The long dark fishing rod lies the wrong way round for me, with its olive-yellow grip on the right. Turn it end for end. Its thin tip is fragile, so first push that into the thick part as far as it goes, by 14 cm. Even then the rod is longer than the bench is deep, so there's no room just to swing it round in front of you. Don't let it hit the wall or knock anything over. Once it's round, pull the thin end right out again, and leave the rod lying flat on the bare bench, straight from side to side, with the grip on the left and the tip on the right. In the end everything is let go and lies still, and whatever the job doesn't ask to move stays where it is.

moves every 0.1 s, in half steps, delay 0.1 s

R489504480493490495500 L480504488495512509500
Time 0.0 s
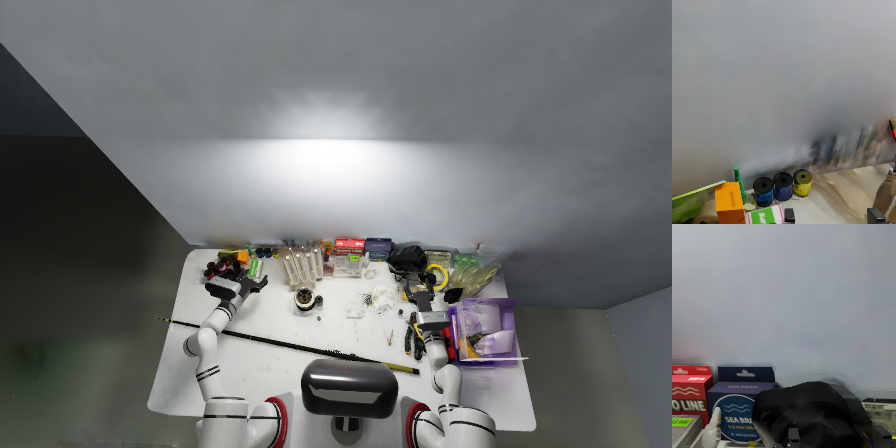C561 R562785355492527596600500509063e570742225 L421783360525557578595500469063e419744248

R476510461487478487500 L460510476488522520500
R479514452485474481500 L446508475486526524500
R485514453485476481500 L451508475488526523500
R482512453485474481500 L450508476488526523500
R482512453483474483500 L451508475486526521500e437458521
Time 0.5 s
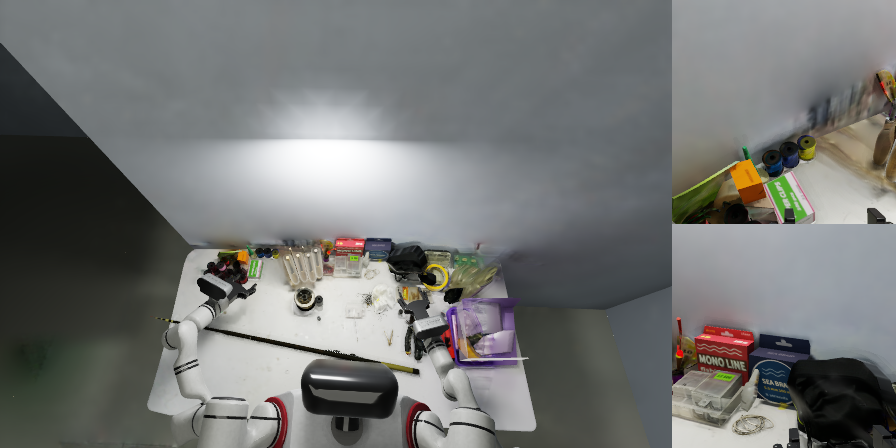C561 R553788342474543586594491533063e594730228 L408787353529572563583514446063e405736252

R483510454485476484500 L451506475486526521500
R483510457486476483500 L450508474486526524500
R479510455485476484500 L453508474486526524500
R479510455485474484500 L453508474486528521500
R480510457485474484500 L451508475486526521500
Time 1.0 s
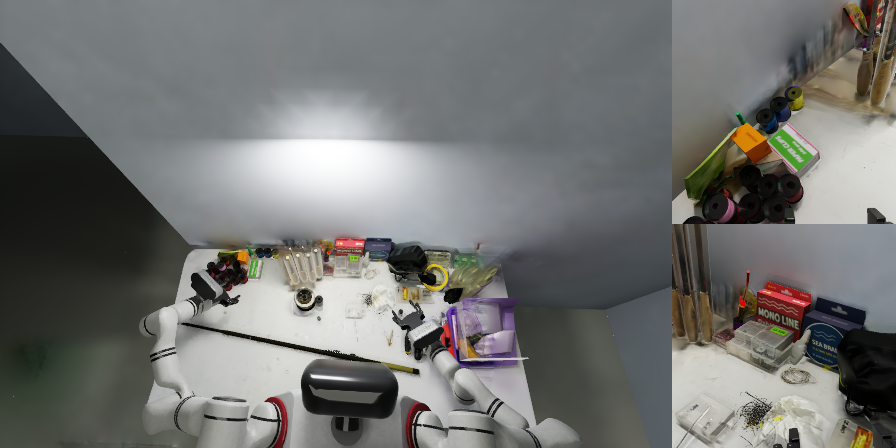C561 R547791331463557573584486553063e610715240 L397789346527584548565521427063e394728257

R480510457485476484500 L451506475485526523500
R479508458487476485500 L451508475486526524500
R479508458487476485500 L449508475488526523500
R479508458485474484500 L449510472485526523500
R477508459485474484500 L449508475486524524500
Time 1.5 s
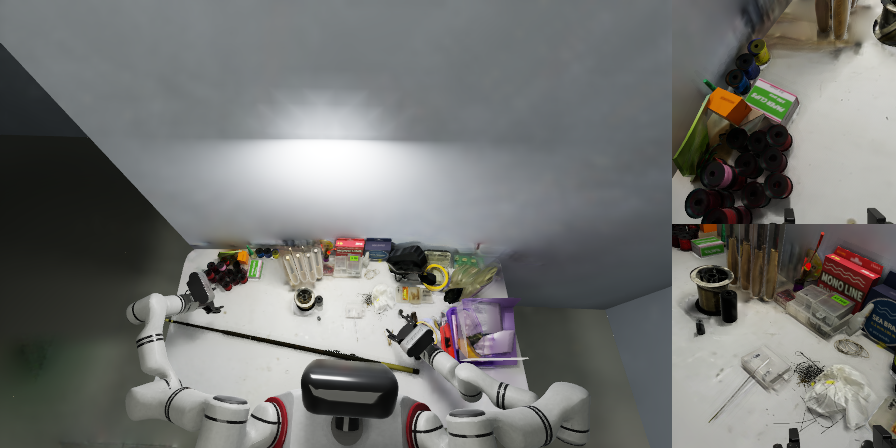C561 R540794318457572555567485572063e615703257 L384792339518593531541522411063e388719264

R478506461486476486500 L450506476488526523500
R475508456486476486500e487474557 L449508472485526523500
R476508458486474486500e482480556 L449508472486526524500
R472510453483478488500 L451508475488526523500
R472508456484476487500 L447510473486524524500
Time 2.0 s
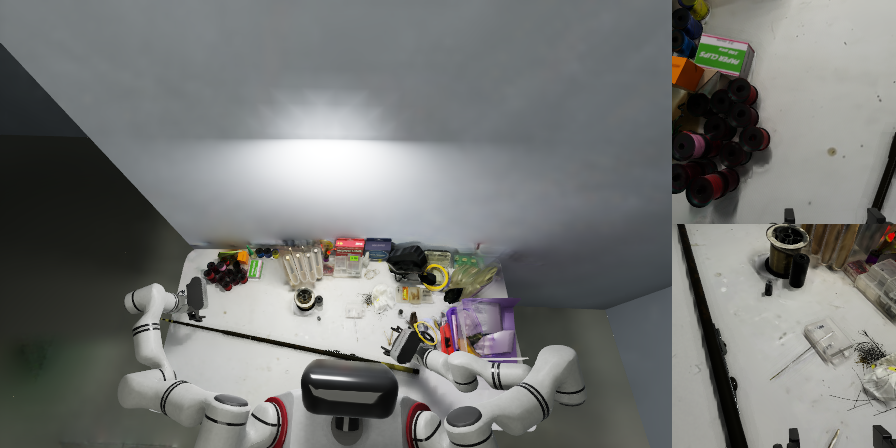C561 R534797306458584534548489587063e611695274 L371795331504598517514516402063e386714268

R469508456486474486500 L447508476486524524500
R481504477492484491500e482502528 L470502488493514514500
R483504475491488495500 L474502490495512512500
R485508469488488492500 L469504487491518515500
R482506471491486492500 L466504484491516515500
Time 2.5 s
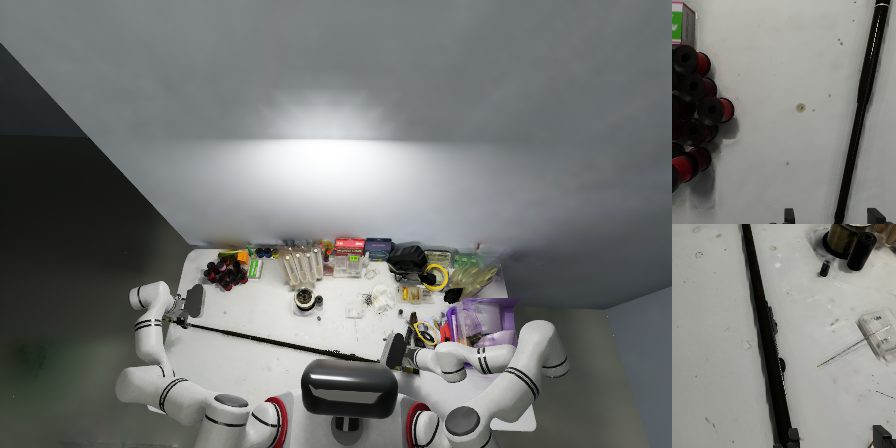C561 R529799298462590519532494595063e605692285 L362797326491599508495508400063e386712270

R488502482495490497500e489510509 L479500494496508508500
R492504484495492497500 L483502495498508507500
R492506484493496495500 L481502492496508508500
R490504485496492495500 L481502490495508507500
R491502486496492495500e497518500 L484502493495508507500
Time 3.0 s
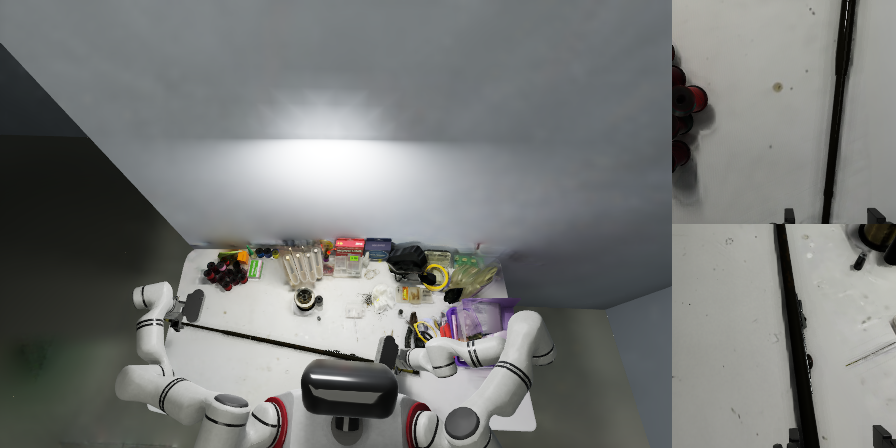C561 R526800293464593512524497597063e600693290 L358798324485599506487504401063e386712270

R494502487496494495500e502522493 L485500494498506507500
R495504484493498498500 L487500497498506507500
R493504485495494497500 L484502493495506507500
R494502492e499518496 L488502495498506504500
R496502495e507520486 L496500501
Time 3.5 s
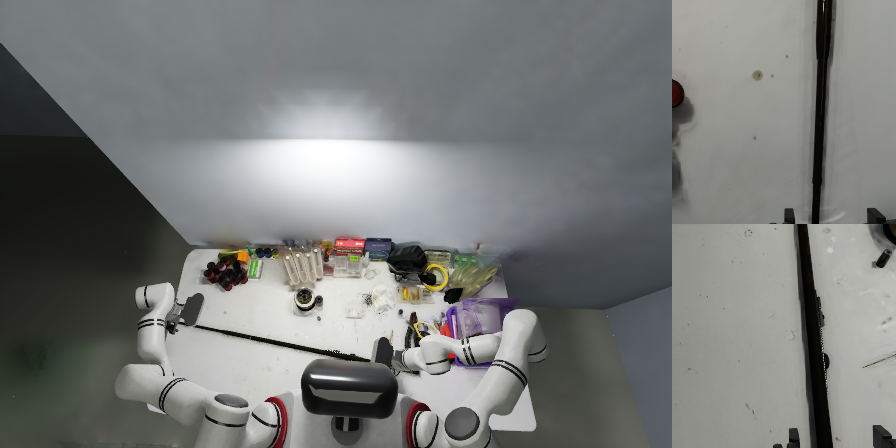C561 R525800291466594507518499598063e599695291 L354798323480598504481500402063e385712270

R501504494
hold
hold
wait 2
R498520501499500496494 L481524502501500507494
R495540504498500491494 L465548505502498512494
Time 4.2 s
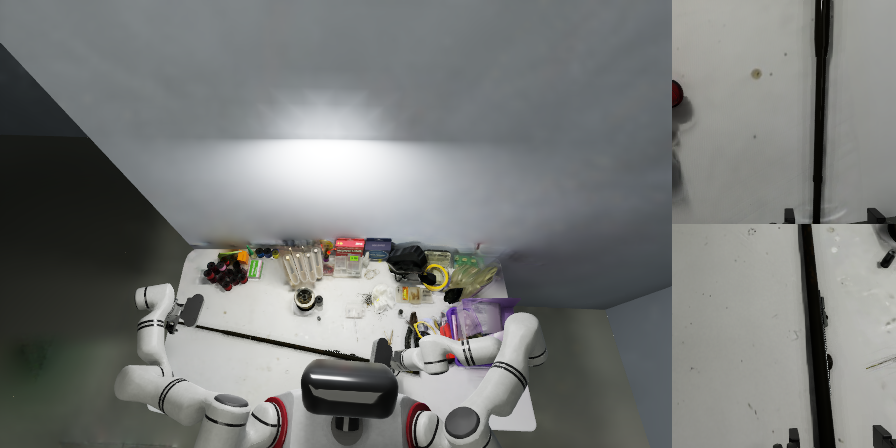C561 R525802291468594507519500598061e598700290 L352799323478597505481501402061e386712270

R494530499498498494488 L480540504501500507488
R490528498498498494488e487550490 L482538510501500507488
R493542501497498490488e480564485 L468550511502500512488
R494532492495502494488 L481538505501502507488
R493524495499500498490 L499526506501502502488
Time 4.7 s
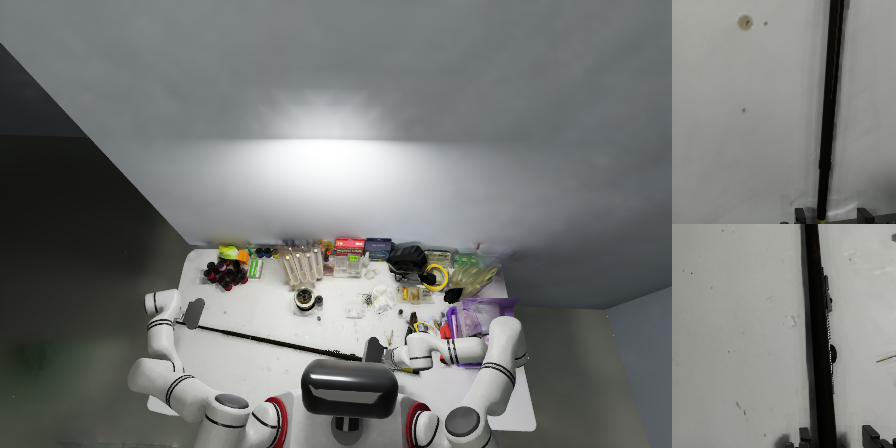C561 R524811291475597504518500598041e594710289 L345811324470595505482500402042e390716273

R497528500500500500494 L502528506501500502488
R499526498e505538468 L506528501500500500490
R497516497e509540464 L505520503500500500494
R499510496498502501494 L503510503500500500488
R500504497500500500494 L505504503500502500488
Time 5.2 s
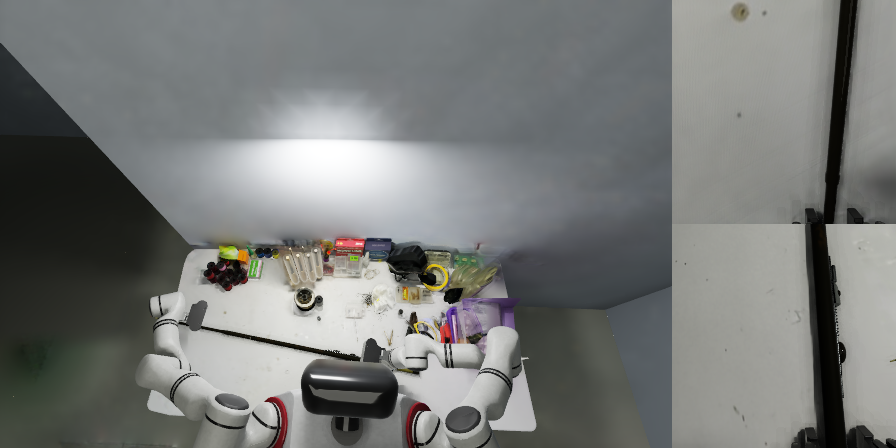C561 R524816291475597504518500598032e594716285 L345816324469595506482500402021e392718275

R498500501500500500488 L503500503500502500488
R497498500500500500488 L502502499499500498490
R498498501501500502488 L500502497499500498491
R498498501501500502488 L504500505500500500493
R500500500500500500490 L503500503500500500495
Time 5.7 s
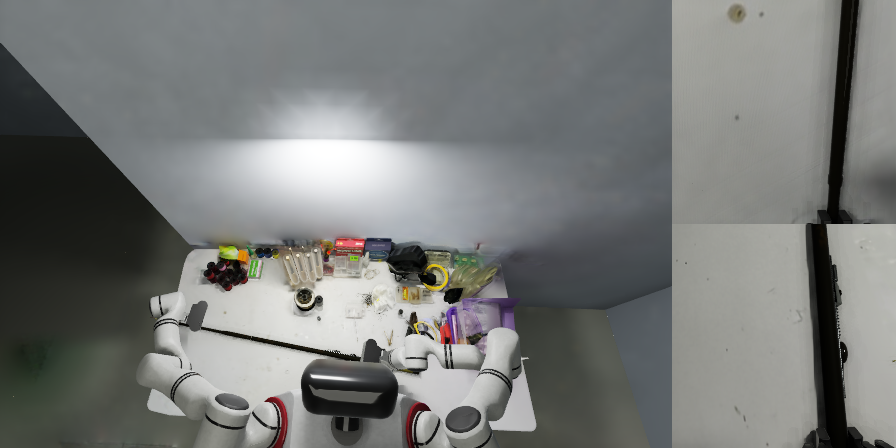C561 R523816291474597505518500598016e594717284 L345816324470595506482500402009e392718275

R503500500500500500491 L500500500500500500495
R502500499500500500494 L502500499500500500495
R502500499500500500494 L502500499500500500504
R500500500500500500504 L518502493
L534502491
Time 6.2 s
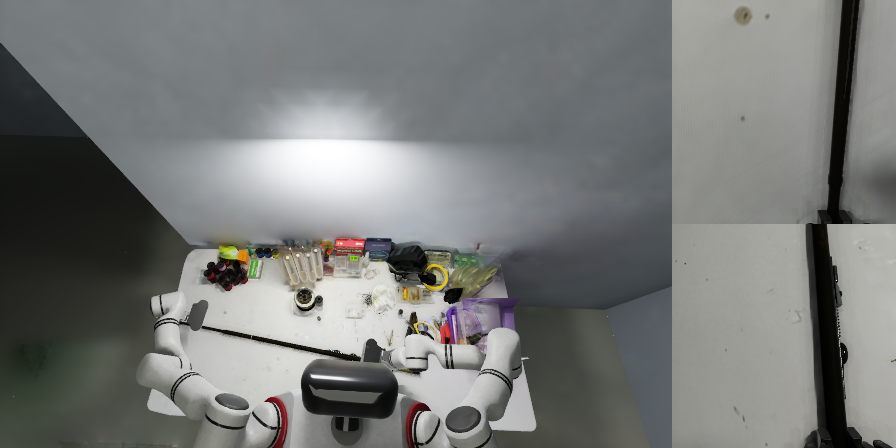C561 R523816291474597505518500598016e594717284 L346815325469595506482500402008e392719274

L555504486
Re502516483 L569504483
Re502520480 L573504482
R497502497 L572504480
R497500497 L569504480
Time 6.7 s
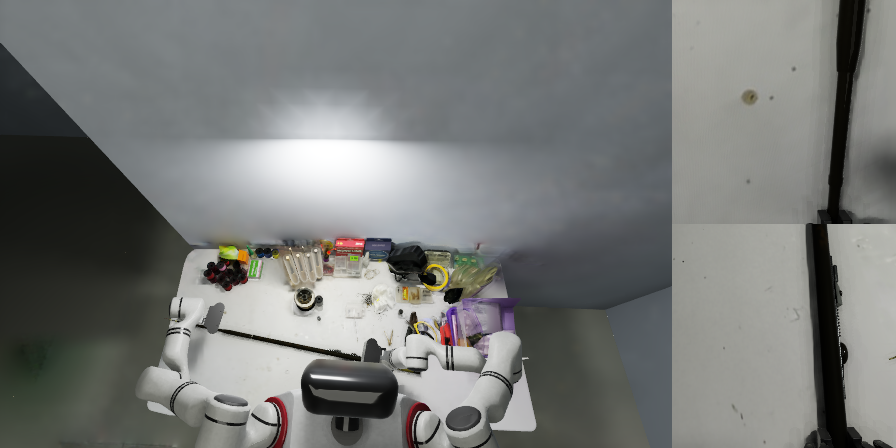C561 R524816292475597505518500598016e595718282 L362815322469595506482501402008e392723267

L561504483
L542502489
Re499518483 L535502489
Re500518482 L534502491
L535502492
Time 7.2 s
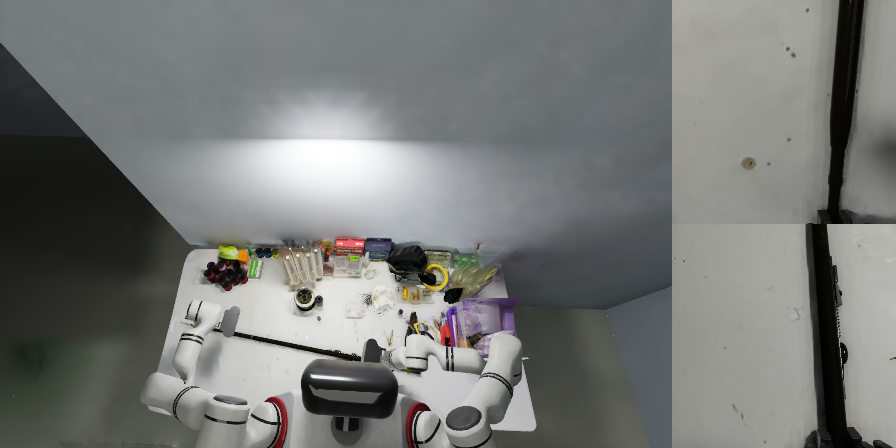C561 R524816291475597505518500598016e595719281 L373816319469595506482500402009e394726264

L528500493
L522502495
L517502496
L517500496
L517500496
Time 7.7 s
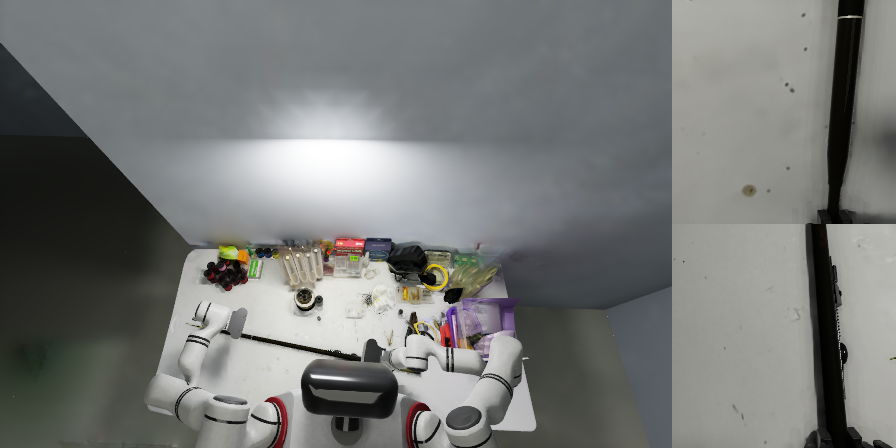C561 R524816291475597505518500598016e595720280 L378816318469595506482500402009e395728263

L517502496
Re499514486 L517502496
Re499514486 L510500497
L506500498
L504502499
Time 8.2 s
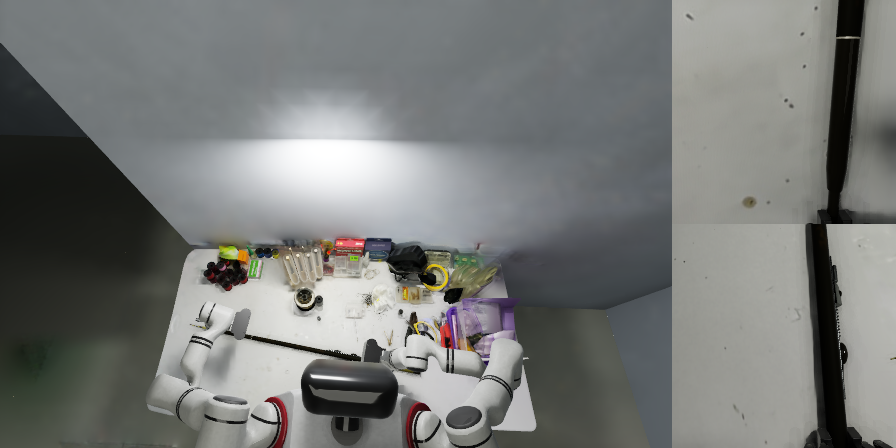C561 R524816291475597505518500598016e595721279 L380816318469595506482500402009e396729263

L504502499
L504500499
L506500501
L506500501
L504502499
L504502499
L506502501
L506502501
L504500499
L503500500
R498500501500500500516 L503502500499500498516
R498500501500500500516 L504502499499500498516
R501500502500500500511 L497498503501500502511
R504500505 L490498500
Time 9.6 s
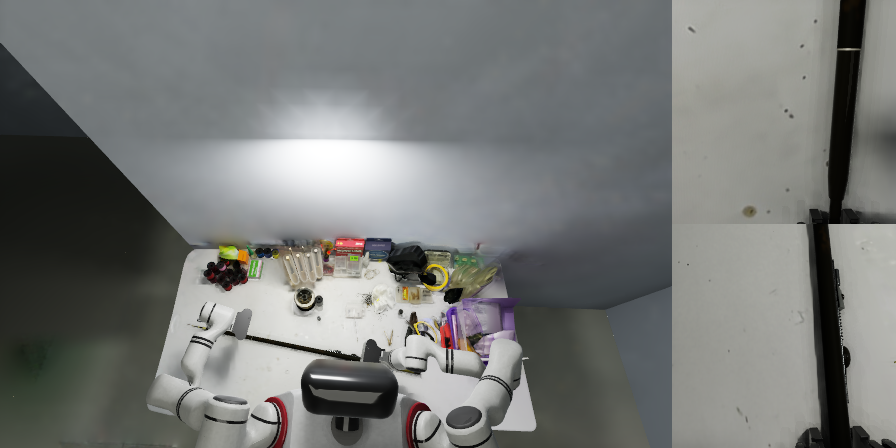C561 R523816291474596504518500598030e595722279 L382816318470595506481500402023e396729263

R504500502 L490500498
L494500499
hold
R513464500502500499505 L512456498500500500509
R526426497502500499505 L525412495499500498509
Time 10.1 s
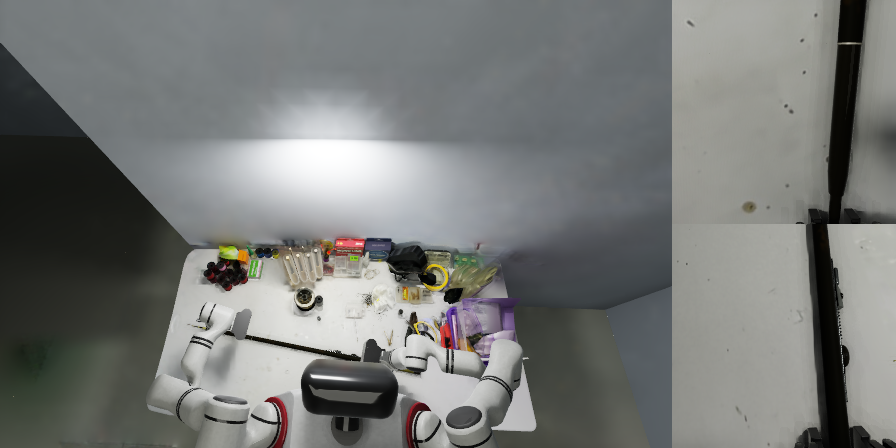C561 R524813290474597504518500598032e597719278 L383813317470595506482500402026e396728263

R539432494500498500505 L542432491499500496508
R549454491 L558468489499500496500
R551462487501498502500 L570482484498500491500
R552472481501496504500 L572490487498502491500
R559482478 L572498487498500491500
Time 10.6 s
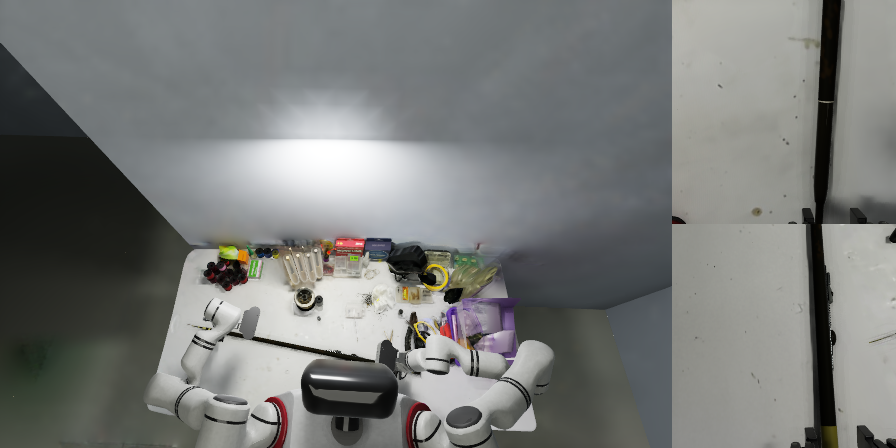C561 R534800287472596504515500599037e607707274 L396802315475597505482500402034e396728264

R562486478500498503500 L575502488498502491500
R535492487 L543500493
R540494486498502501500 L545500492499500496500
R544488477499498506500 L561498489498500494500
R563490472498498504500 L578500488498502491500
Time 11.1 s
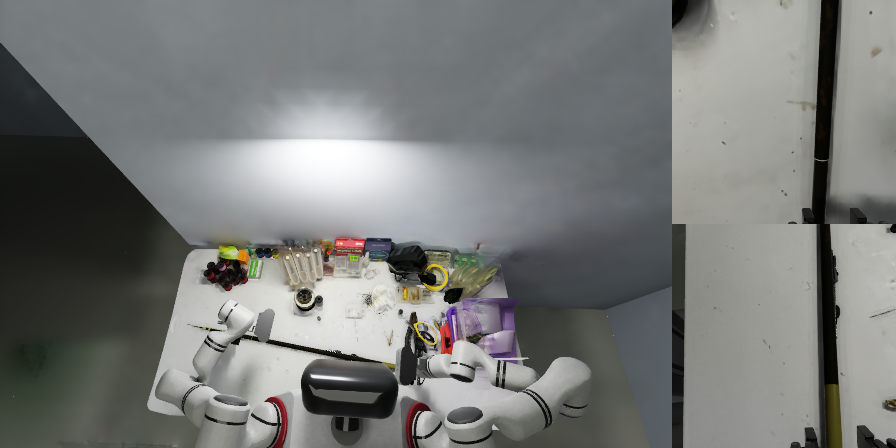C561 R547797282468595504510500599037e616693263 L414802312481598503482500402034e401732266

R540494483 L546500493
R541494487498502501500 L543500493499502496500
R546490480501496504500 L558500489499500493500
R563490477498500501500 L577500486498502491500e520506518
R538492487 L545500492e504496517
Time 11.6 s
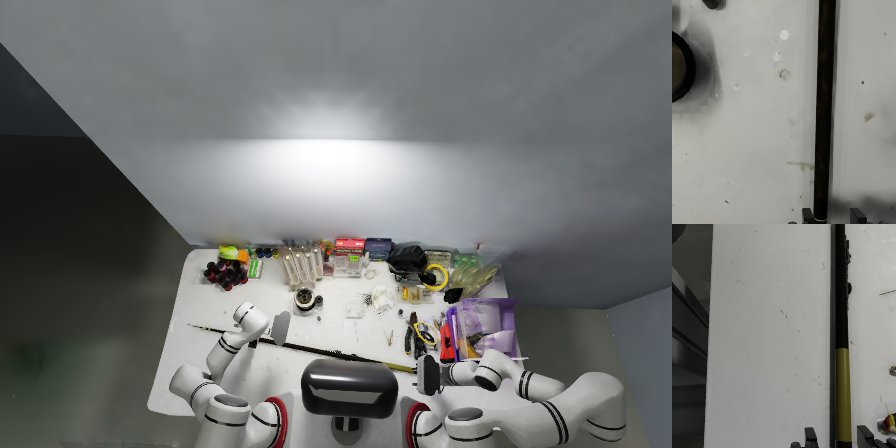C561 R558795277465594502506500600037e618680256 L427802309486599502483500401034e406735269

R538492490500502503500 L545498495499504496500
R546490480501496504500 L558498492499500493500
R563490477497504503500 L577500486500502490500
R537492485497506503500e501484463 L545500492
R536492481497508503500e501492458 L545498492499500496500e511498520
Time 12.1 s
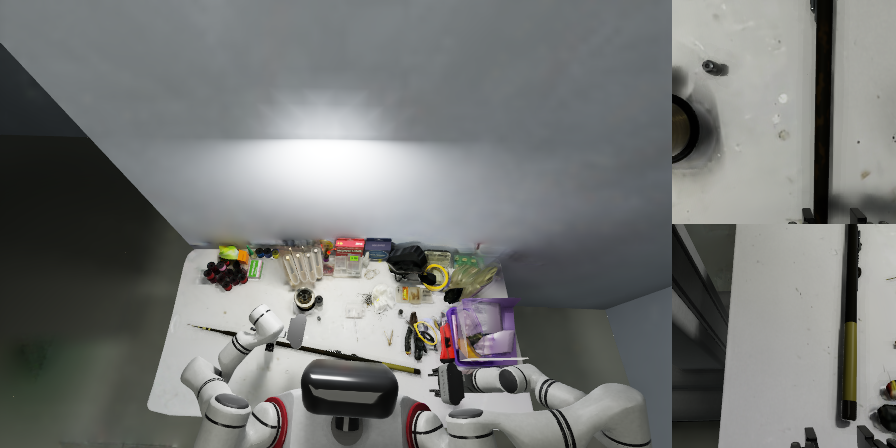C561 R568792274463593502505500600037e618670249 L440802307492600502481500402034e411736272

R545490476499498506500 L558498489498498494500e516498526
R556490470495502504500 L569498490498504491500
R532494479 L546500493498502494500
R525494483497502503500 L536500494499502496500
R525494487 L535500492e507494518
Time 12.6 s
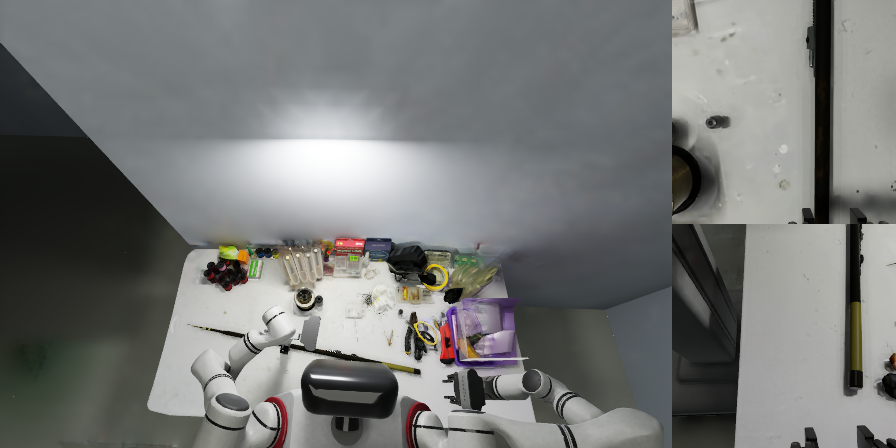C561 R578790269460591501501500600037e617668241 L452802305496600501482500402034e416737276

R528496487498502501500 L536500494499500496500e502490522
R521496488500500503500 L529498497
R516496492 L519498498
R511496491 L519500495
R509496495498500501500 L514500499500502497500e496490514
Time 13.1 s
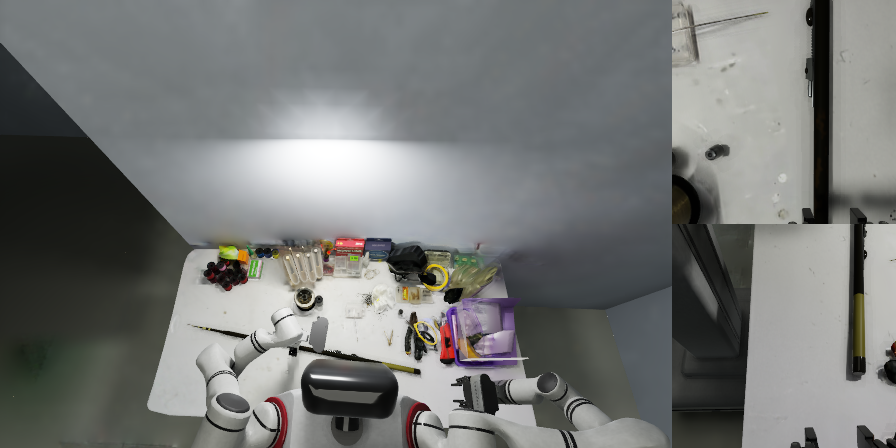C561 R583789267458591501501500600037e617668237 L459802303498600500482500402034e418736279

R512498496 L514500499e493488516
R510498497 L512498498
R509498495500500503500 L516498497
R506498495 L512500498
L504500499e495492509
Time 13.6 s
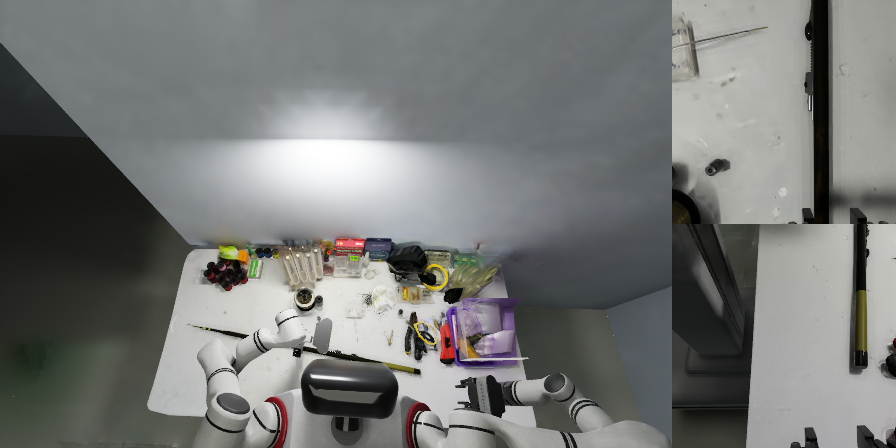C561 R586789266458591500500500600037e617668237 L462802303500600500481500402034e418735281

Le494492508
hold
hold
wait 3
L503530497
L506560498
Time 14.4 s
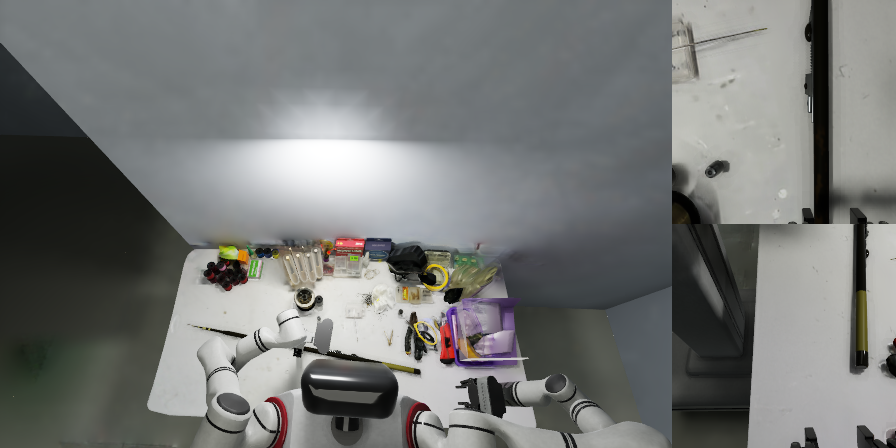C561 R586789266457590500501500600037e617668236 L463806303500600500481500402034e418735281

L505556496
L503540497
L502534499
L499526498
L500518500
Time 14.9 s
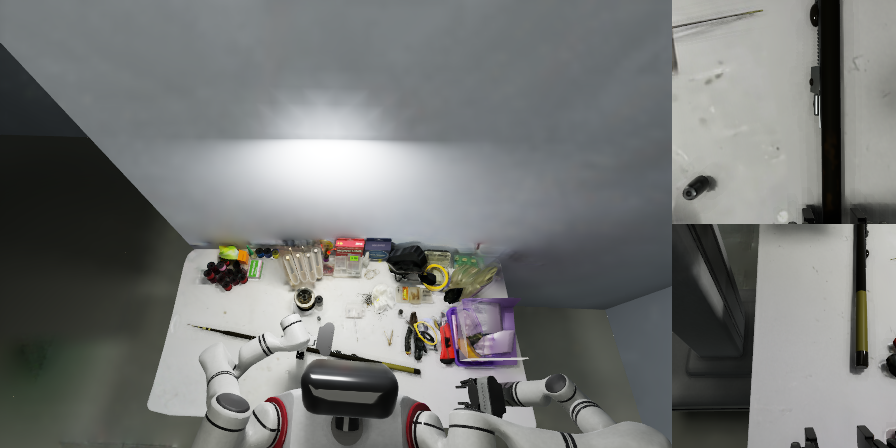C561 R586789266457590500501500600037e617668236 L463815302500600500481500402034e418737278

L500510500499500498466
L502504499499500498466
L499502498500498500479
L499500498500498500485
L499502498500498500485
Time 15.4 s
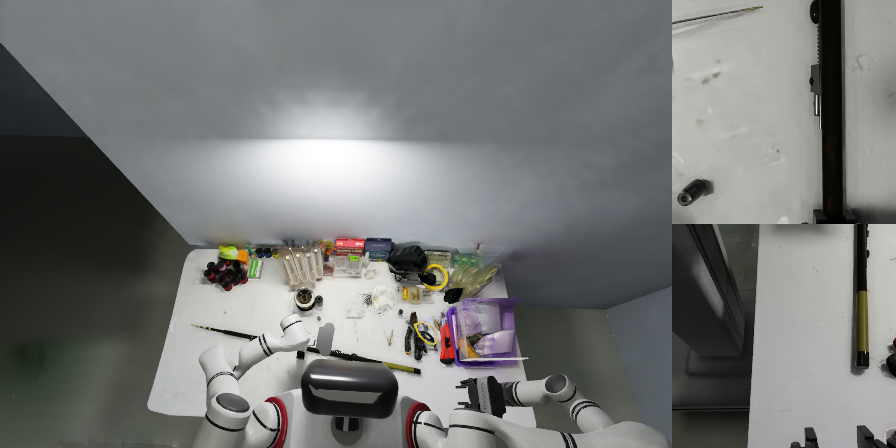C561 R586789266457590500501500600037e617668236 L463816302500600500481500402015e417737278

L499502498500500500485
L499488498e495492509
L499476498
L479446512
L455422521
L466450518
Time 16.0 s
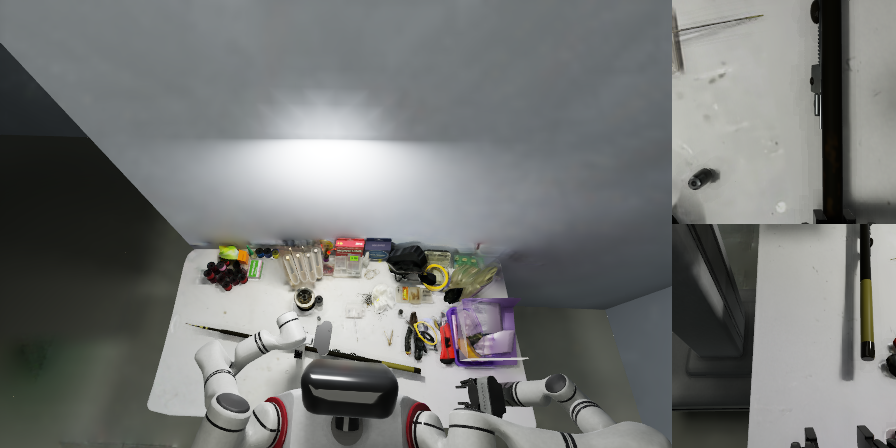C561 R586789266457590500501500600037e617668236 L459806304501600500482500402015e415735280

L488486504
hold
hold
hold
L481488508
L460476514501500502490
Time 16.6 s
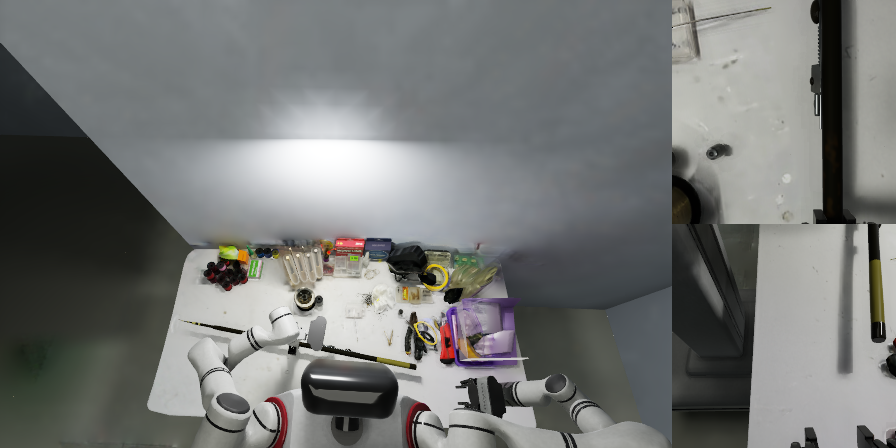C561 R586789266457590500501500600037e617668236 L457804305501600500480500402015e411731281

L441470522504498505490
L438470519
L435468522504500502490
L455478514
L456478513503500503490
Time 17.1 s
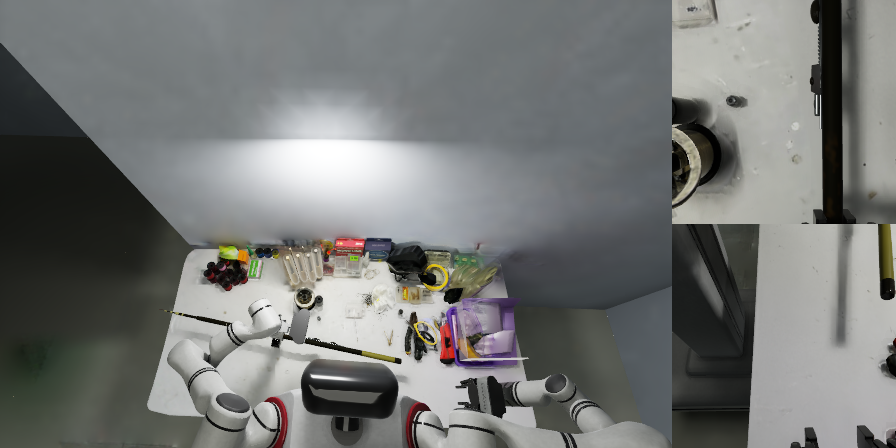C561 R586789266457590500501500600037e617668236 L442796310498600503480503402015e401725280

L449470516
L434466523505500503490
L455478514
L456478513504500502490
L449470516
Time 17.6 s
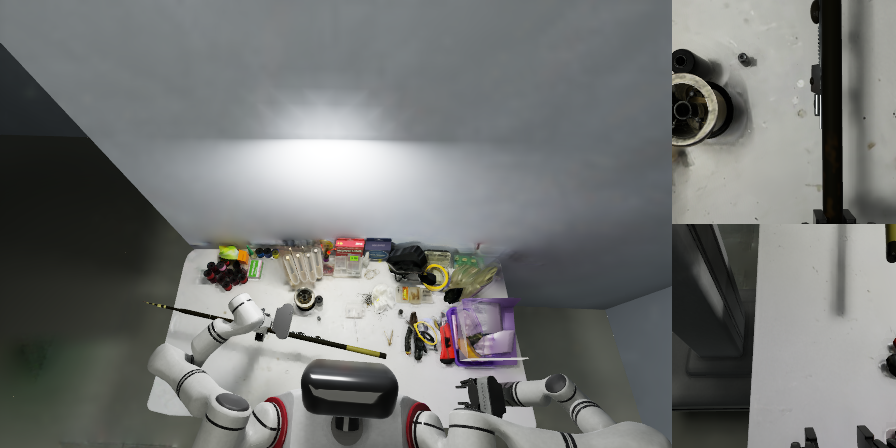C561 R586789266457590500501500600037e617668236 L430789315497600506478505403015e394719277

L435466522507498502490
L457476514
L456476513504500502490
L450470518505504503490
L435464522508502504490
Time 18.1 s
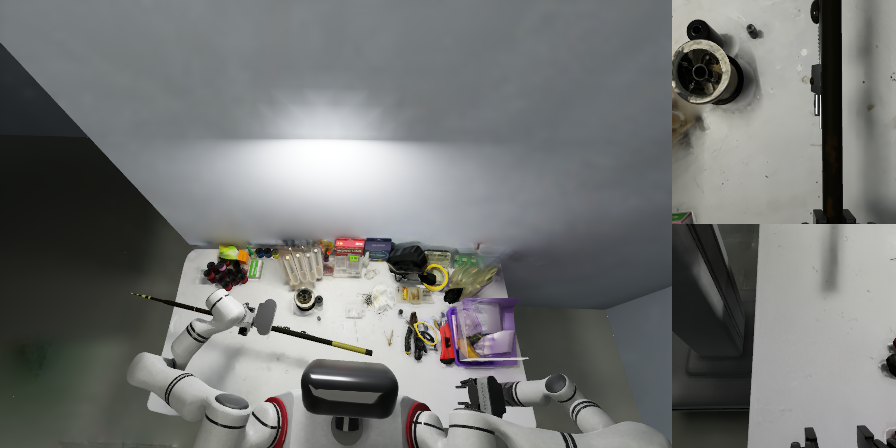C561 R586789266457590500501500600037e617668236 L418782319495599511477509403015e388713273

L457476514
L456476513505500503490
L449468516507502502490
L437462521510502502490
L456474513507500502490
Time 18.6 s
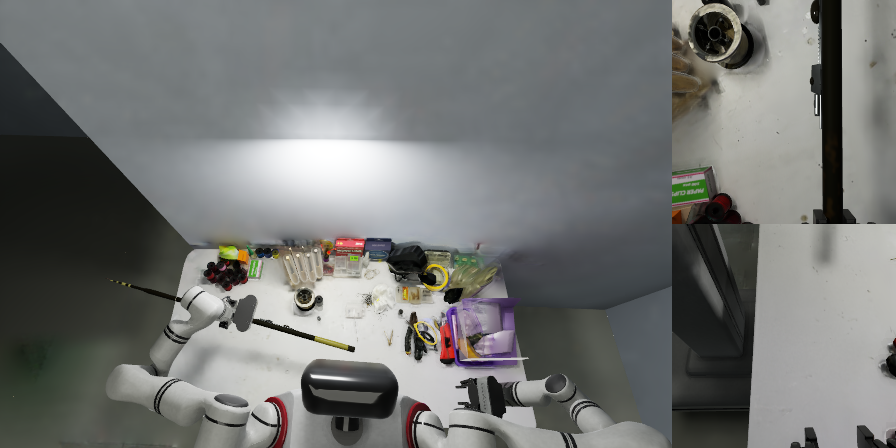C561 R586789266457590500501500600037e617668236 L404773323494598517474515405015e382705267

L458474511508502504490
L449466516511506504490
L437462518512502505490
L458474511507502502490
L459472510508504504490
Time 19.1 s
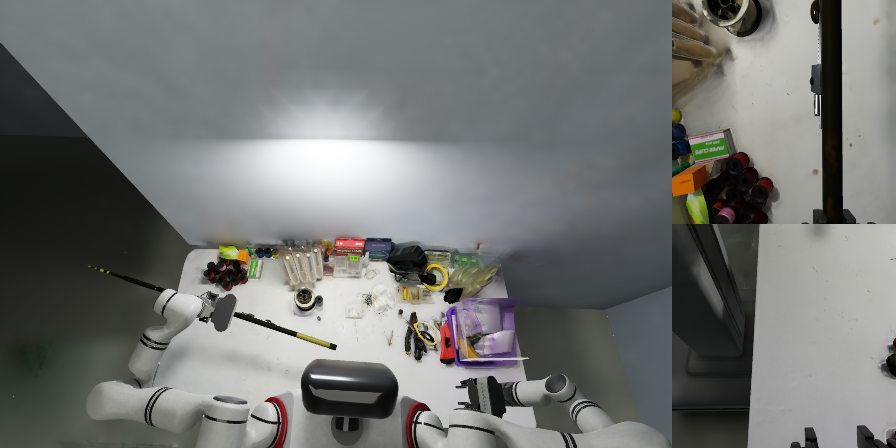C561 R586789266457590500501500600037e617668236 L393766327492597525470521407015e379700260

L449462513512506505490
L437458515516506507490
L458472509511504504490
L460470504512506505490
L452458508519512508490
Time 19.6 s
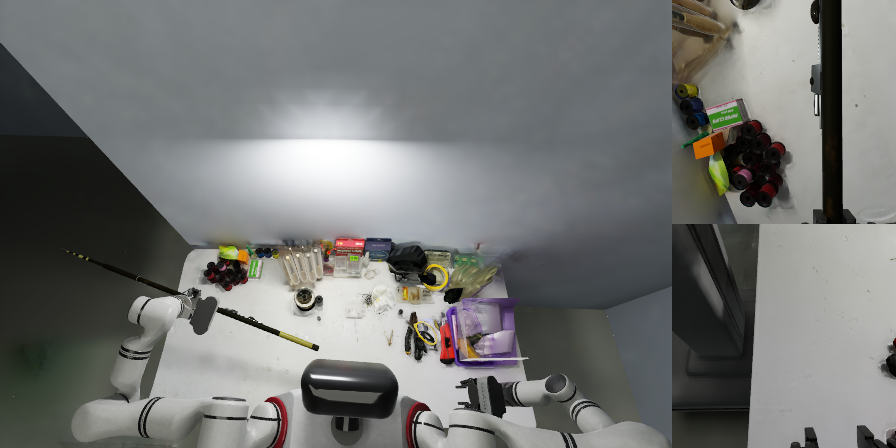C561 R586789266457590500501500600037e617668236 L380756330489592538460531414015e377697249

L441454507520510509490
L446454503522514511490
L449450501526518513490
L468470495518508506490
L474472490518510506490
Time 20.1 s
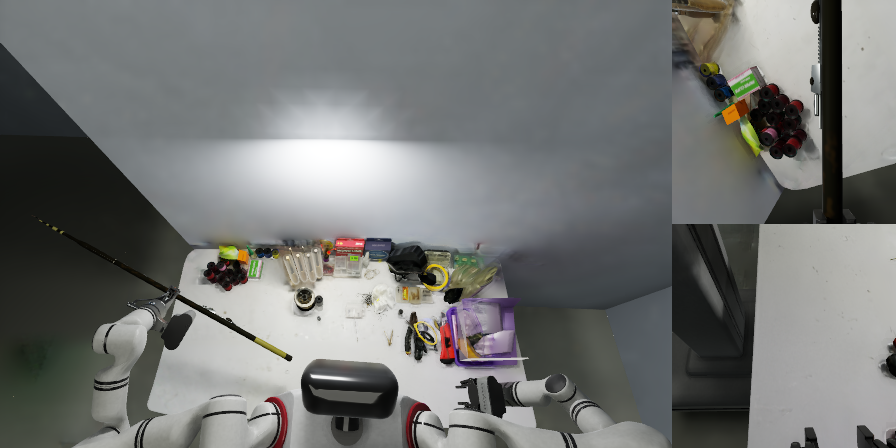C561 R586789266457590500501500600037e617668236 L369746330487583554448541425015e379698236

L474458490523522512490
L468454477524520514490
L476456471524522514490
L483456460521526514490
L488456453519526513490
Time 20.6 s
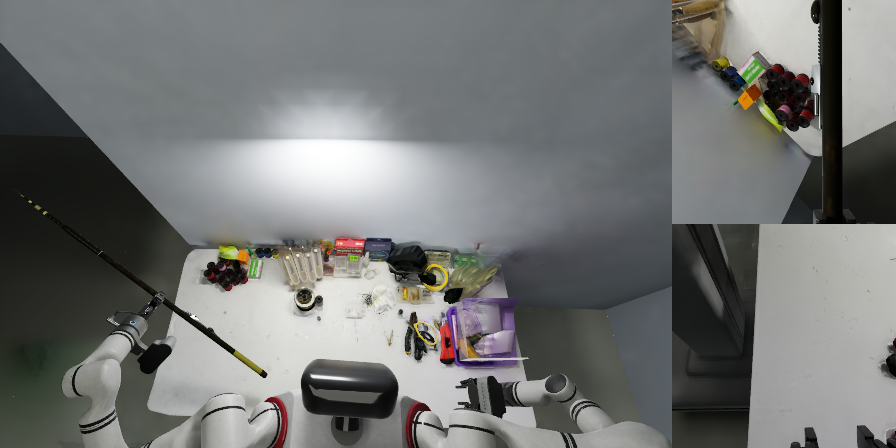C561 R586789266457590500501500600037e617668236 L364733324493567574423543454015e386703222

L500462443512528511490
L508468437509530511490
L506480459505516506490
L513488459501516504490
L525486446499530511490
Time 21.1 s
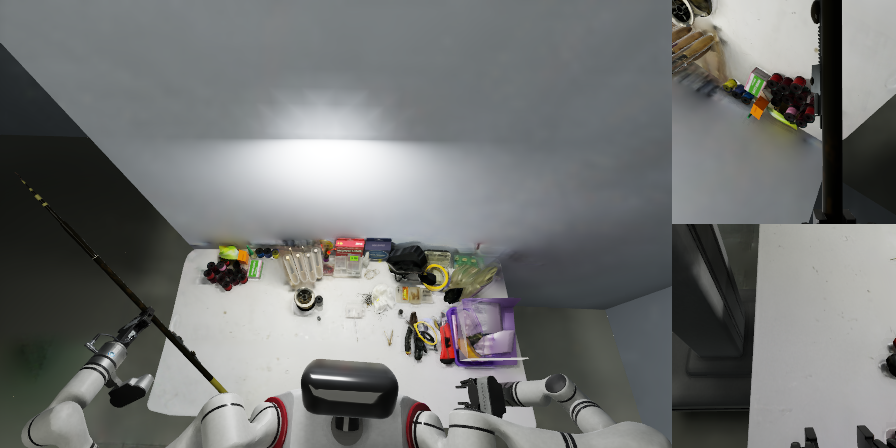C561 R586789266457590500501500600037e617668236 L366728312504563577411538474015e390704214

L516490459499518506490
L524494463497520505490
L535496451496532511490
L542504447493534511490
L546508452495534509490
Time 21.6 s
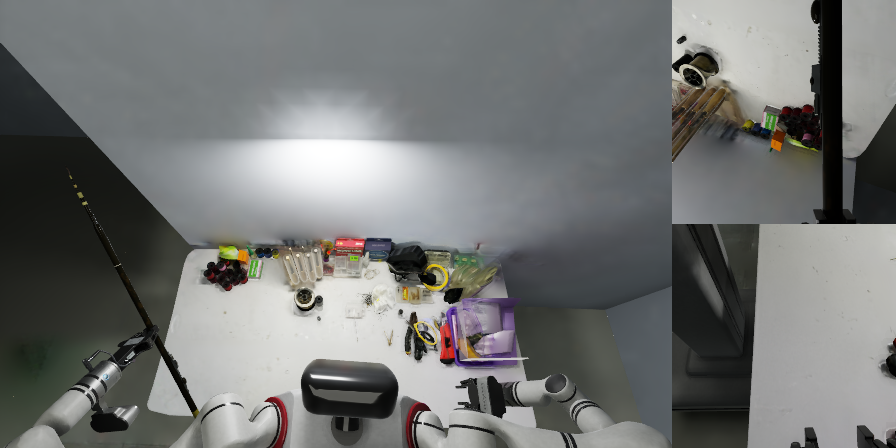C561 R586789266457590500501500600037e617668236 L374727300518567572404529497015e391702212

L550512460492536509490
L551516464492534509490
L553520470492536509490
L553524473489536509490
L553526477489536509490
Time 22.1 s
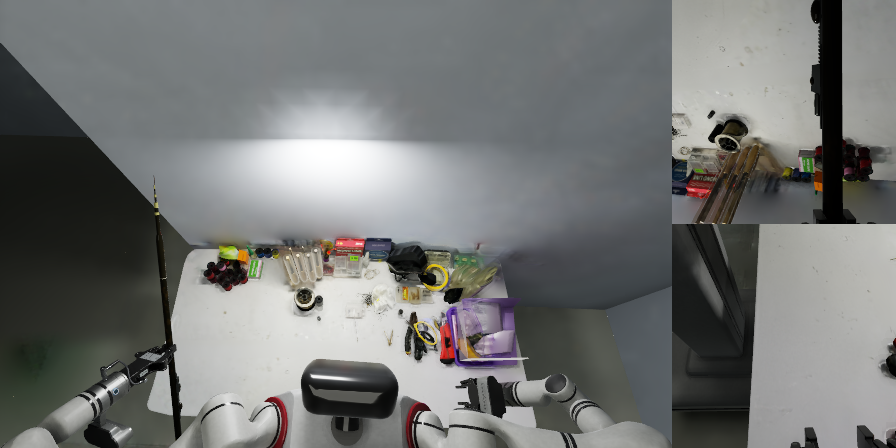C561 R586789266457590500501500600037e617668236 L388733289534575556407521530015e390700213

L554528481490536510490
L554530484489536509490e493482504
L554532487488536510490e490474503
L552534488486534511490
L552536488486536511490
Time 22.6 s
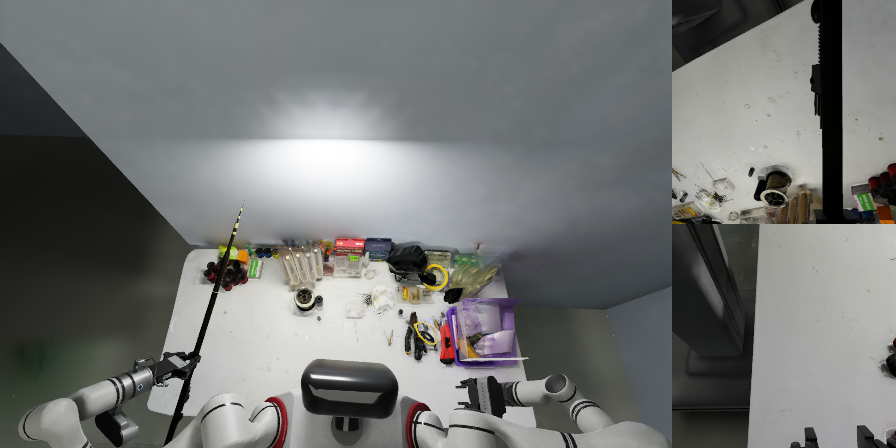C561 R586789266457590500501500600037e617668236 L402741285542583536418518554015e387698216

L551538492488536510490
L550538495486534511490
L550538498486534511490e473484546
L551540499486534511490e472484554
L548542499485532513490
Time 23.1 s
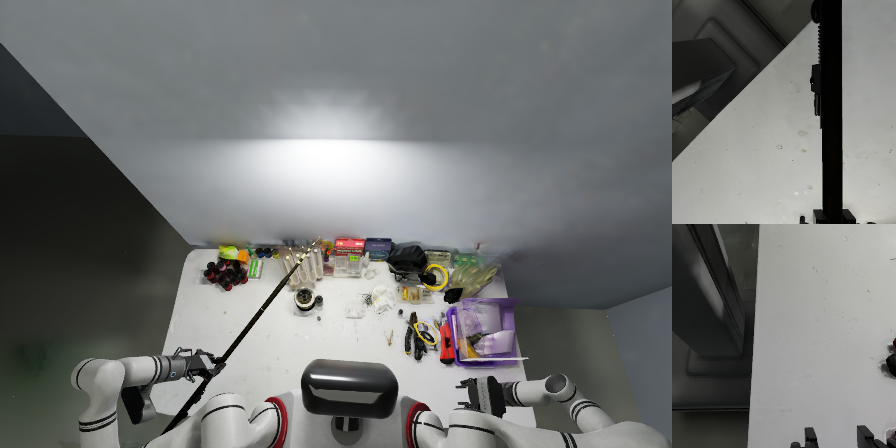C561 R586789266457590500501500600037e617668236 L416752283541591510437521575015e382696227

L550542501485534513490
L549546504487534513490
L549546504489534514490
L531528506495522509490
L529530507496522508490
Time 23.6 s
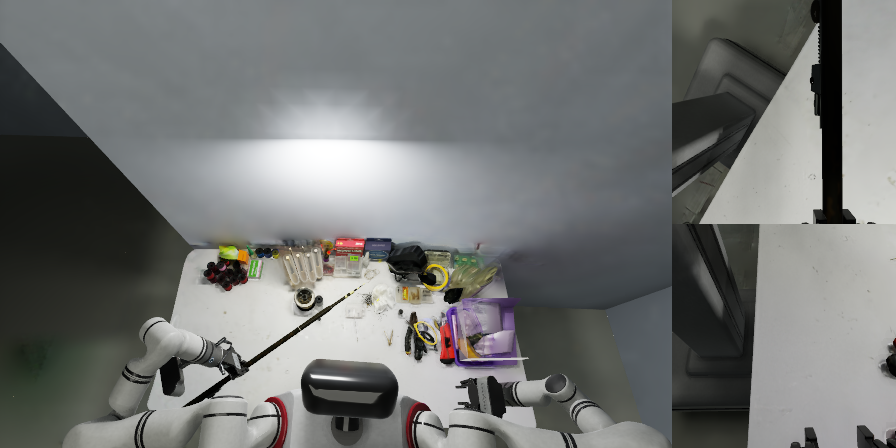C561 R586789266457590500501500600037e617668236 L428762282531594489456525587015e377697248

L537546501492524512490
L537536504495522509490
L535538505499522508490
L538550500498524510490
L542550497498524510490
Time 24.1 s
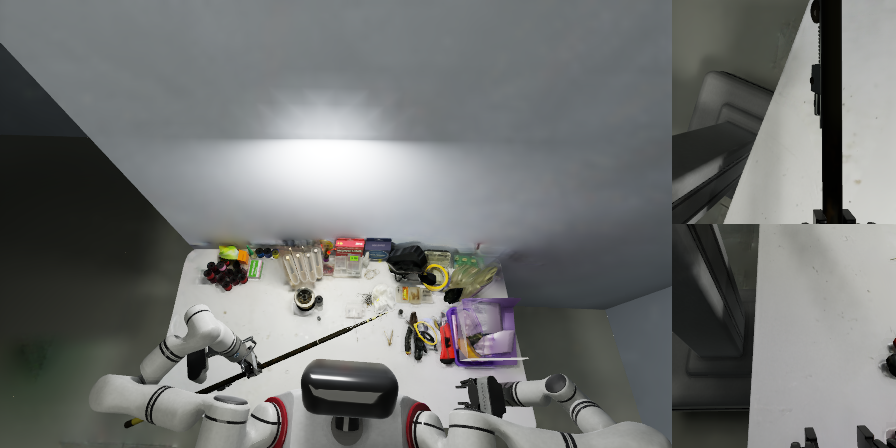C561 R586789266457590500501500600037e617668236 L436774281519596478471527592015e382704266

L537552498502522512490
L536558497505524509490
L537560495506524508490
L527540496505514506490
L525542495508512504490
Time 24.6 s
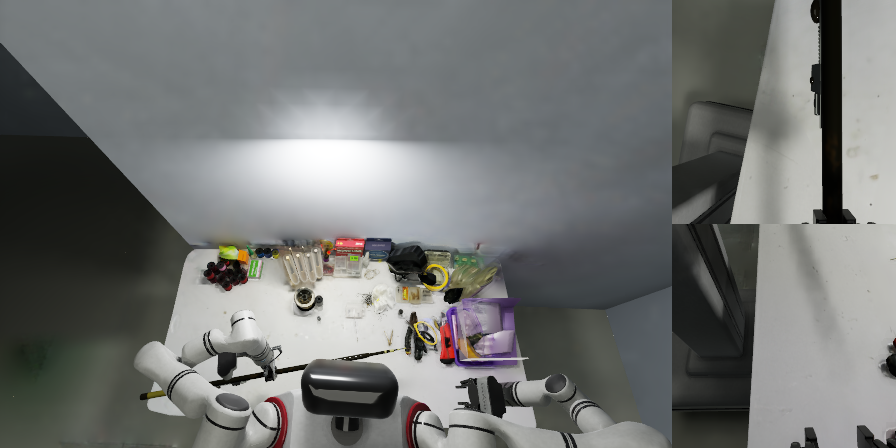C561 R586789266457590500501500600037e617668236 L445788279507597478486523596015e392716277

L522556492514514504490
L531564488514516504490
L524544491510510502490
R477508506500498497500 L521544491514506501490
R450516512 L517558486521508501490
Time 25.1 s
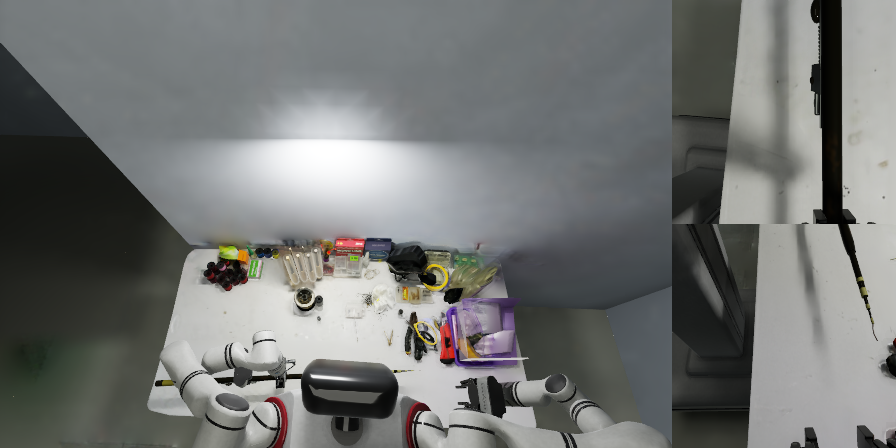C561 R584789266458591500502501600037e617668237 L449801278500600490495510599015e399725276

R440516518502496496500 L525566480522510498490
R466510515 L517540489514506499490
R463510518505496496500 L509522495
R447518517 L503524503
R438514519503494497500 L500526500
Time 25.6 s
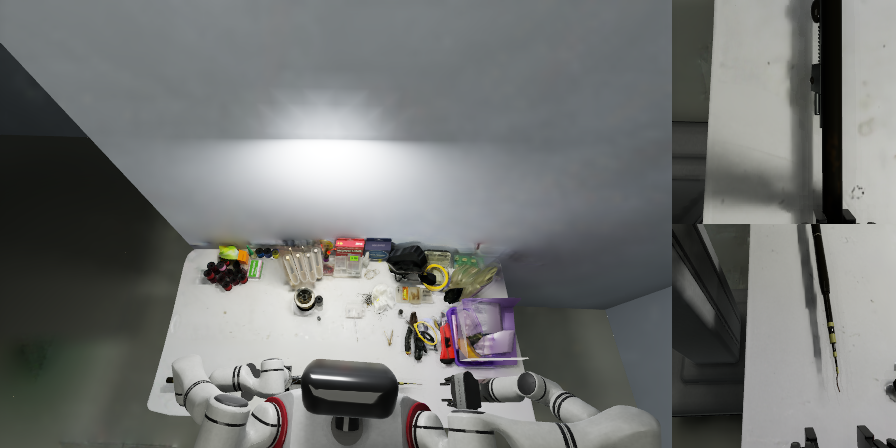C561 R571793268461592499503502600037e618671244 L452812275500600500501500600015e401731269

R441516525505494496500 L502518499
R437516523505494496500e505546535 L503510500
R440514521506490498500e504558515 L503508500
R466510509504492499500 L501506502
R473508504 L503504500
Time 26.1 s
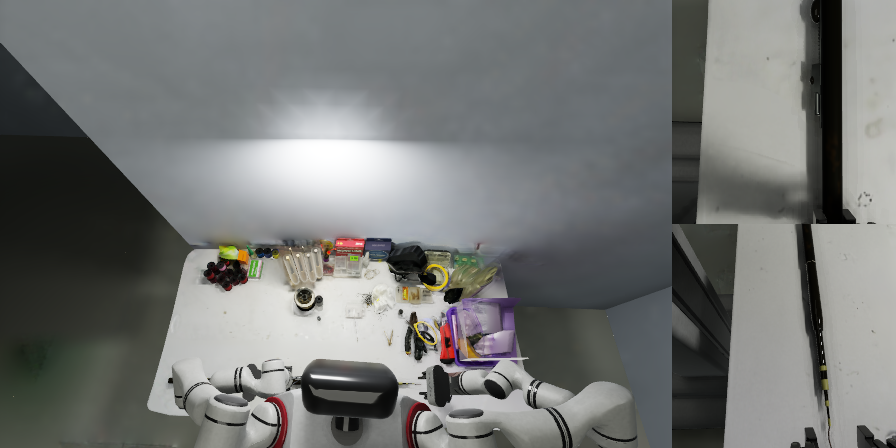C561 R558797272464593500501500600037e619680252 L452815275500600500501500600015e400731267

R471508508500500497500
R468508505 L503502500
R475506507 L500502500
R479506506 L500502500
R482504507 L500502500
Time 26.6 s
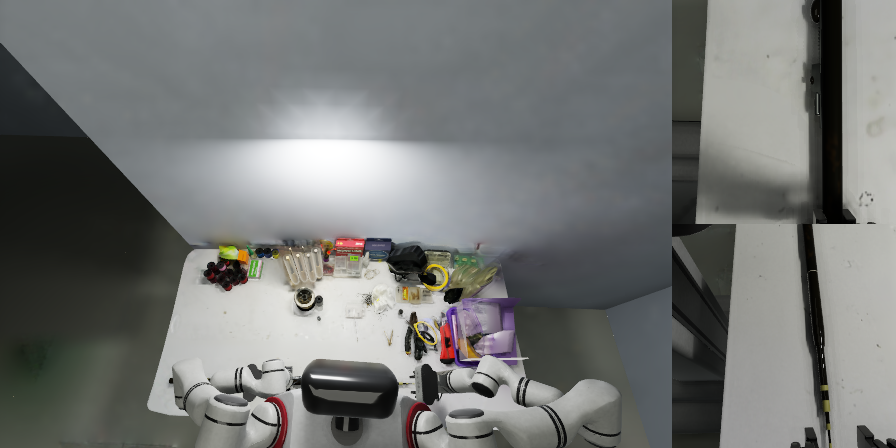C561 R552799274465594500501500600037e619689254 L453816275500600500501500600015e401731267

R484502505
R485502504502498499500 L500502500
R485502504
R485502504
R491502505
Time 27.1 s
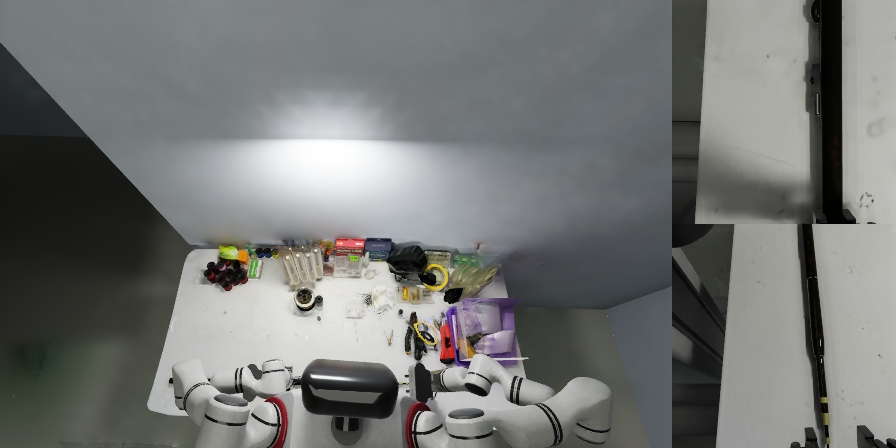C561 R549800274466594500501500600037e618693256 L452816275500600500501500600015e400731267

R495500504
hold
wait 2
R477518503500500490495 L500502500500500500504
R454536504499500483495
R444530504502494490500
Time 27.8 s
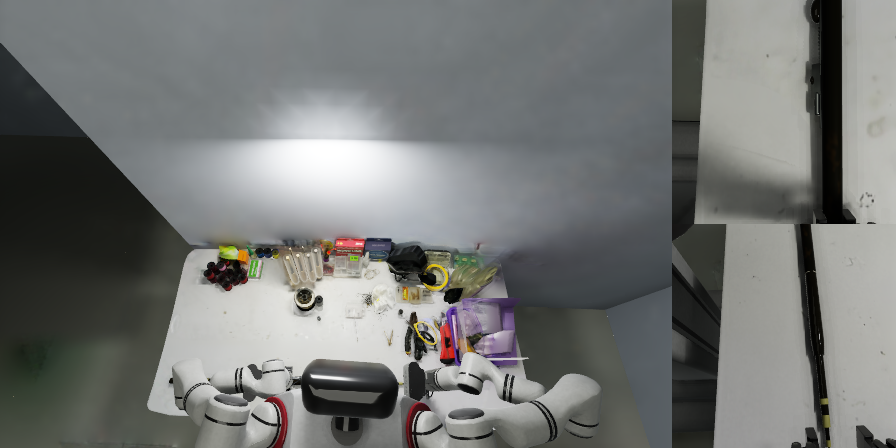C561 R545804275473596500502501600033e614702259 L452816275500600500501500600015e400731267

R444532501501494489493
R446540500500498482494
R444530501503496487500
R467526498
R492532499
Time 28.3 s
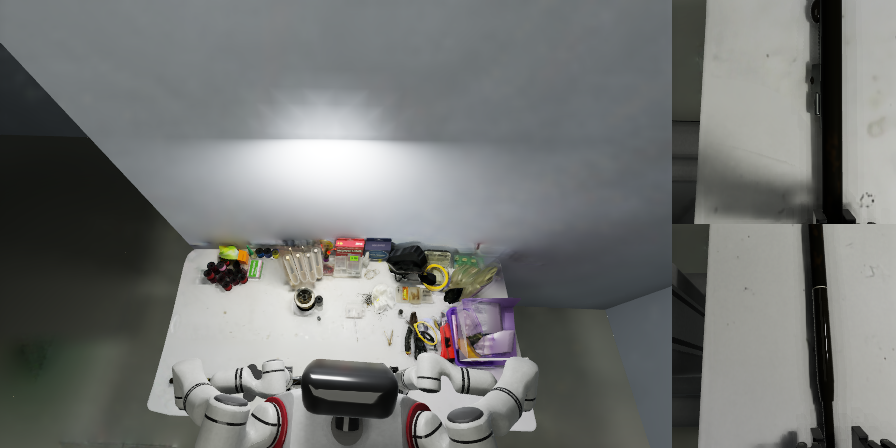C561 R534812275482598501500499600027e601723268 L452816275500600500501500600015e401731267

R500526500
R497518497
R497510497498500501494
R500504497497500500494
R500500497500500500488
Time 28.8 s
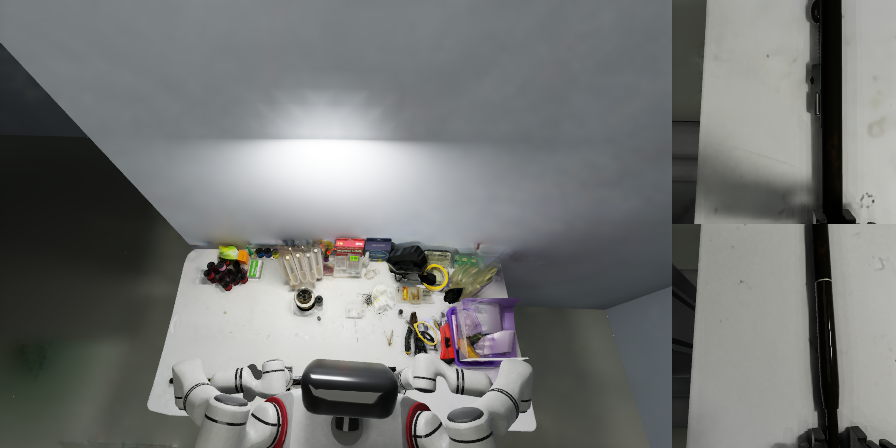C561 R534816275483599500500500600022e599725267 L452816275500600500501500600015e401731267

R500498500500500500488e500506490
R500500497500500500490
R499500498500500500493
R500500500500500500494
R500500500500500500495
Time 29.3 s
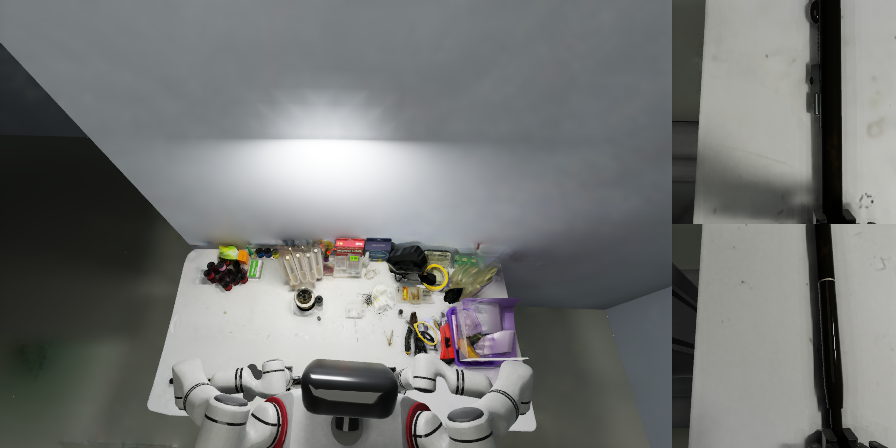C561 R534816275483599500500500600008e600724266 L452816275500600501501499600015e401731267

R500500500500500500495
R500500500500500500495
R517500499500500500504
R534500501
R561500499
R577502499
R582502500
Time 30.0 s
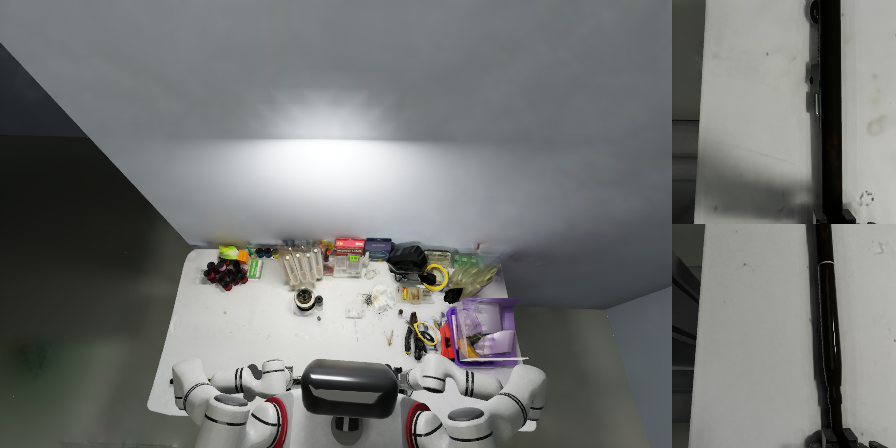C561 R543816275481598500499500600008e606718262 L453816275501600500501500600015e401731267

R584502501
R585502500
R585502500
R585500500
R585500500
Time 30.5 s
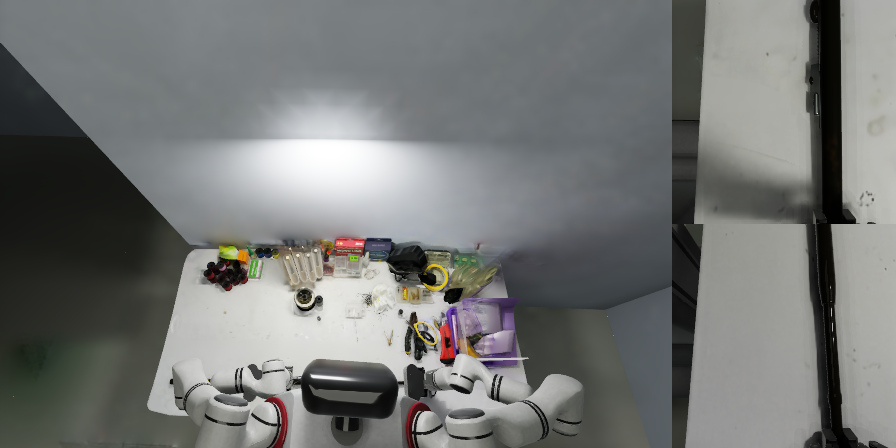C561 R561816275481598500499500600008e615705257 L453816275500600500501500600015e401731267

R564500499
R543500499
R524500498e503492485
R517502499e503498485
R512502498499502498516 L500500500500500500515
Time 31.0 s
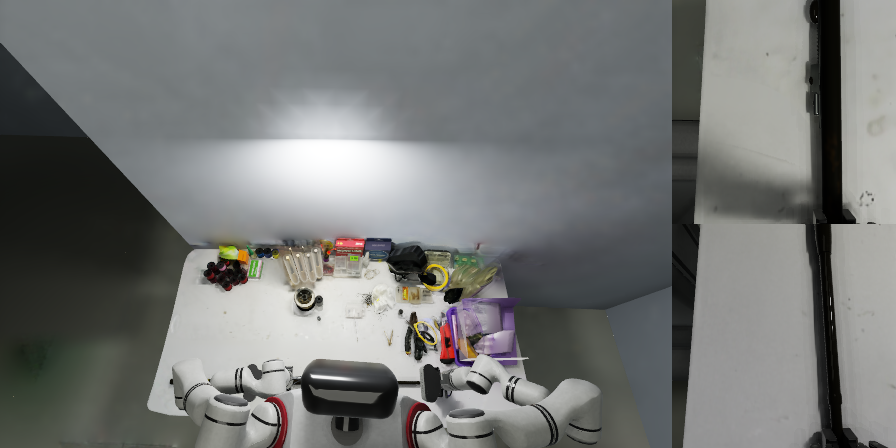C561 R570816276482598500500500600010e617698254 L453816275500600500501500600017e401731267

R509502498499500498516 L500500500500500500515
R504500499500500500511 L503498500500500500511
hold
R504500499 L504500502
R505500496 L504500502
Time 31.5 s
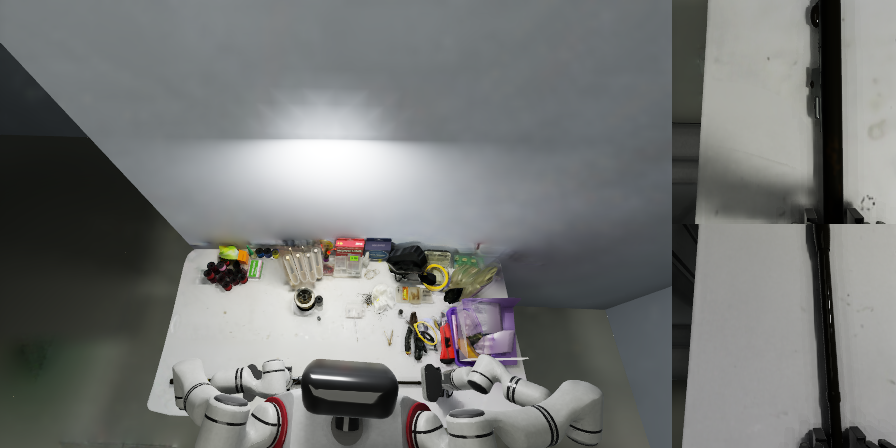C561 R570816276482598500500500600023e618696254 L452816275499600500501500600029e400731267

hold
R502470499500500500506 L489462509
R502440499500500500506 L476424515
R510438497501500507508 L456438531501500502506
R519452492500500510505 L449464539500500503506
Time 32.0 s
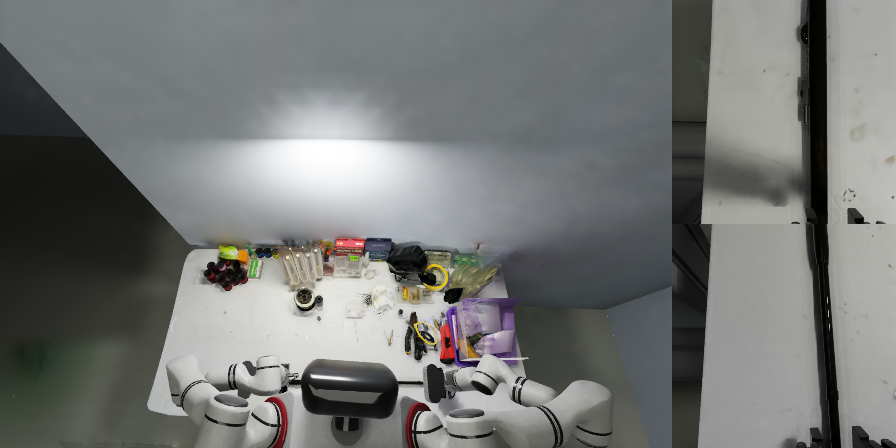C561 R571806274478598500499500600031e619688253 L447805279500600500501500600033e396726270

R522460489500504510500 L452476539e459444516
R513474494501502507500 L471486524e472460510
R513482497499504506505 L475488520
R509482495501502507505 L478488521
R510482497499504506500e499480477 L475488523
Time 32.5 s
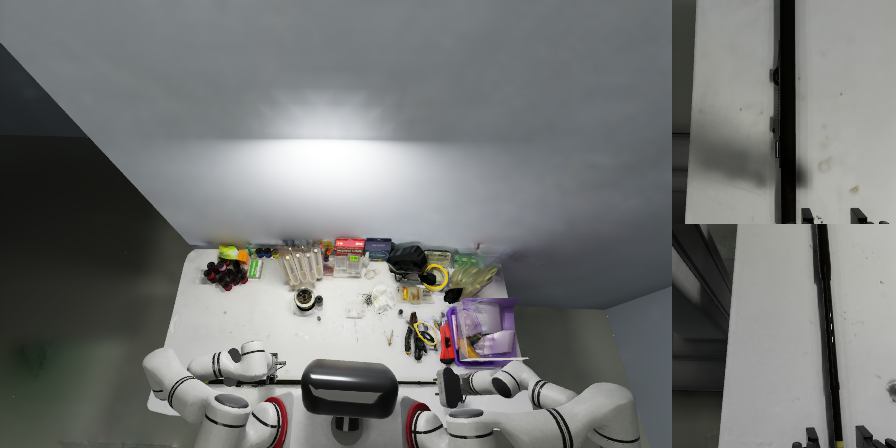C561 R573800272471596500498499600037e619676250 L440801285500600500501500600034e390717272

R509486495499504506500e501488476 L480490516
R506490492498504504500 L485492513
R506490495498504504500 L489494512
R504490499 L489496512
R506492495 L488496510
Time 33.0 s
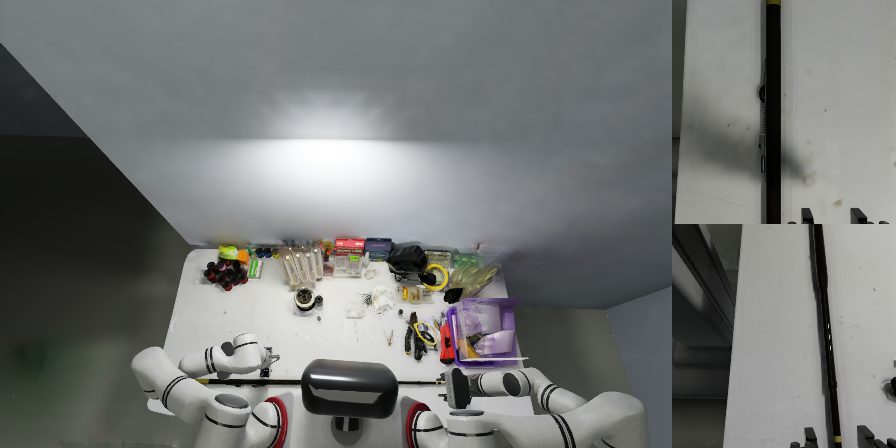C561 R575797271468595500500500600037e619674247 L437799288500600500501500600034e387713272

R505492496500500503500 L489496509
R502492496 L489496509
R503496495 L494496505
L497498503
hold
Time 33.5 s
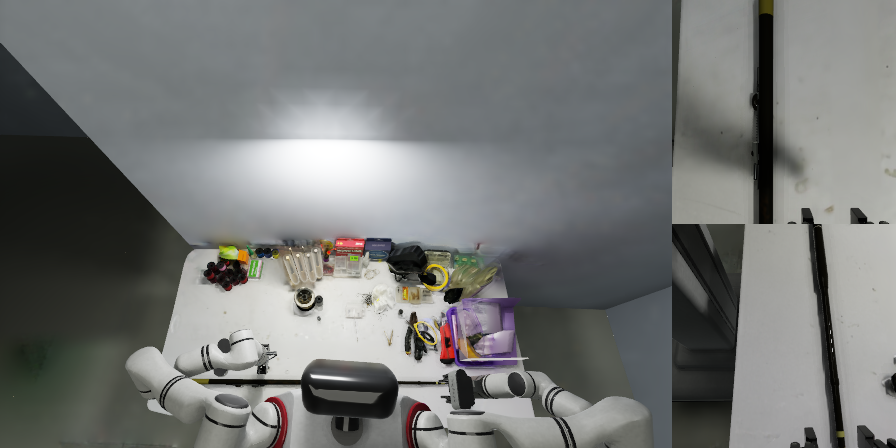C561 R576796270467594500500500600037e618672246 L435799290500600500501500600034e386711272

hold
hold
hold
hold
hold
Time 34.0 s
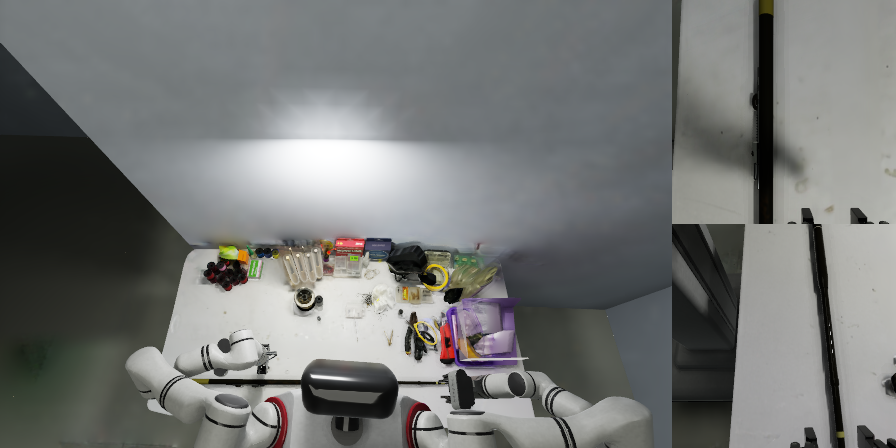C561 R575796270467594500500500600037e618672246 L435799290500600500501500600034e386711272

hold
hold
hold
hold
hold
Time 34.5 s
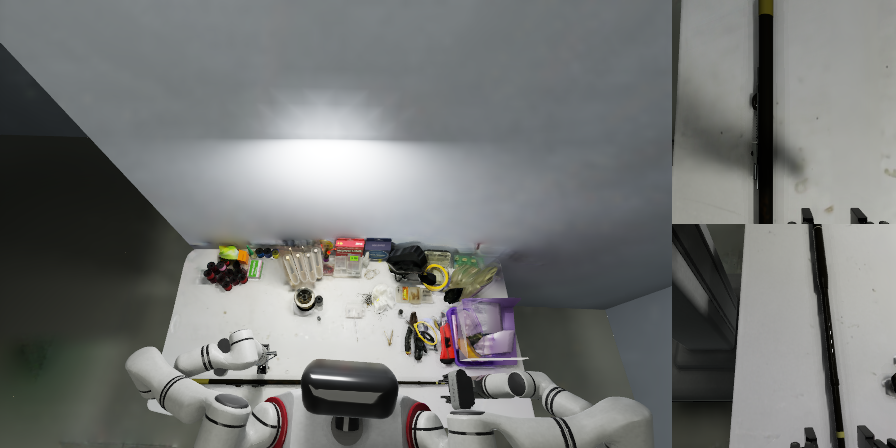C561 R575796270467594500500500600037e618672246 L435799290500600500501500600034e386711272

hold
hold
hold
hold
hold
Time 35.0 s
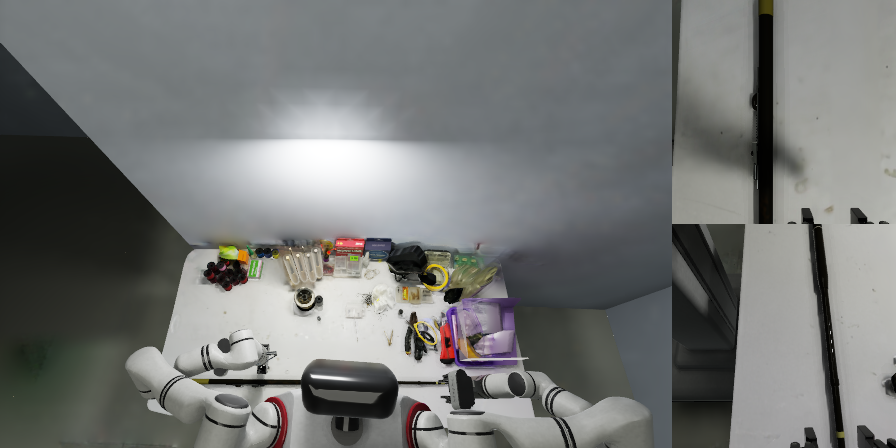C561 R575796270467594500500500600037e618672246 L435799290500600500501500600034e386711272

done
